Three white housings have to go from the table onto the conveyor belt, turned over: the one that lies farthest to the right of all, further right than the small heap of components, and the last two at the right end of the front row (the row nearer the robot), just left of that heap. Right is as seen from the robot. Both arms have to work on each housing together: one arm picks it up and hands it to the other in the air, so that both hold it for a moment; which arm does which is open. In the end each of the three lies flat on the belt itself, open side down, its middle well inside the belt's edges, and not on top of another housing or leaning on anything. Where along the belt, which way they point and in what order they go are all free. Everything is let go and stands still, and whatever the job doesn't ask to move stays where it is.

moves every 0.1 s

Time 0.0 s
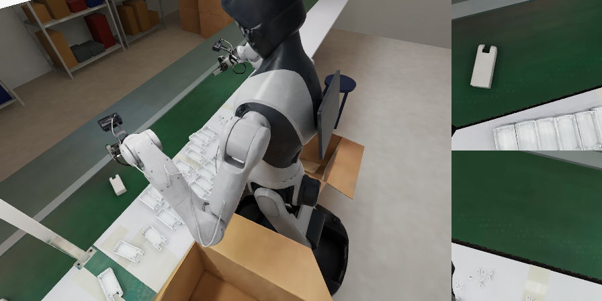C549 R478662542420556520523498597121e584677507 L397659395442556559571498571121e484672320

R502504485501496497485
R503509471502493494485
R503511464502491493490e520484512
R503511464502491494483e523479516
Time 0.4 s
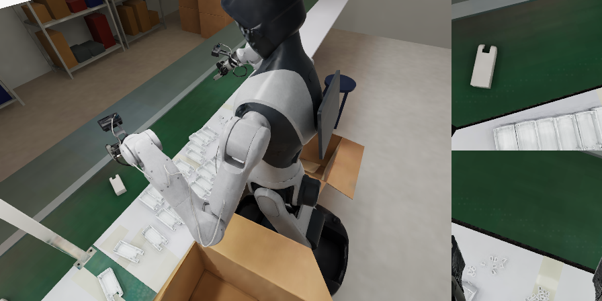C549 R478665531422561514514495599104e588674509 L397659395442556559571498571121e484672320

R506513466504491492485
R505513465503491492491
R504512465502491493484e510479516
R504511464502491494485e511473520
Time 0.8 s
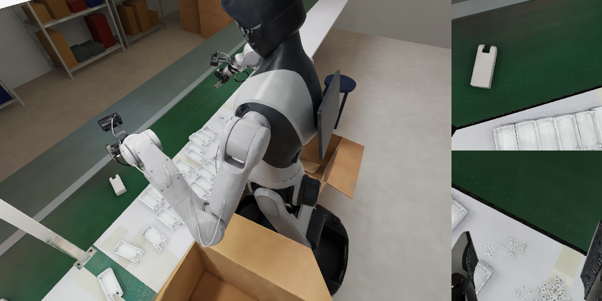C549 R479670517427568506501492600084e592667514 L397659395442556559571498571121e484672320

R506513467504491493490
R505513465503490493483
R504512465503490493485e495476520
R503511466503491493491e492472522
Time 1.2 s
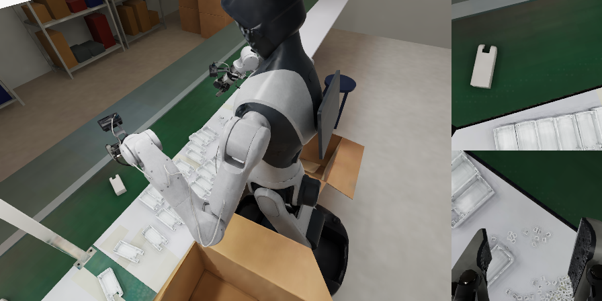C549 R481674504433574500489490599065e592660519 L397659395442556559571498571121e484672320

R505511468504491493484
R504511466503491493485
R503510466502491494491e477496509
R502509464502491495483e476496508
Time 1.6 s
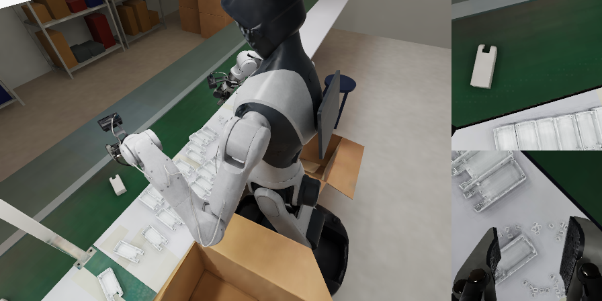C549 R482680489443582494474488596047e584657524 L397659395442556559571498571121e484672320

R503511466503491494484
R502511465502490494490
R501510463501490494489e468505500
R502512464502491494491e467492506
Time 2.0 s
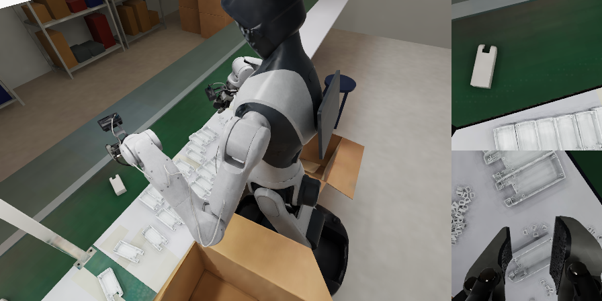C549 R483685476451586490462489592031e574659525 L397659395442556559571498571121e484672320

R502512467503491494495
R502513468503491494500
R502513467502491494500
R503513467502491494500
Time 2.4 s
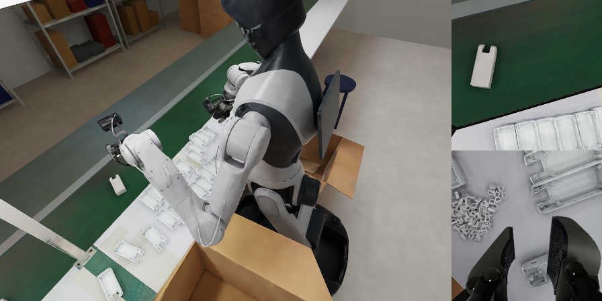C549 R485691461461591487449491586027e558655526 L397659395442556559571498571121e484672320

R503514468503491494500e460487497
R502516468503490494500e459488493
R501515468503490494500
R502517469502491494500
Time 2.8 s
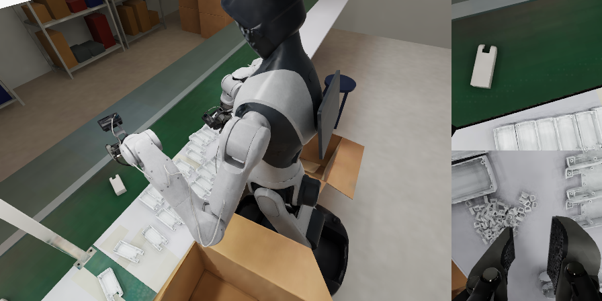C549 R486698448472595486438493578027e543652524 L397659395442556559571498571121e484672320

R503518471502492494500
R503516476502493494500e471492488
R502513481502494496500e475488491
R498506491501497499500
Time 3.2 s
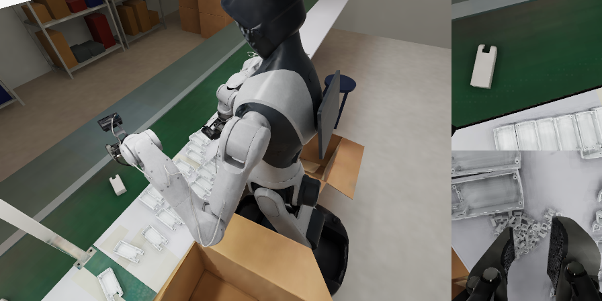C549 R487704440480597485431496572027e532650519 L397659395442556559571498571121e484672320

R500507494501497498500
R500510494501496497500e487488497
R501510494501496497500e485484497
R498507498502497498500
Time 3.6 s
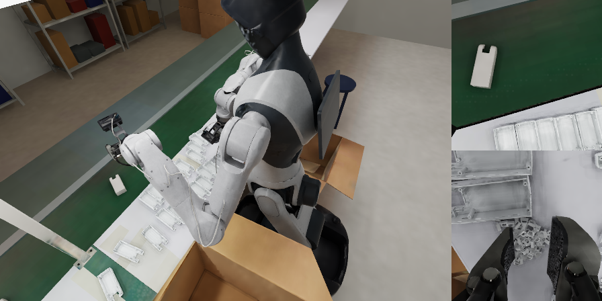C549 R487707437484598485427498569027e529647518 L397659395442556559571498571121e484672320

R499506497501497498500
R500506496501498498500e489486497
R500506496501498498500e487482498
R498505499502497499500
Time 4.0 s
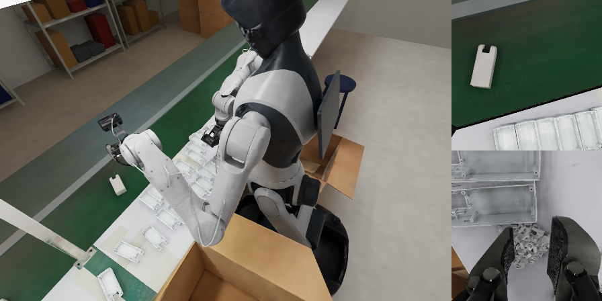C549 R487709436488598486425500566027e524643517 L397659395442556559571498571121e484672320

R499505498
R500503498e494490499
Re496490500
R498500502
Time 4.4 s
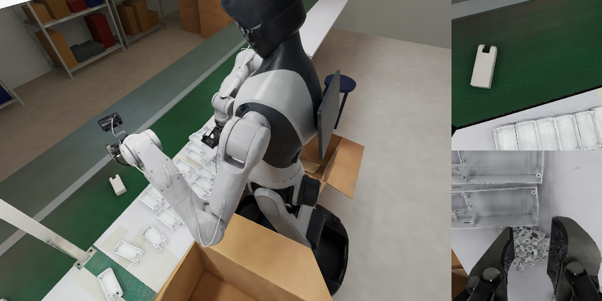C549 R487710435488598486424500565027e523640517 L397659395442556559571498571121e484672320

hold
hold
R499515502500497500500 L506504505502501496495
R500530504500494500500 L511508509505503492495
R503526504500496499500 L509507508504503493500e500490486
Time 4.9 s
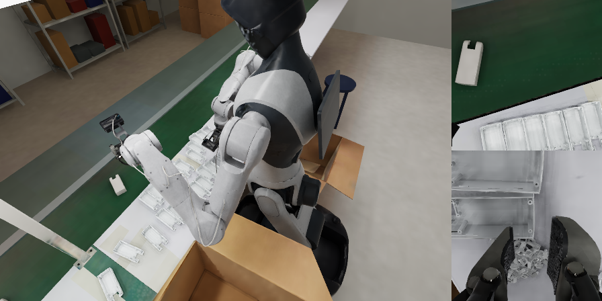C549 R487717436489598485420500561027e523642516 L400661398448557563572490569117e484672321

R503521503 L508507507504502493494e500487482
R501521501e498501497 L512512508504503491495
R502519501e497500497 L515514511506503489492
R501513501 L515513512506503488494e501494492
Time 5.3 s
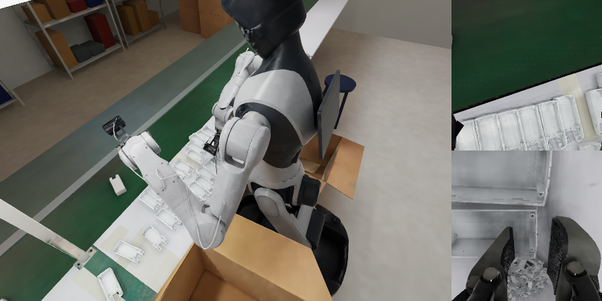C549 R487724436489598485420500560027e523643516 L406664402458558570573475564110e484670317

R499506501501500500473 L515512513506504488491e500490488
R499502501500500499473 L514513510505504489494
R499500501500500500486 L514513511505504489491
L514512512506503489494e501497496
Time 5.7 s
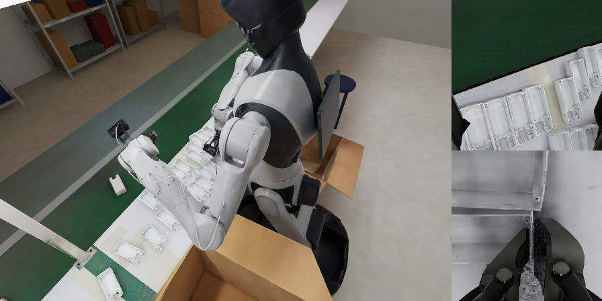C549 R487725437489598485420500560003e523643516 L412668407472558577571458557100e485668315

R500486501 L514511513506503489492e501495494
R500472500 L515513511505504489494
R495468501493500505498 L514512512506504489491
R493471503486500510498 L514512513506504489494
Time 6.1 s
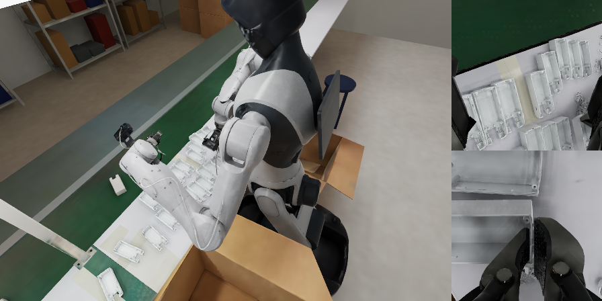C549 R486717436487597482420500560003e525640518 L418672411484555582566445550091e485668315

R491476509485501511498 L515511513506503489492e500499498
R487478512485501511498 L515510513506503489494e500497497
R484481514484501511498 L514513511505504489491
R484483515484502510498 L514512513506504489494
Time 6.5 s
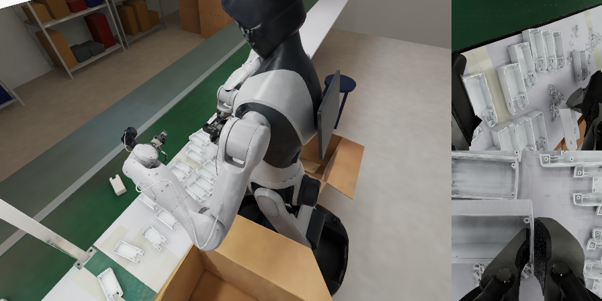C549 R481707439470587460419500559003e542638529 L424676416497550587559431542082e485669315

R483485517485502510498 L514510514507504489492
R482487517485502510498 L515510514507504489494e500502503
R480489518485502510498 L514510513506503488495e499501501
R479490518485502510498 L514511512505503489500
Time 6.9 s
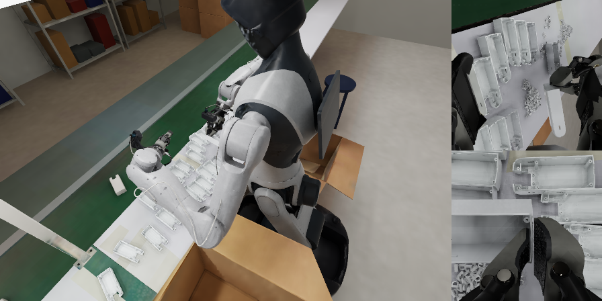C549 R472700445456566439419500559003e557638533 L431680422510540591547417531073e486671318

R479491518485502510498 L514510514506504489500
R479492518485502510498 L515509515506504489500
R478493517485501510498 L513509514506504489500
R478494516485501510498e505515496 L514509514507504489500e498503506
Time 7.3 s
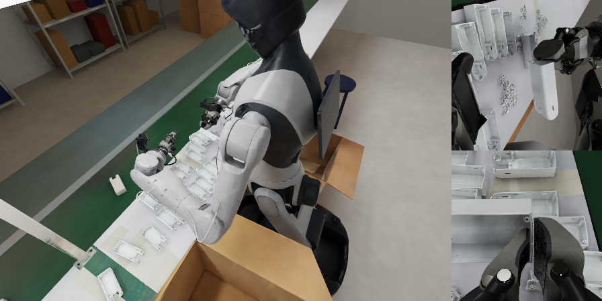C549 R465695450447546428419500559003e562640533 L437683427520531593536409523073e487674322

R477495516485501510498e501518495 L514509515507503489500e498502505
R478495513485501510498 L514510514505504489500
R477495512485501510498 L513508515506504489500
R477495510485501509498 L513507516506504489500
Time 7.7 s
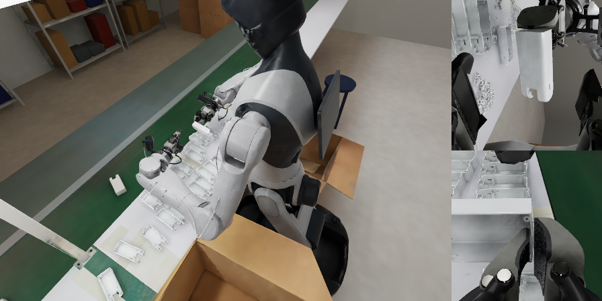C549 R455691457441516421420500560003e559647530 L443687433530517594520403512073e486676326

R485499506491501505498 L508505510504502493500
R487500504492500505498 L506503509503502495500e496499502
R486496503490499507498 L507503510504502494500e494498502
R484499504492500506498 L508506509503502494500
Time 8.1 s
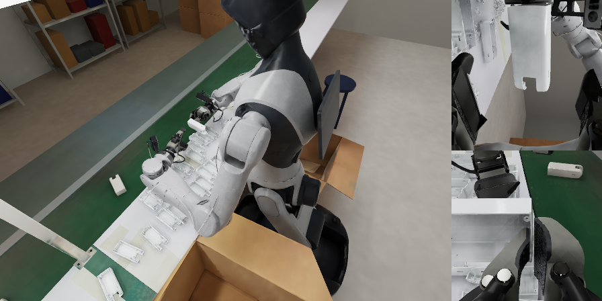C549 R449690459440500420420500560003e554652527 L446688437534509594511401506073e486677328

R490500501495500503498 L505504506502501496500
R492499499495500502498 L504501506502501496500
R493498497495500503498 L503500506502502496500
R493500497495500503498 L503501506502502497500e493498501
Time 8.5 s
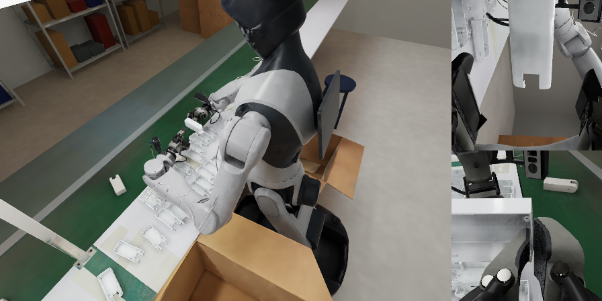C549 R446689459440491420420500560003e550655525 L448689439536504593505400503073e485678330

R494500497495500503498 L503501506502501497500e493497499
R494500497496500503498 L503503504501501497500
R494499497496500503498 L503502504501501497500
R494499497496500503498 L502500505502501497500
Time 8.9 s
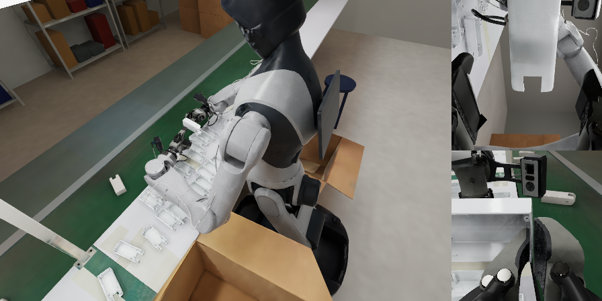C549 R443689459441484421420500560003e547658522 L449689441537502593502400501073e484677331

R496500498 L502500504
R498501498 L501500502e496497498
Le495496496
hold
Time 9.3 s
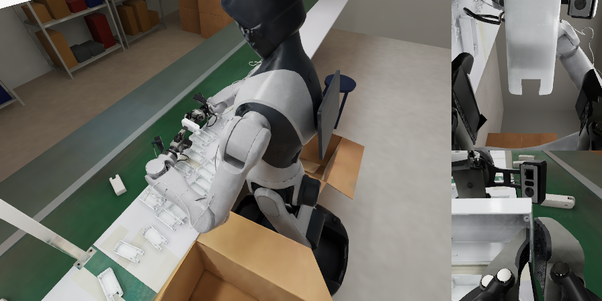C549 R442689458441482421420500560003e546659521 L450689442538500593500400500073e483677331

hold
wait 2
L505500514
L510499527
L512497527500501500489
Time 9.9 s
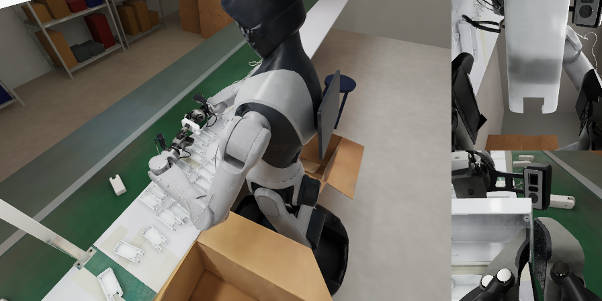C549 R442689458441482421420500560003e546659521 L451689447537500593500400500073e483678333

L508496521500501500489
L505498512500500500460
L504498506501500500460
L502499502500500500460
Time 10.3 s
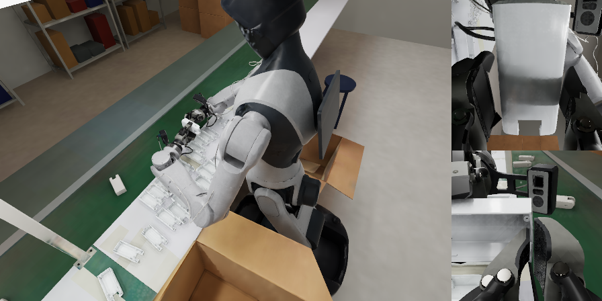C549 R442689458441482421420500560003e546659521 L453689452537500593500400500047e483679336

L502500502500500500460
L502500502500501500460
L502500501500501500460
L503500501
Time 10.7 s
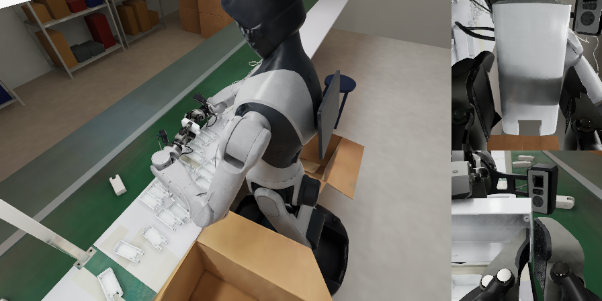C549 R442689458441482421420500560003e546659521 L453688452537501593500400501047e482679336

L503500501
R501500501500500500524 L503500501
R502500501500500500524 L502500501
R508500511500500500517 L499500496
R514500521 L494500491
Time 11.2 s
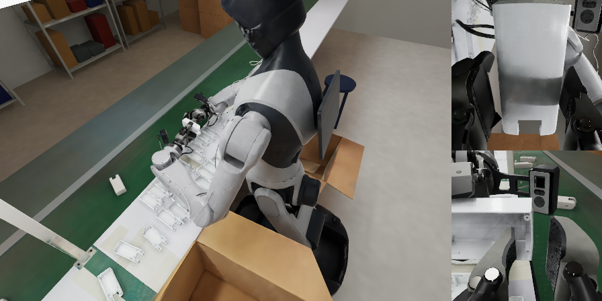C549 R444688459442481421419500559024e546659521 L454688452538500592500400500047e482679336

R518503519506501495500 L481503484494499505490
R521505511512501490500 L472505480487499509490
R522501501514501490500 L466503481485500512490
R521500495514501491500 L466504484485500513490
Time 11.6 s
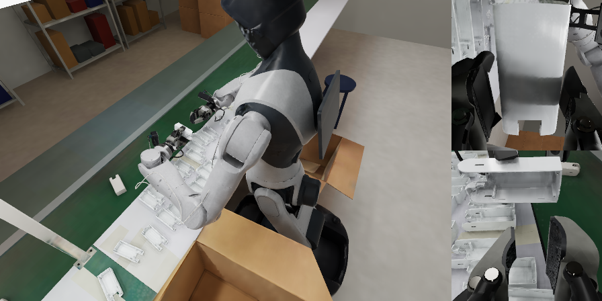C549 R452691462440503420420501561025e557651528 L443691445536521591513402518047e475673332

R520501488514500490500 L466506486484500512490
R518502487514500490500 L467508486484500511490
R517501485514500491500 L465508487485500511490
R517502484514501491500e510492504 L465508488484500511490
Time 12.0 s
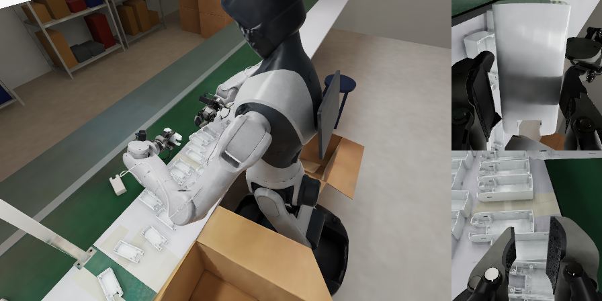C549 R459694456442530424421501561025e563645532 L429696440531547583529413539047e466666332

R516502482513500490500e506495502 L465508489484500512490
R515502481512500490500 L466508489485500512490
R514503481513500491500 L466510488484499511490
R514502480514500491500 L466510489484500511490e479479507
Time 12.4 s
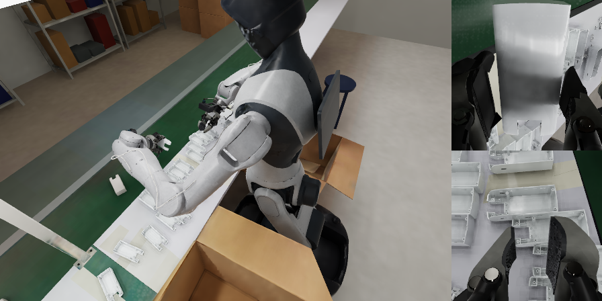C549 R465697449447553434422502563025e562643532 L415701435520569569543430557047e457659336

R515503479514499490500 L466510490485500511490e479478509
R514503478513499490500 L465512489484500511490
R513505478513499491500 L467513489484500511490
R513506477513499491500 L468512492485500511490
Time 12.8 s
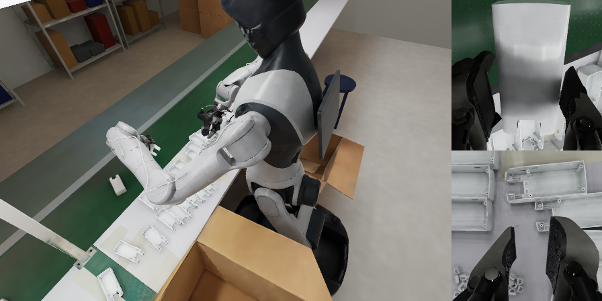C549 R470699442456571445423501564025e553643531 L402706431508584554552450570047e451653340

R513507477513499490500 L469514492485500511490
R512507477513498490500 L470516492484500511490
R511508478513498490500e459507477 L472519493484500510490
R510511480514499490500e459508473 L473521494484500510490
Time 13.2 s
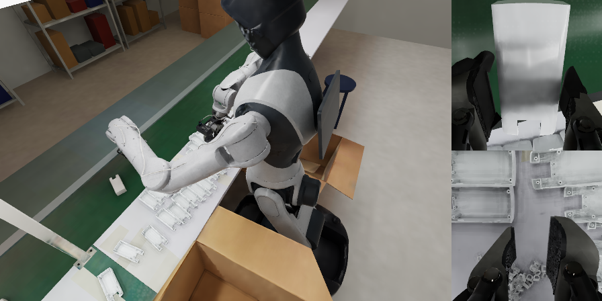C549 R476704434471588463423501564025e536645524 L388714427491595531559480579047e447649350

R505506486507500495500 L485512497491500506490
R504507488506499496500 L492513499493500506490e496495510
R504511493509500494500 L490519497490499507490e497496512
R504511490509500494500 L492521497489500506490
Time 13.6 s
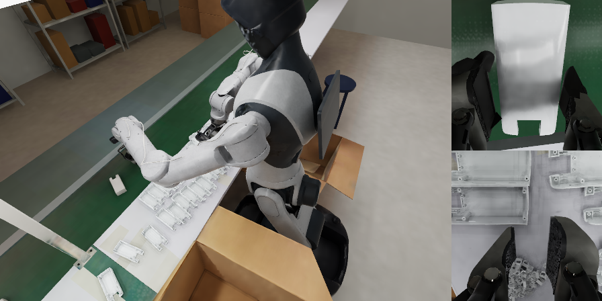C549 R478708429479594474424501564025e526645517 L383721425482597517559497581047e446647355

R501505494505500497500 L495510500495500504490
R501505497504500497500e484488490 L498508500
R501507500506500495500e482485489 L499511499
R498506500507500496500 L501513499
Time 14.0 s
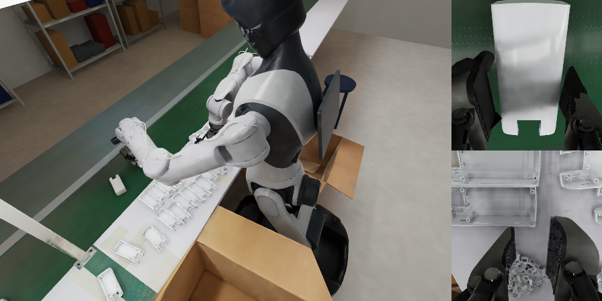C549 R479711428485597481424501564025e519642512 L382725426479597515559500581047e446648358

R498505499505500497500 L502511500
R499504499504500497500 L501509500
R500504501504500498500e489485493 L501507499
Re491482496 L501507499
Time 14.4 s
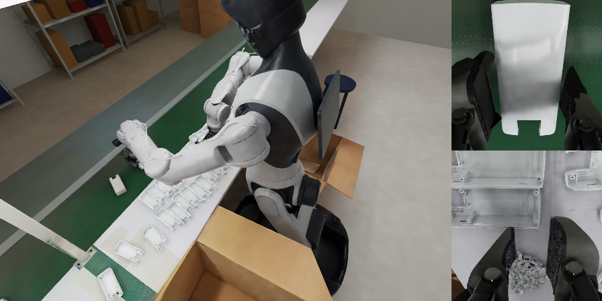C549 R479713427489598485423501564025e515640509 L382728426479597515559500581047e447649359

R497500502 L500507500
R497499502 L501508500
L501506500
Re498491500 L501503500
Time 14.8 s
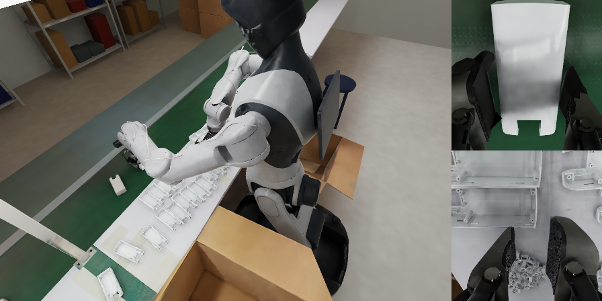C549 R479712427489598486423500564025e514637508 L382730426479597515559500581047e447650359

Re498491500
R498500502
hold
hold
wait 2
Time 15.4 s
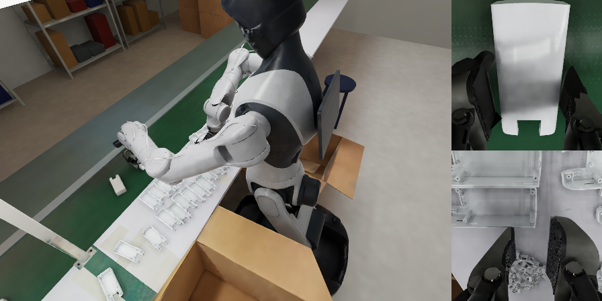C549 R479713428488598486423500564025e513636508 L382730426479597515559500581047e447650359

R500512500 L500501500500500500526
R501525499 L500501500500500500526
R503529500 L500501500500500499522
R503526500 L500500500500500500505
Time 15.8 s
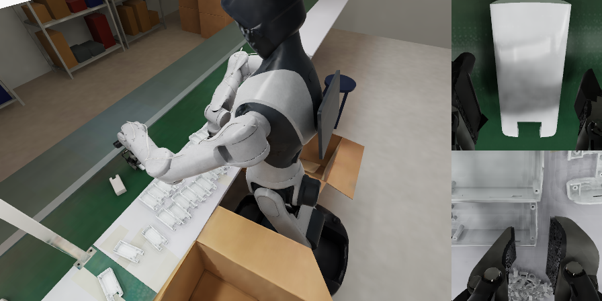C549 R479721427488598486424499564025e513639507 L382731426479597515559500581071e447650359

R501518500 L500484500
R501513500 L500468500
R500507499 L497475500
R499503501500500499475 L500479502506501497500
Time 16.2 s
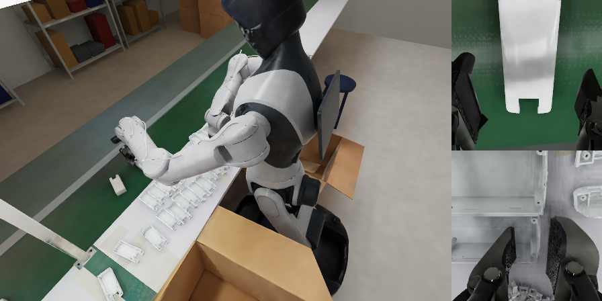C549 R479725428489598487423500564019e514642506 L383722426480597516560499580071e446648356

R496500503499500500475 L507478501511501492500
R497500502500501500487 L509475499512499491500
R499500502 L514478499512499491500
R500486501 L519481501512500491500
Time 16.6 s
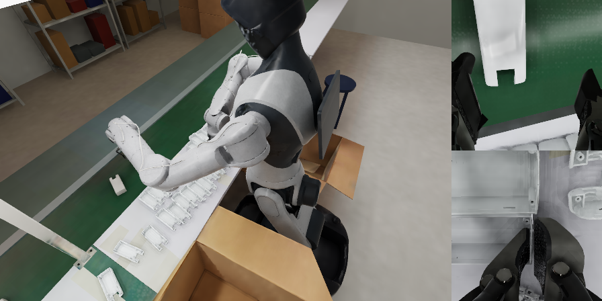C549 R478725428488598486424500565003e514642506 L387715427492595531559480578071e446647350

R500472501 L519483500512500492500
R495468501493500506498 L521485501513501492500
R493471503487500511498 L522486500512501491500
R493476511485500512498 L522487500512500491500
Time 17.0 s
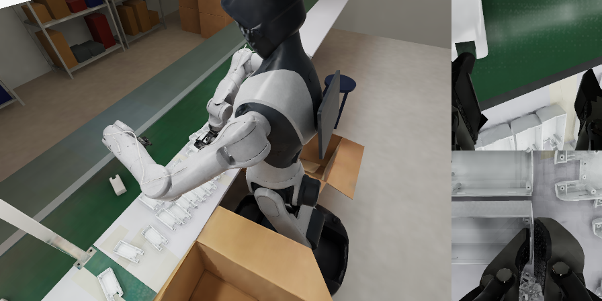C549 R477715428481596478424500564003e518638513 L396708427505588547555459572071e448649342

R490478514485500512498 L523487501512500491500e507500479
R488481517485501511498 L523488501512500491500e507500480
R487483517485502511498e545508528 L523490500511500492500
R486486519485502511498e546509523 L524490501512500491500
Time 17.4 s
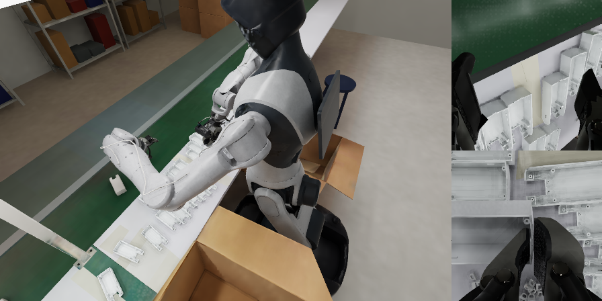C549 R471705433463581455423500564003e536639526 L408702429518575563547437562071e452650333

R487487519485501511498 L524490502512501491500
R485489521485502511498 L523491502512500492500
R484489521485502511498 L524491502512500492500
R483492522486502510498 L525491502512500491500
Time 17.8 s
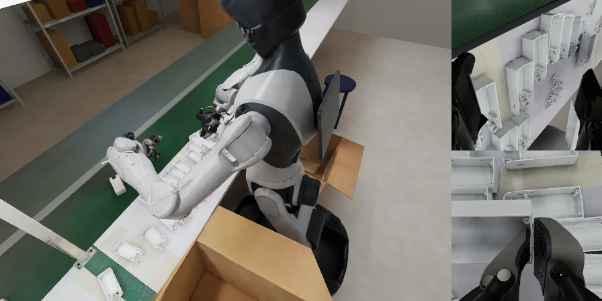C549 R465699439450561438423500563003e551641531 L418698430528560575538421549071e457653328

R483492522486502511498 L524491503512500491500
R482493522486502511498 L524492503512501491500
R483494522486501510498 L524493503512500491500
R481494521486501511498 L525493504512500491500
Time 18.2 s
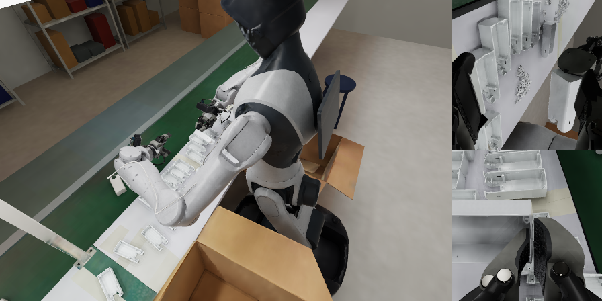C549 R459694446442539429423500563003e557643532 L427695432535544583528411535071e461657325

R481495520486502511498e505517495 L526493504512501491500
R481496518486501510498e500519493 L524493506512500491500
R481495516485501510498 L525493508512500491500
R487499510492501506498 L515496504507501495500
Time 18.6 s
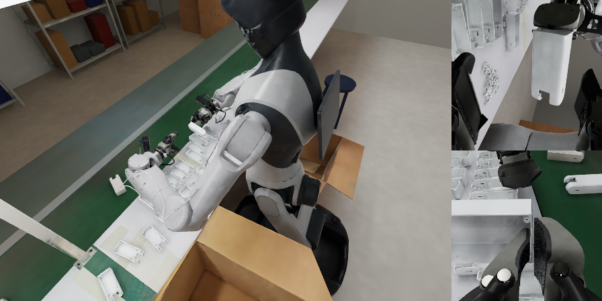C549 R451691454436512424424500564003e557649529 L439692434540523589515403518071e467661323

R489501507493500505498 L512497504506501495500
R487495506490499508498 L513495506507500494500
R486498508491501507498 L515497507507500494500
R492500503495501503498 L509497504504500497500
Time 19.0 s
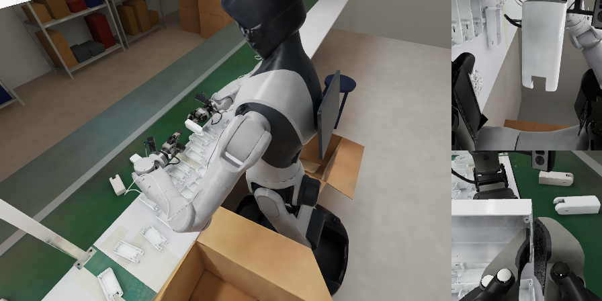C549 R447689457436497424423500564003e553653527 L443691436542513590508401510071e469664323

R494501499496500502498 L506497504504500498500
R493498498495500504498 L505497505504500497500
R493500498496500504498 L505499506504500497500
R494500498497500503498 L505499505503500498500
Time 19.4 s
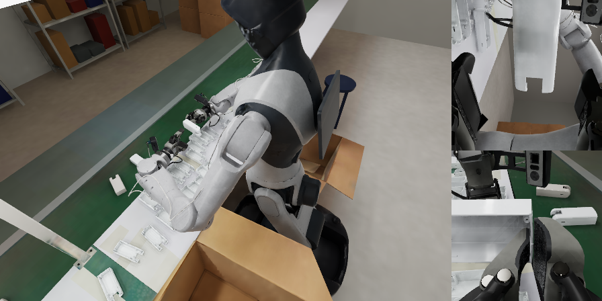C549 R444689457436489424424500565003e550656524 L446690438542506590504400505071e471666325

R495500499497500502498 L505499504503500497500
R495499499496499502498 L505499504503500497500
R495499498496500503498 L505499504503501498500
R496500499498500502498 L504499503
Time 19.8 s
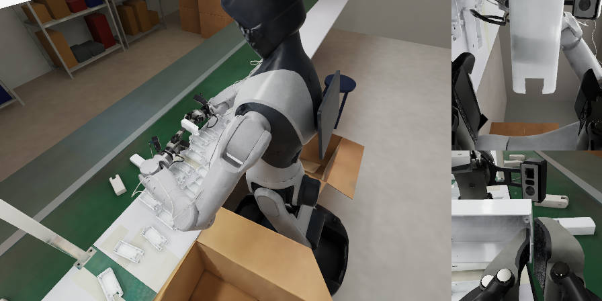C549 R442688456437483425423500564003e547658522 L448689439543501590501400501071e472668326

R499501499 L502500501
hold
hold
hold
L506499513
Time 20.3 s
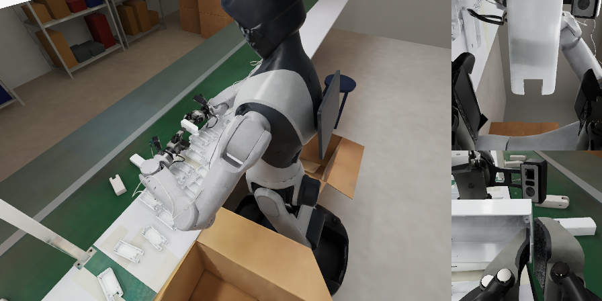C549 R442688456437482425423500564003e547659522 L448689440543501590501400501071e472668327

L511498527
L513495527501500499491
L509495520501500500491
L505498511500500500460
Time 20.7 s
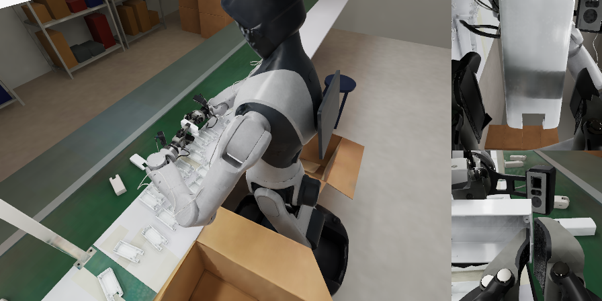C549 R442688456437483424423500564003e547659522 L452689449542500591500400501058e472671331

L503498507501501500460
L501498503501500500460
L501499502500500500460
L501499501500500500460
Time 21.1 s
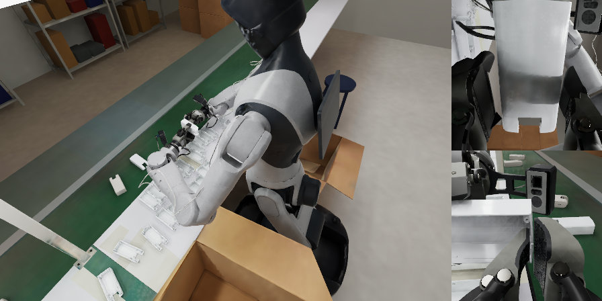C549 R442689457437483425423500564003e547659522 L453689450542500591500400500047e472671331

L501499501500500501460
hold
hold
R501500499499500500524
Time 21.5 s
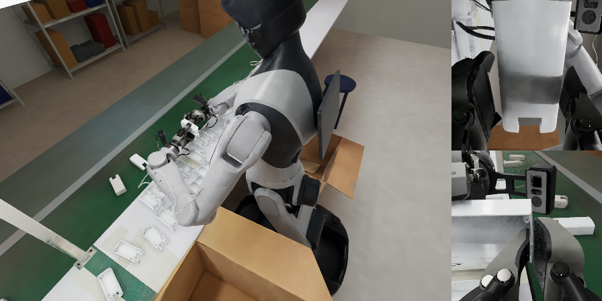C549 R441688457437483425423500564003e547659522 L452689450542500591500400500047e472671331

R501500500500500500524
R508501510500500500517 L497499496
R514502521 L493499491
R518505526507501495500 L482502487493500505490
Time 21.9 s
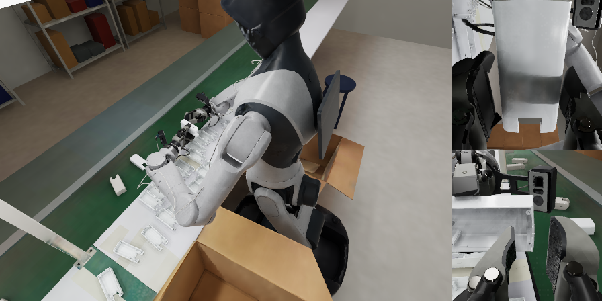C549 R446688460437483424423501564025e551657524 L451689448543502590501400502047e471670331

R520507525513501490500 L473505486487499510490
R521503526515501490500 L469503489485499512490
R521502526515501490500 L469504494485499512490
R522503524514501489500 L470505497485500512490
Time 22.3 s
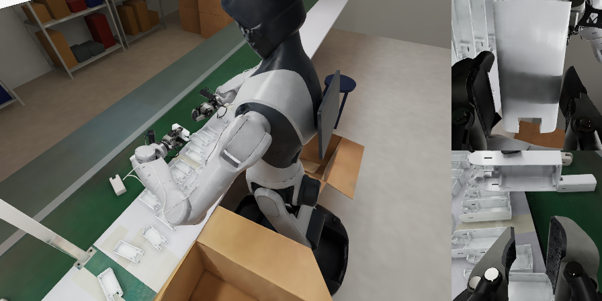C549 R455690467437509423423501564025e562647531 L440693445539529587517404524047e464663329

R522504524514501490500 L469506498485500512490
R523505523515501490500 L469507498485499512490
R523505523515501489500 L469508498485499512490e485490512
R522504523514500490500e525485503 L470508499485500512490e485491515
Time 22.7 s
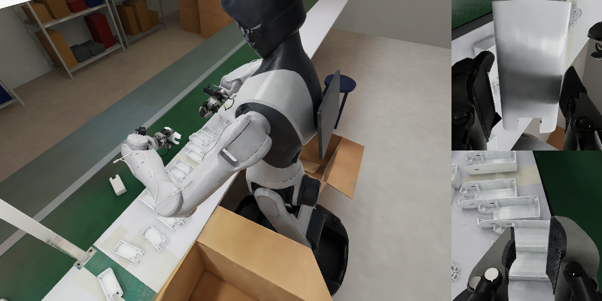C549 R465693474441535427423501563025e572638534 L427698444531554578533417545047e457658334

R522504523515501490500e523487502 L471507502486500512490
R522505522514501490500 L471508502486500512490
R522505521514501490500 L471510502485499511490
R521506522515501490500 L472510502485499511490
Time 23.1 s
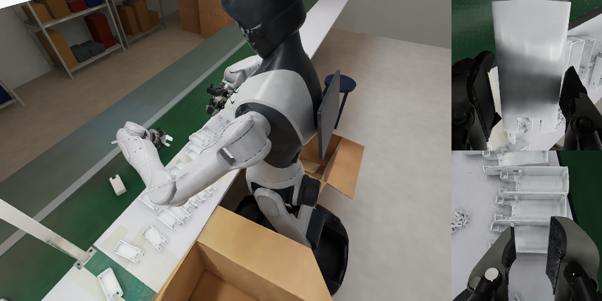C549 R474695481449558437423501563025e580633534 L415703444519574564546436561047e452654341

R522506521515501490500 L473510503485500512490
R522507521514501490500 L473512502485500512490
R522508520514501490500 L474513503485500511490
R521510520514501490500 L475515502485500511490
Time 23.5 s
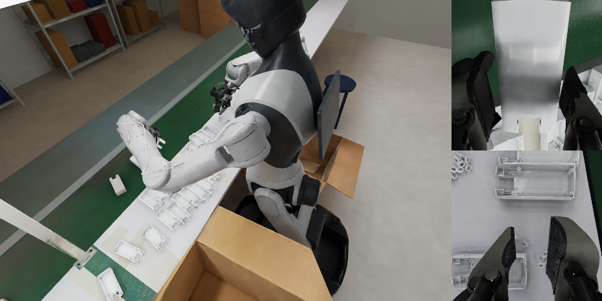C549 R484699488460577450423500564025e583630534 L404709445504589546555460573047e447649351

R521510518514500490500 L476515503485499511490
R521512518514500489500 L477518502484499511490
R520513517514501489500 L479520502484500511490
R518515515513501490500 L485522502485500511490
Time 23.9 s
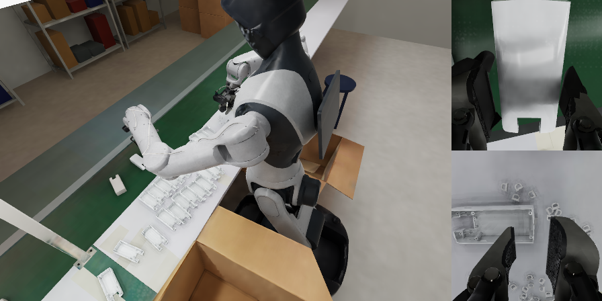C549 R493705495474591468423501564025e583629534 L395718445488596525559487579047e445647363

R514515511511500492500 L490521501487499510490
R510513508509500494500 L495516501491500507490
R506511505508500494500 L497513501496500503490
R504510504507500494500 L498511500
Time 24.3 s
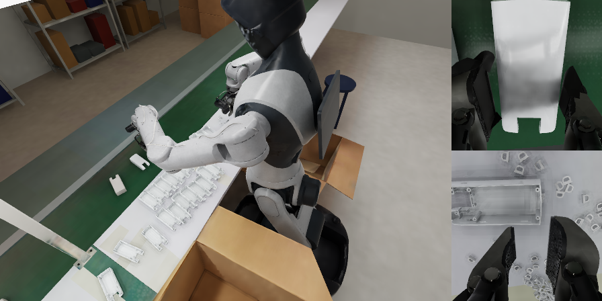C549 R497710497483596479423500564025e580630535 L393724446479597515560500580047e447647370

R501508503505500496500 L499511499
R501507504505500497500e492508500 L500510499
R501506504505501497500e493508499 L500508499
R501506502503501497500 L500506499
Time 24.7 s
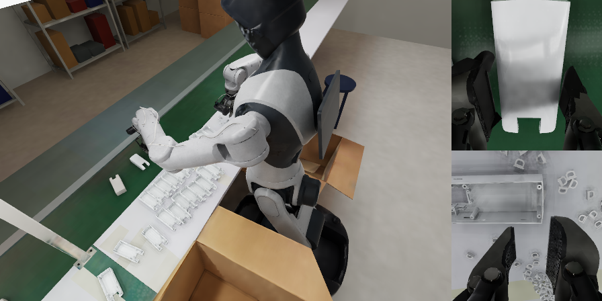C549 R498712497488598485423500563025e576632535 L393728446479597515559500580047e447648371

R501503502 L500506499
R500502504 L500507499
R500501504 L500507499
R500501503 L500505499
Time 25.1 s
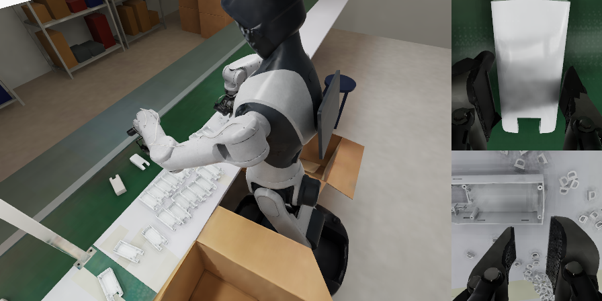C549 R498712497489598486422500563025e575633535 L393730446479597515559500580047e448649372

R500501503 L499502499
R500501503
R500501504
R500501504
R501501504
R501501503
R500501503
R500501503
R501501503
R501501504
R501501504
R500501504
R500501503
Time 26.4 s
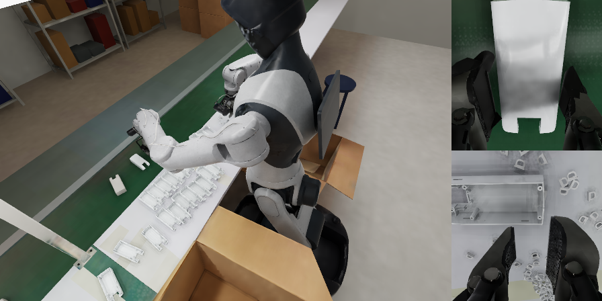C549 R498712497489598486422500563025e575633535 L393730446479597515560500580047e448649372

R496508503 L500502499500500500526
R492515502500500500500 L500502499500500500526
R494520502 L500502499500500500522
R499521502 L499500499500499500505
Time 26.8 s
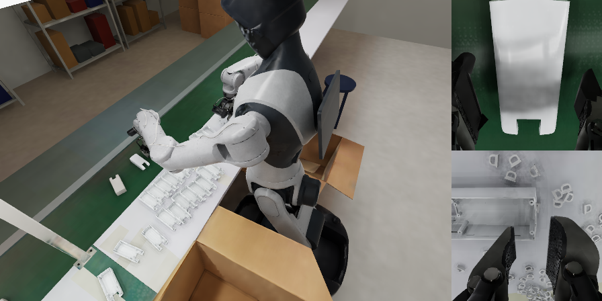C549 R495717497488598485422500563025e572635535 L393730446479597515560500580071e448649372

R502521503 L499485499
R502521503 L500470499
R501513503 L497476501
R501509503 L500481501505501497500
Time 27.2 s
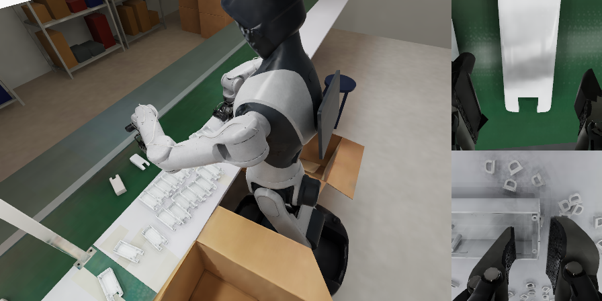C549 R495723497488598485422500562025e571637534 L394722446480597516560499580071e446647369

R500509503 L505480500510500492500
R500507504501501499475 L507477498512499492500
R499504505501501499475 L512480498511499492500
R498502505501501500486 L516483499511500492500
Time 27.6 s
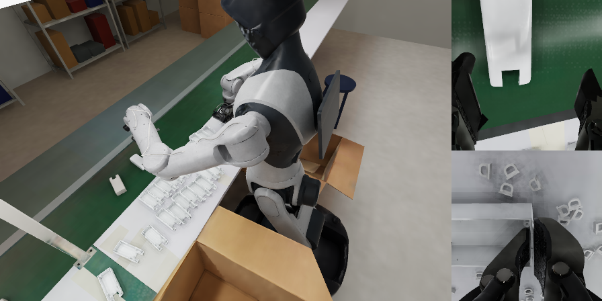C549 R495725497489598485422500563003e570638534 L397715446491595529559482579071e445646361

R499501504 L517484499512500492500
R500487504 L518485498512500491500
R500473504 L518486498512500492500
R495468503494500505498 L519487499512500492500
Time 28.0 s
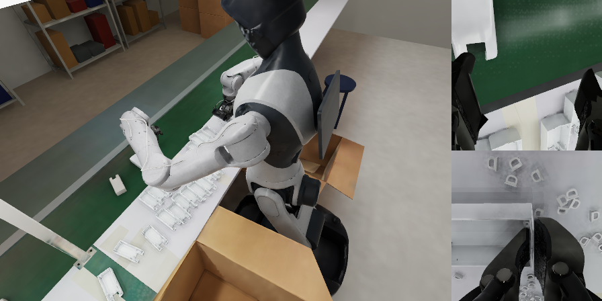C549 R495719496488598483422501562003e572635535 L407708446504588547555459573071e447649351

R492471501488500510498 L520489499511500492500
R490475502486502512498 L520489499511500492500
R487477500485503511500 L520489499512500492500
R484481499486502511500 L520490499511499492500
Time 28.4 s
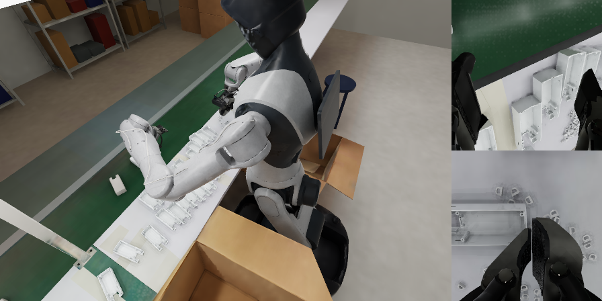C549 R490708494471588463421500561000e581632534 L416703447515578561549441564071e451653343

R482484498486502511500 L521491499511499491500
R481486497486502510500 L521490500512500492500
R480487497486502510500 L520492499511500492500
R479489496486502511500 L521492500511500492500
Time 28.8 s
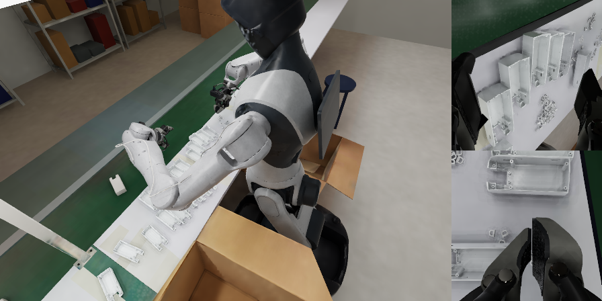C549 R481700490457572445422500562000e582632534 L425699447525564572541425553071e455657337

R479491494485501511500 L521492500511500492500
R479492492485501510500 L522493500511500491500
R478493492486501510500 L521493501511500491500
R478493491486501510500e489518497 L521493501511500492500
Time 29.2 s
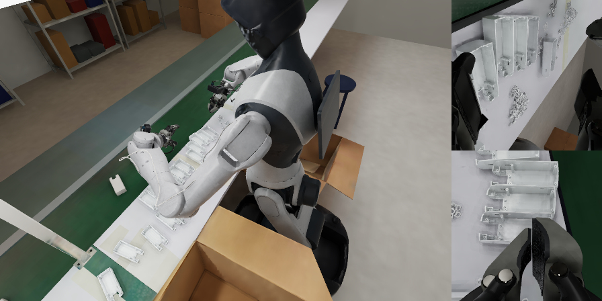C549 R472695486446549432422500562000e579636534 L435696448533548581530413539071e460661333

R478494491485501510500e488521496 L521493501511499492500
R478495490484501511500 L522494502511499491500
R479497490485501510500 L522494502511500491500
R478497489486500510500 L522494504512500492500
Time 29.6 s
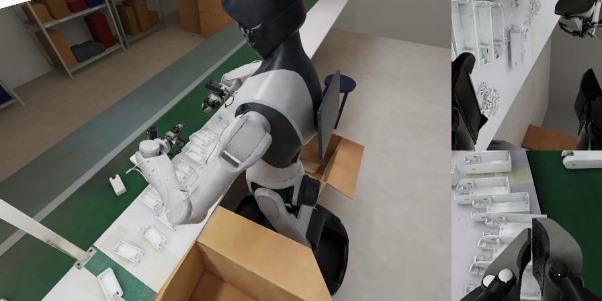C549 R463691481439523424422500562000e573645532 L444692449537530588519405524071e467666330

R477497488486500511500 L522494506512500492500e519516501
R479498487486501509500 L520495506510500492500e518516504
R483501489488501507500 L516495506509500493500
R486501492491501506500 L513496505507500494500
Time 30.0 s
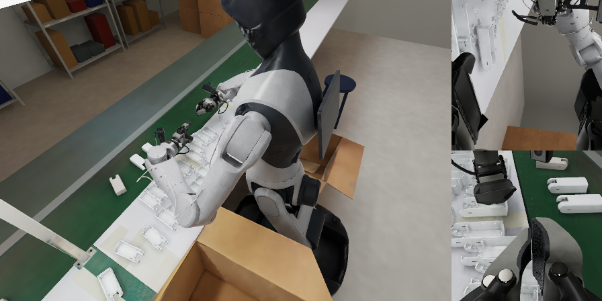C549 R455688476438499422422500562000e564653528 L452690451540513591509401510071e473671331

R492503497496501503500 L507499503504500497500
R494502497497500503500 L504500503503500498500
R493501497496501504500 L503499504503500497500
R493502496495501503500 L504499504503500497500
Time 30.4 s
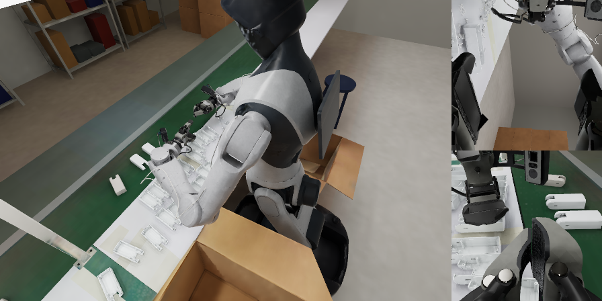C549 R452688473438490422422500562000e561657526 L454689453540507591505400505071e475673332

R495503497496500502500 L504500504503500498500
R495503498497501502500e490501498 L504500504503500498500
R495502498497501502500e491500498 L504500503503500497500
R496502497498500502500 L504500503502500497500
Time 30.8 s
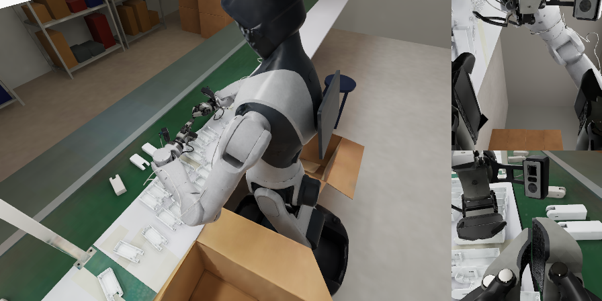C549 R451688471439483423422501562000e557658525 L456689454540502591502400501071e476675334

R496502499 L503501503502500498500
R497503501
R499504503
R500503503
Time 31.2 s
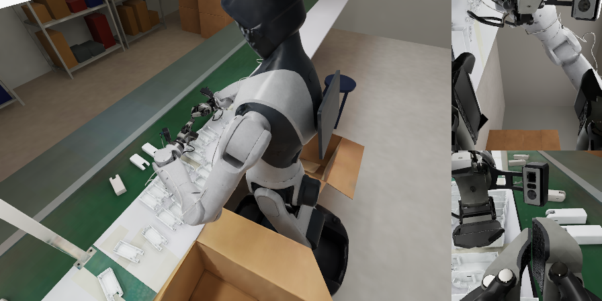C549 R450688471439482423422500562000e556659524 L456689455540500591501400500071e476675335

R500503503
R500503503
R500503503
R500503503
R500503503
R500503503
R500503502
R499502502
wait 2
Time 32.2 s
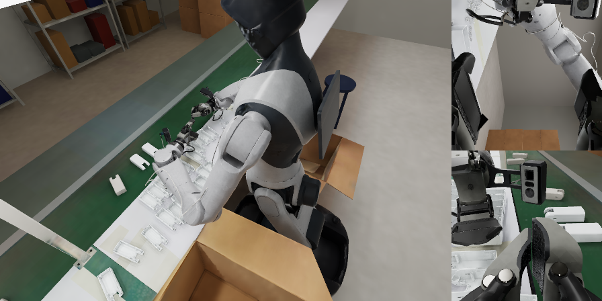C549 R450688471438483423422500563000e557658525 L456689455540500591500400500071e476675335

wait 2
R508503506506500495514
R516506513512500491507
R521503518515500490506
R522503517516500489500
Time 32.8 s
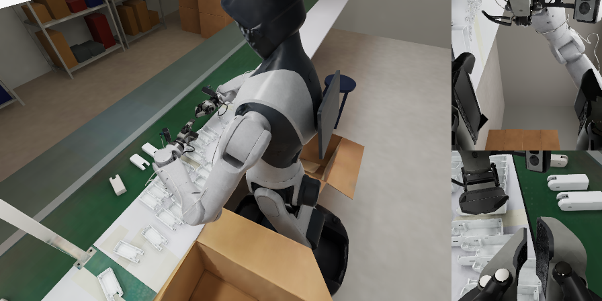C549 R456692475438505422422501562007e564651529 L456689455540500591500400500071e476675335

R523503515515500489505
R523503515515500490500
R523504515515500489507
R522504514515500489505
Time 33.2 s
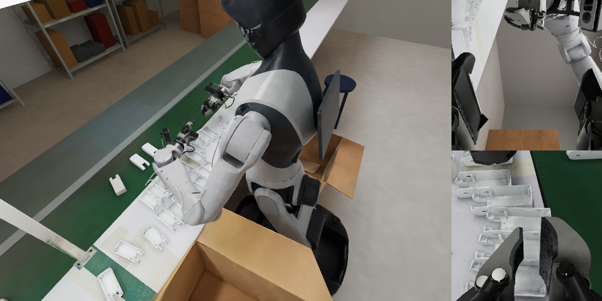C549 R465695481441533426422501562013e574642533 L456689455540500591500400500071e476675335

R522504513516499490507
R522504513516499490505
R522503513515500490507
R522504512515500489505
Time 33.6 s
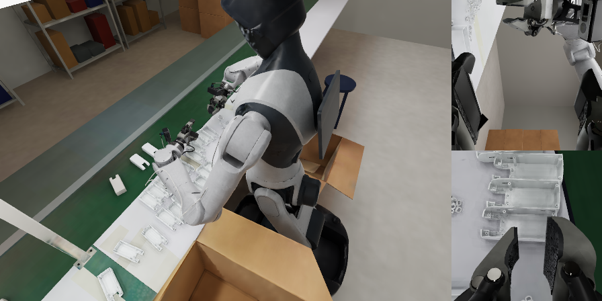C549 R475698486450558436422501562021e580635534 L456689455540500591500400500071e476675335

R522505512515500489505
R521505511515500490500
R521507511515500490500
R521507510515499490500
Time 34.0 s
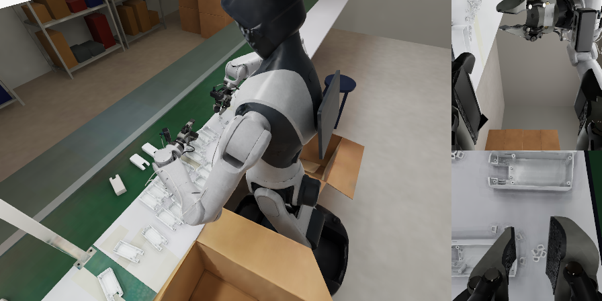C549 R484702491462579452422500562025e583632534 L456689455540500591500400500071e476675335

R521508510515499489500
R519508509514500490500
R511504503508500494500
R509504501506499495500
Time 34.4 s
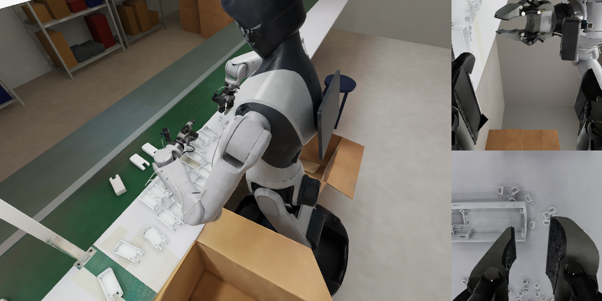C549 R491705495473590466422500562025e582631534 L456689455540500591500400500071e476675335

R510507504508499494500
R509507502508499495500
R507505500506499496500
R504502499503499498500
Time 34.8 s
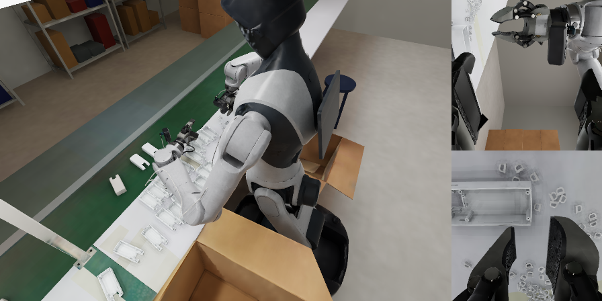C549 R495708496480595475422500562025e580632534 L456689455540500591500400500071e476675335

R502503499503500498500
R502505500505500496500
R502505499505499496500
R502504499505499496500
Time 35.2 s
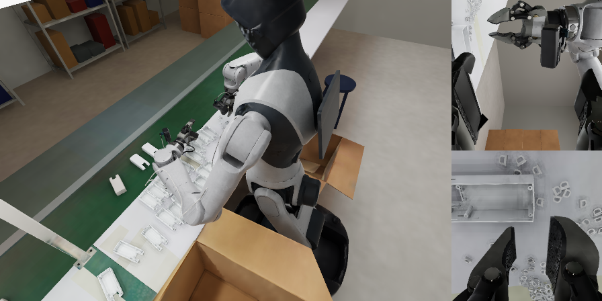C549 R496710497485597481421500562025e577633535 L456689455540500591500400500071e476675335

R503505500505500496500
R501504499504500497500
R500502499
hold
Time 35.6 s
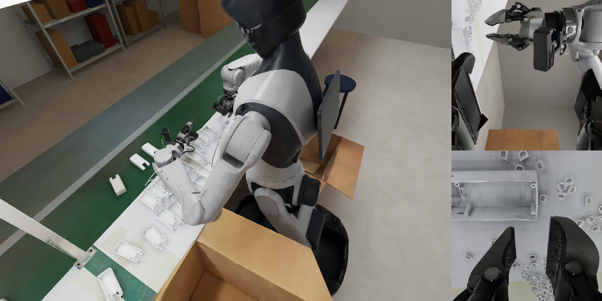C549 R496711496489598486421500562025e574633535 L456689455540500591500400500071e476675335

hold
hold
R498510499495499504500
R497519497490499508500
R503517500493501504500
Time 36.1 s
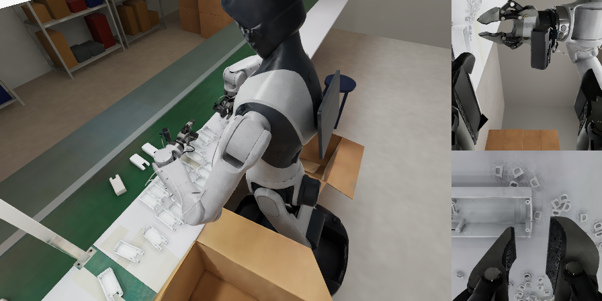C549 R495715496482596478421499561025e576634535 L456689455540500591500400500071e476675335

R504515501
R500514498
R501513497
R501511497
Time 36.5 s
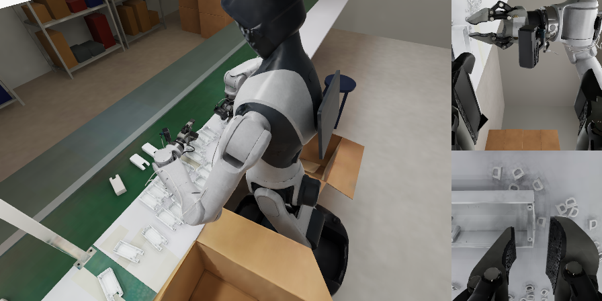C549 R495720496482596478421499561025e577635534 L456689455540500591500400500071e476675335

R500510498
R500508498
R500506498
R500506498
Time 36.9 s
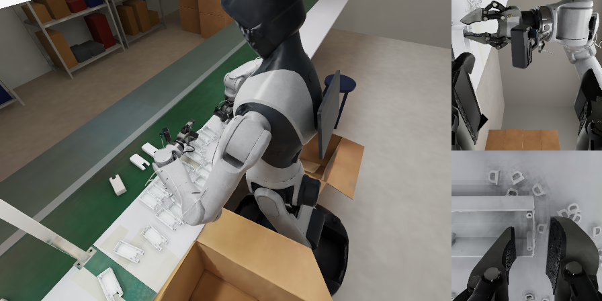C549 R495723495482596478421499561025e576636534 L456689455540500591500400500071e476675335

R500507498
R501506498
R500503499500500500475
R498501501500500500475
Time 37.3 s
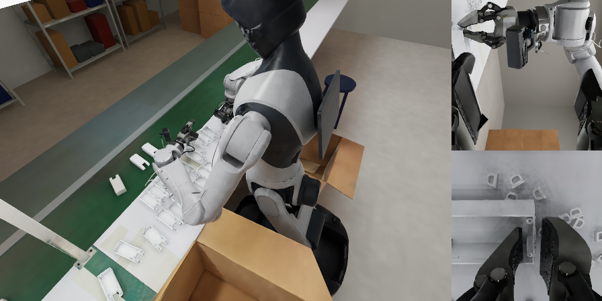C549 R495725495482596478421499561013e575637534 L456689455540500591500400500071e476675335

R498500501500500500487
hold
hold
hold
R500487500
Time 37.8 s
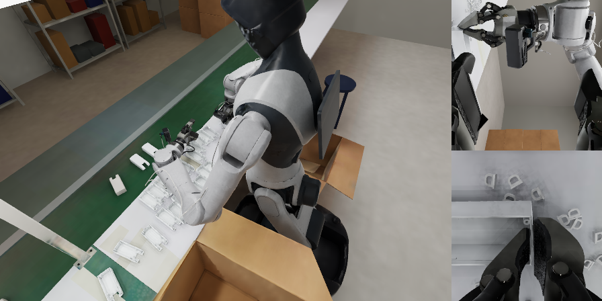C549 R494724496482596478421500561003e575637534 L456689455540500591500400500071e476675335

R500475500
R495468498493499506498
R492469496486500511498
R489473498485502511498
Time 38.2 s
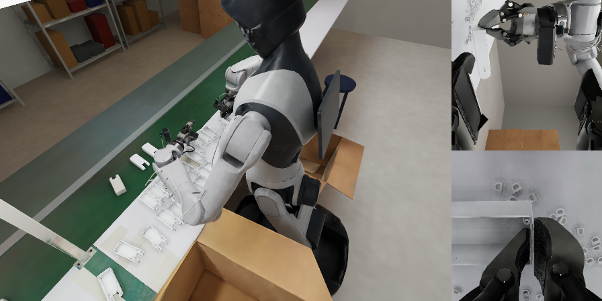C549 R492713494473590465421499561003e581633534 L456689455540500591500400500071e476675335

R486475496485501511498
R482478494484501511498
R481482493485501511498
R480484492485501511498
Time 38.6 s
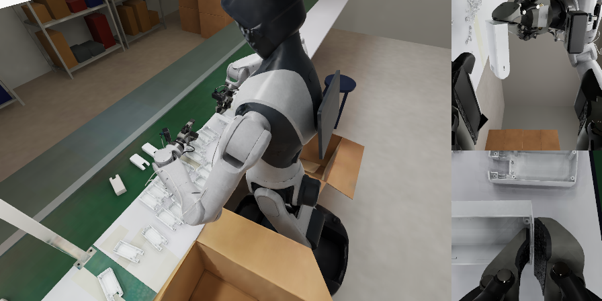C549 R484703491458573447421499562003e584632534 L456689455540500591500400500071e476675335

R479485491484500511498
R478487490484500511498
R477488488484500511498
R477490486484500511498
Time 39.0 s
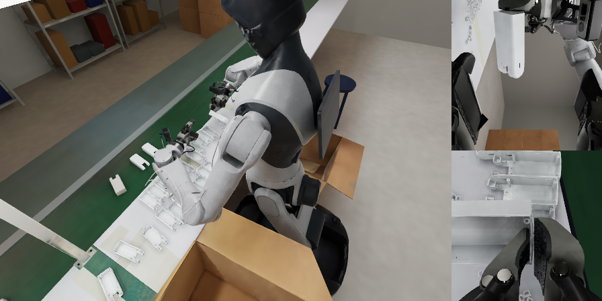C549 R474697487446551433421499562003e580636534 L456689455540500591500400500071e476675335

R477491486484500510498
R477491486484500510498
R476491485484500511498
R476493484484500511498
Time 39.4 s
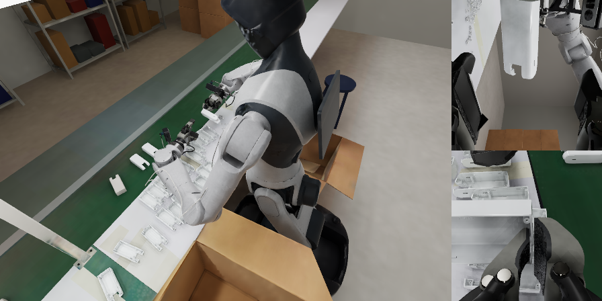C549 R464692482439524424422499562003e573642533 L456689455540500591500400500071e476675335

R476494483484500511498
R486497489491500506498
R489498489492500505498
R486495490490500507498
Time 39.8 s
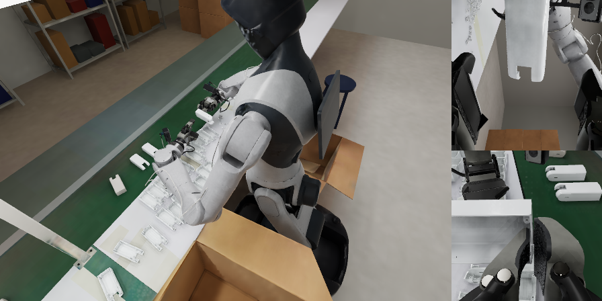C549 R457690478438505422422499563003e566649530 L456689455540500591500400500071e476675335

R486498488490500506498
R492499492494500503498
R494499492495500503498
R494498493494500504498
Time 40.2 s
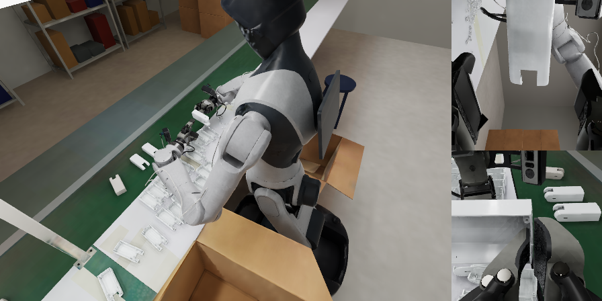C549 R453689475437495422422500563003e561653528 L456689455540500591500400500071e476675335

R495499492495499503498
R495500493496500503498
R495499494496500503498
R497499494496500502498
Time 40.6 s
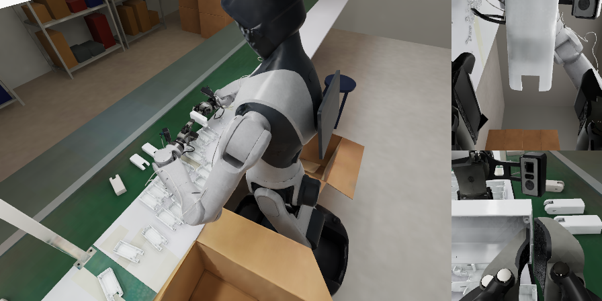C549 R451689472438487423422500563003e558657525 L456689455540500591500400500071e476675335

R496499495496500502498
R497499495496500503498
R498500496
hold
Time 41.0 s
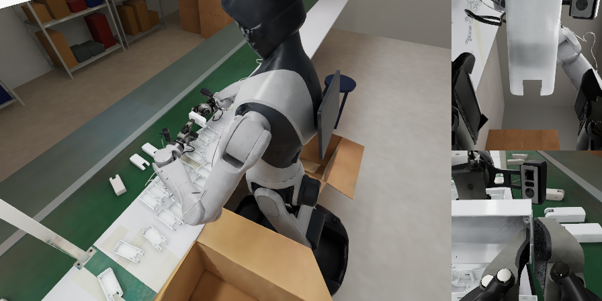C549 R449689471438482423422500563003e556659524 L456689455540500591500400500071e476675335

hold
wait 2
L505499513
L511498526
L512497527500501500491
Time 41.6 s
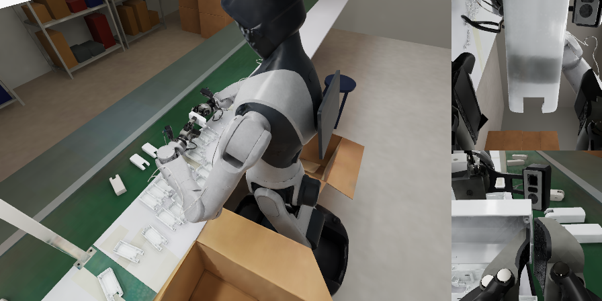C549 R449688471438482423422500563003e556659524 L459689461541500591500400500070e477677338

L508497520500501500491
L503498512500500500460
L502500506500500500460
L501501502500500501460
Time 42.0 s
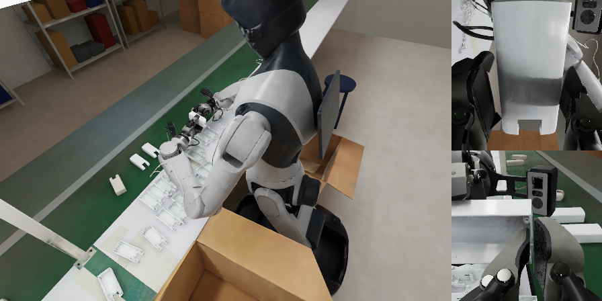C549 R449688471438482423422500563003e556659524 L461688465541500591500400500048e476677341

L501500501500500501460
L501500501500500500460
L501500501499500500460
hold
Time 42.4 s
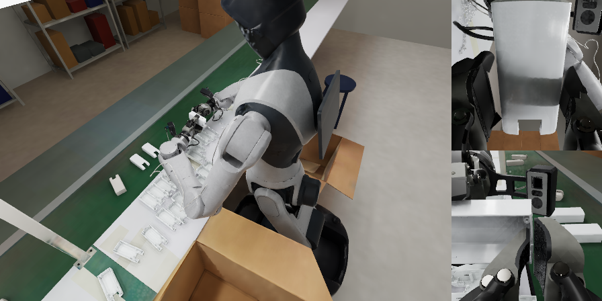C549 R449688471438482424422500563003e556659524 L461688465541500591500400500047e476677341

hold
R501500501500500500524
R502500501500500500524
R508500511500500499517e504492506 L496500496
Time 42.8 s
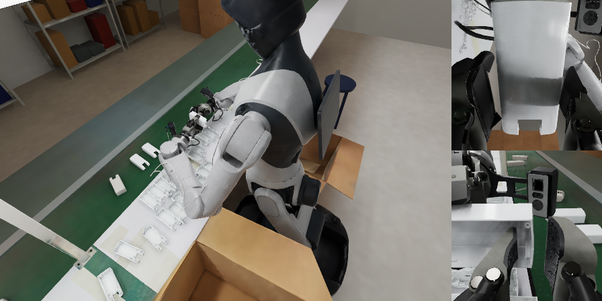C549 R450688471439481423422500562023e556659524 L461689465541500591500400501047e476677341

R514500521e509490509 L492499491
R518501529501500500525 L484502488495499504490
R521501531501500500525 L477504488489499509490
R515502526501501499515 L481500492491499508490
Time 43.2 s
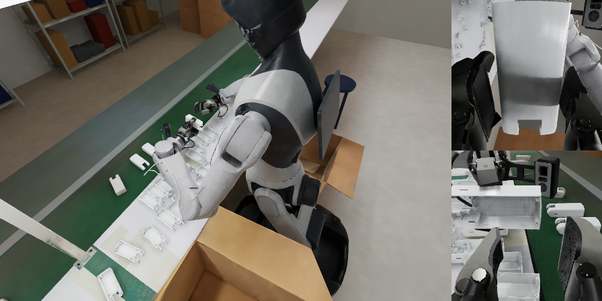C549 R457688479440481422421501561046e560655527 L456691462541510591505401509047e473675338

R514502524501502500540 L478501496491499509490
R517502525501501500540 L474507497487500510490
R511503518501501499540 L469506498485500512490
R503503509501501499540 L470507499484500512490
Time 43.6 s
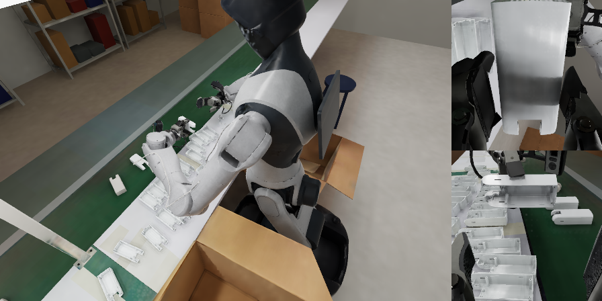C549 R463688487439482423422500562099e565653528 L445694461536535586521407529047e465669340

R500501502500500500528 L471507501485500512490
R500501502500500500514 L471508501485500512490e482488515
R500501502 L472509502485500511490e483488517
R500501502e497494503 L473508505486500511490
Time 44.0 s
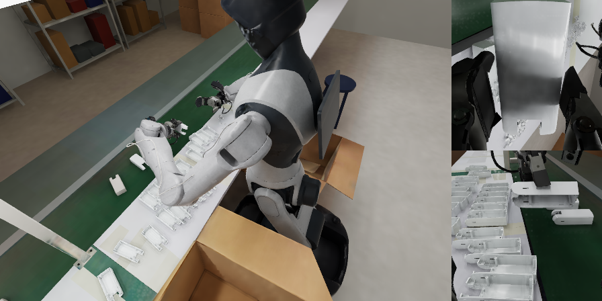C549 R463688487439482423422500562119e564653529 L433699461527559576537421549047e457663346

Re496493503 L473509504485500512490
R499501502 L473510504485500511490
R499500503 L474511505485500511490
R499500503 L474512505485500511490
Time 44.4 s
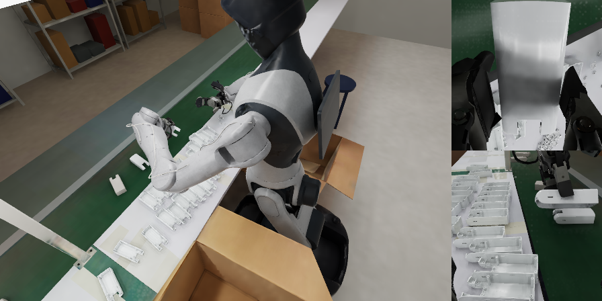C549 R463688487439482423421500562119e563652529 L422704462515578560548441565047e451656355

R499500502 L475512505485500511490
R499500502 L475514504484500511490
R499500502 L476515504484500511490
R499500502 L477516505484500511490
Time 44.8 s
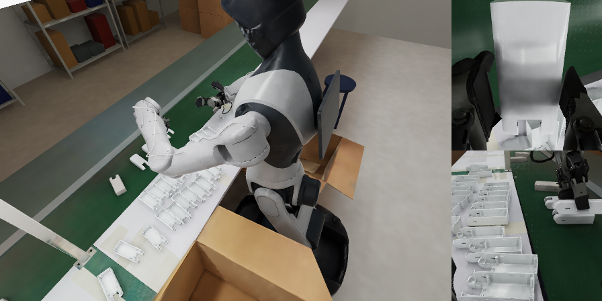C549 R463688487439482423421500562119e563652529 L413710464502590544555463574047e448650366

R499500502e497494502 L480519504484500511490
Re497493503 L482521504485500511490
L486524502485500511490
L489526501484499511490
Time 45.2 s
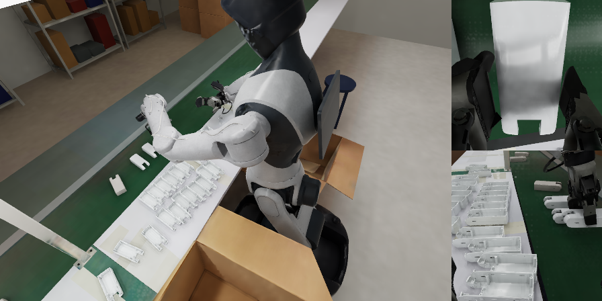C549 R463689487439482423422500562119e562650530 L404721465483597520559494580047e450646382

L496526502490500507490
L500526502497500502490
L499521497
L501516497
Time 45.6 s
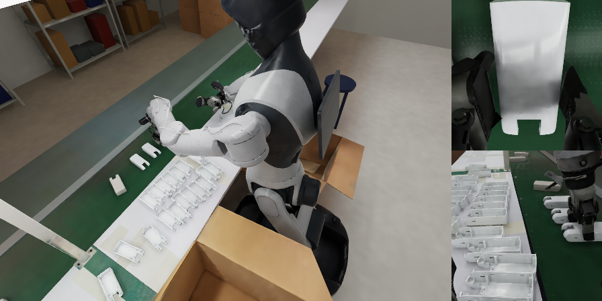C549 R463688487439482423422500562119e562650530 L403729465479597515559501581047e453647389

L501507500500500500526
L502503500500500499526
L501501499500500499522
L500501499500500500505
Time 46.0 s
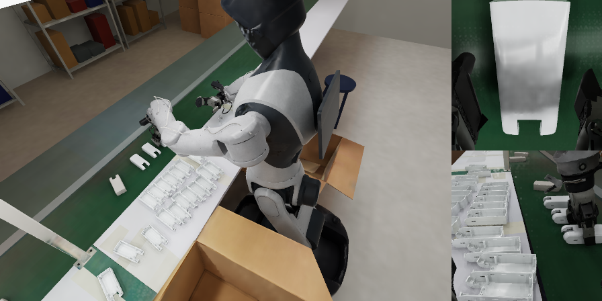C549 R463688488439482423422500562119e562650530 L403730465479597515559500580071e454647389

L501501500
hold
hold
L500486499
L500471499
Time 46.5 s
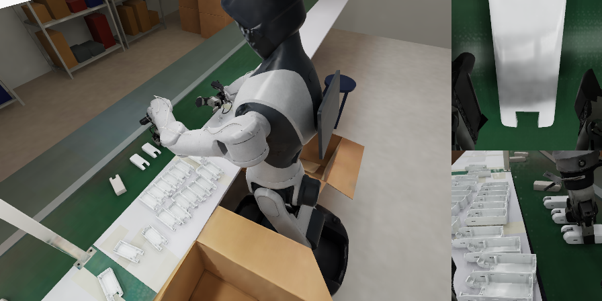C549 R463688488439482423422500562119e562650530 L404729465480597514559500581071e453647389

L498471501
Re497494502 L500471500501500500529
Re497494502 L504470497500500500529
L502469498501500500518
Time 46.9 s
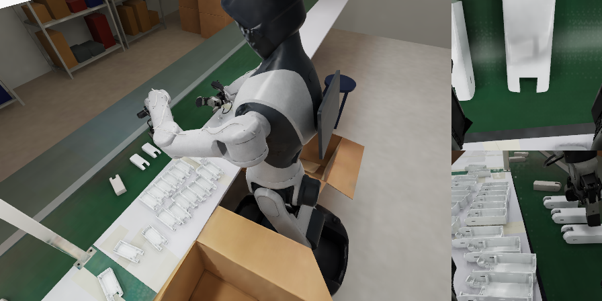C549 R463688488439482423422500562119e561649530 L405717464480597514559500581097e449643384

L502475500
L503480498500500500521
L504484498500500500521
L503487498500501500513
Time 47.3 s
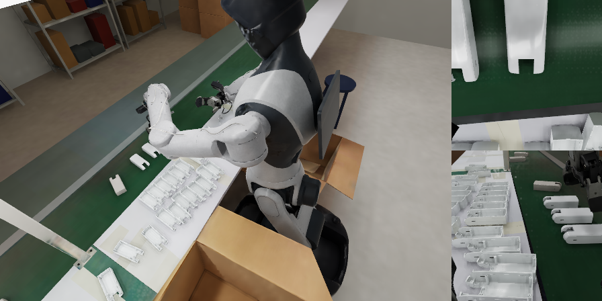C549 R463688488439482423422500562119e561649530 L407708464480597515559500580119e447640381

L502490498
L501492498
L501493499
L501493498
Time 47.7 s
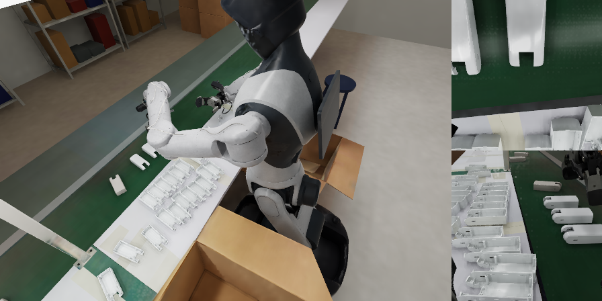C549 R463688488439482423422500562119e561649530 L407705463480597515560500580120e446639380

L502493498
Re497495502 L502493498e495490495
Re497494502 L501495499e496489497
L497497499
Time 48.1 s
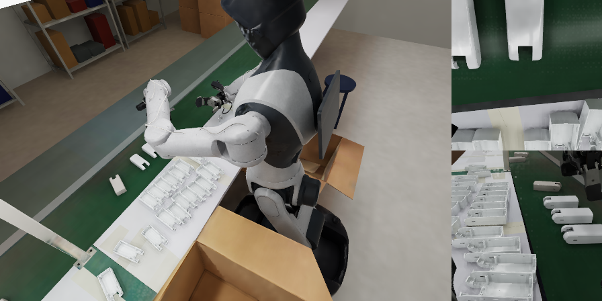C549 R463688488439482423422500562119e560648531 L408703463480597515560500580120e445636379

L498499499
hold
hold
hold
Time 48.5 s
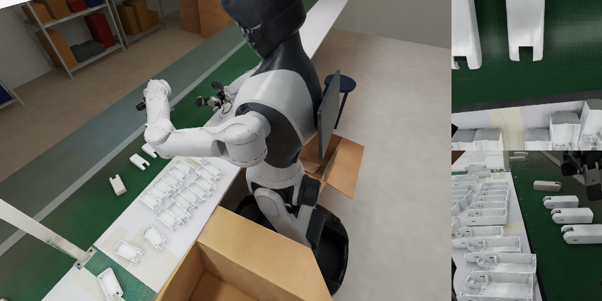C549 R463688488439482423422500562119e560647531 L408703463480597515560500580120e444636379

hold
hold
hold
hold
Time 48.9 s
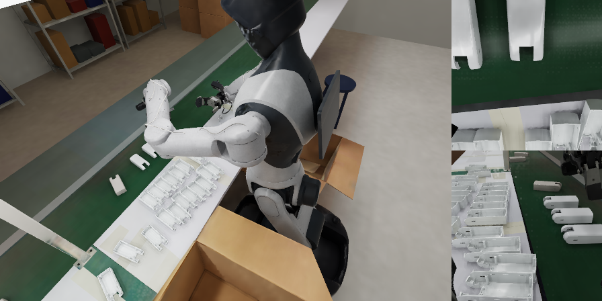C549 R463688488439482423422500562119e560647531 L408703463480597515560500580120e444636378

hold
hold
hold
hold
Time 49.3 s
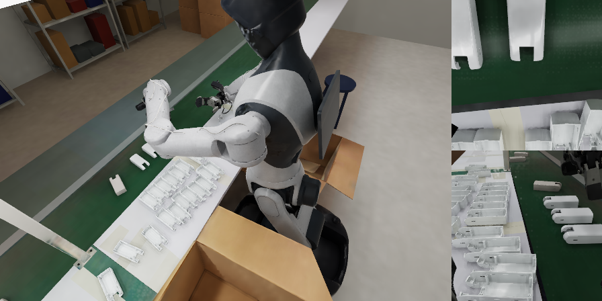C549 R463688488439482423422500562119e560647531 L408703463480597515560500580120e444636378

done
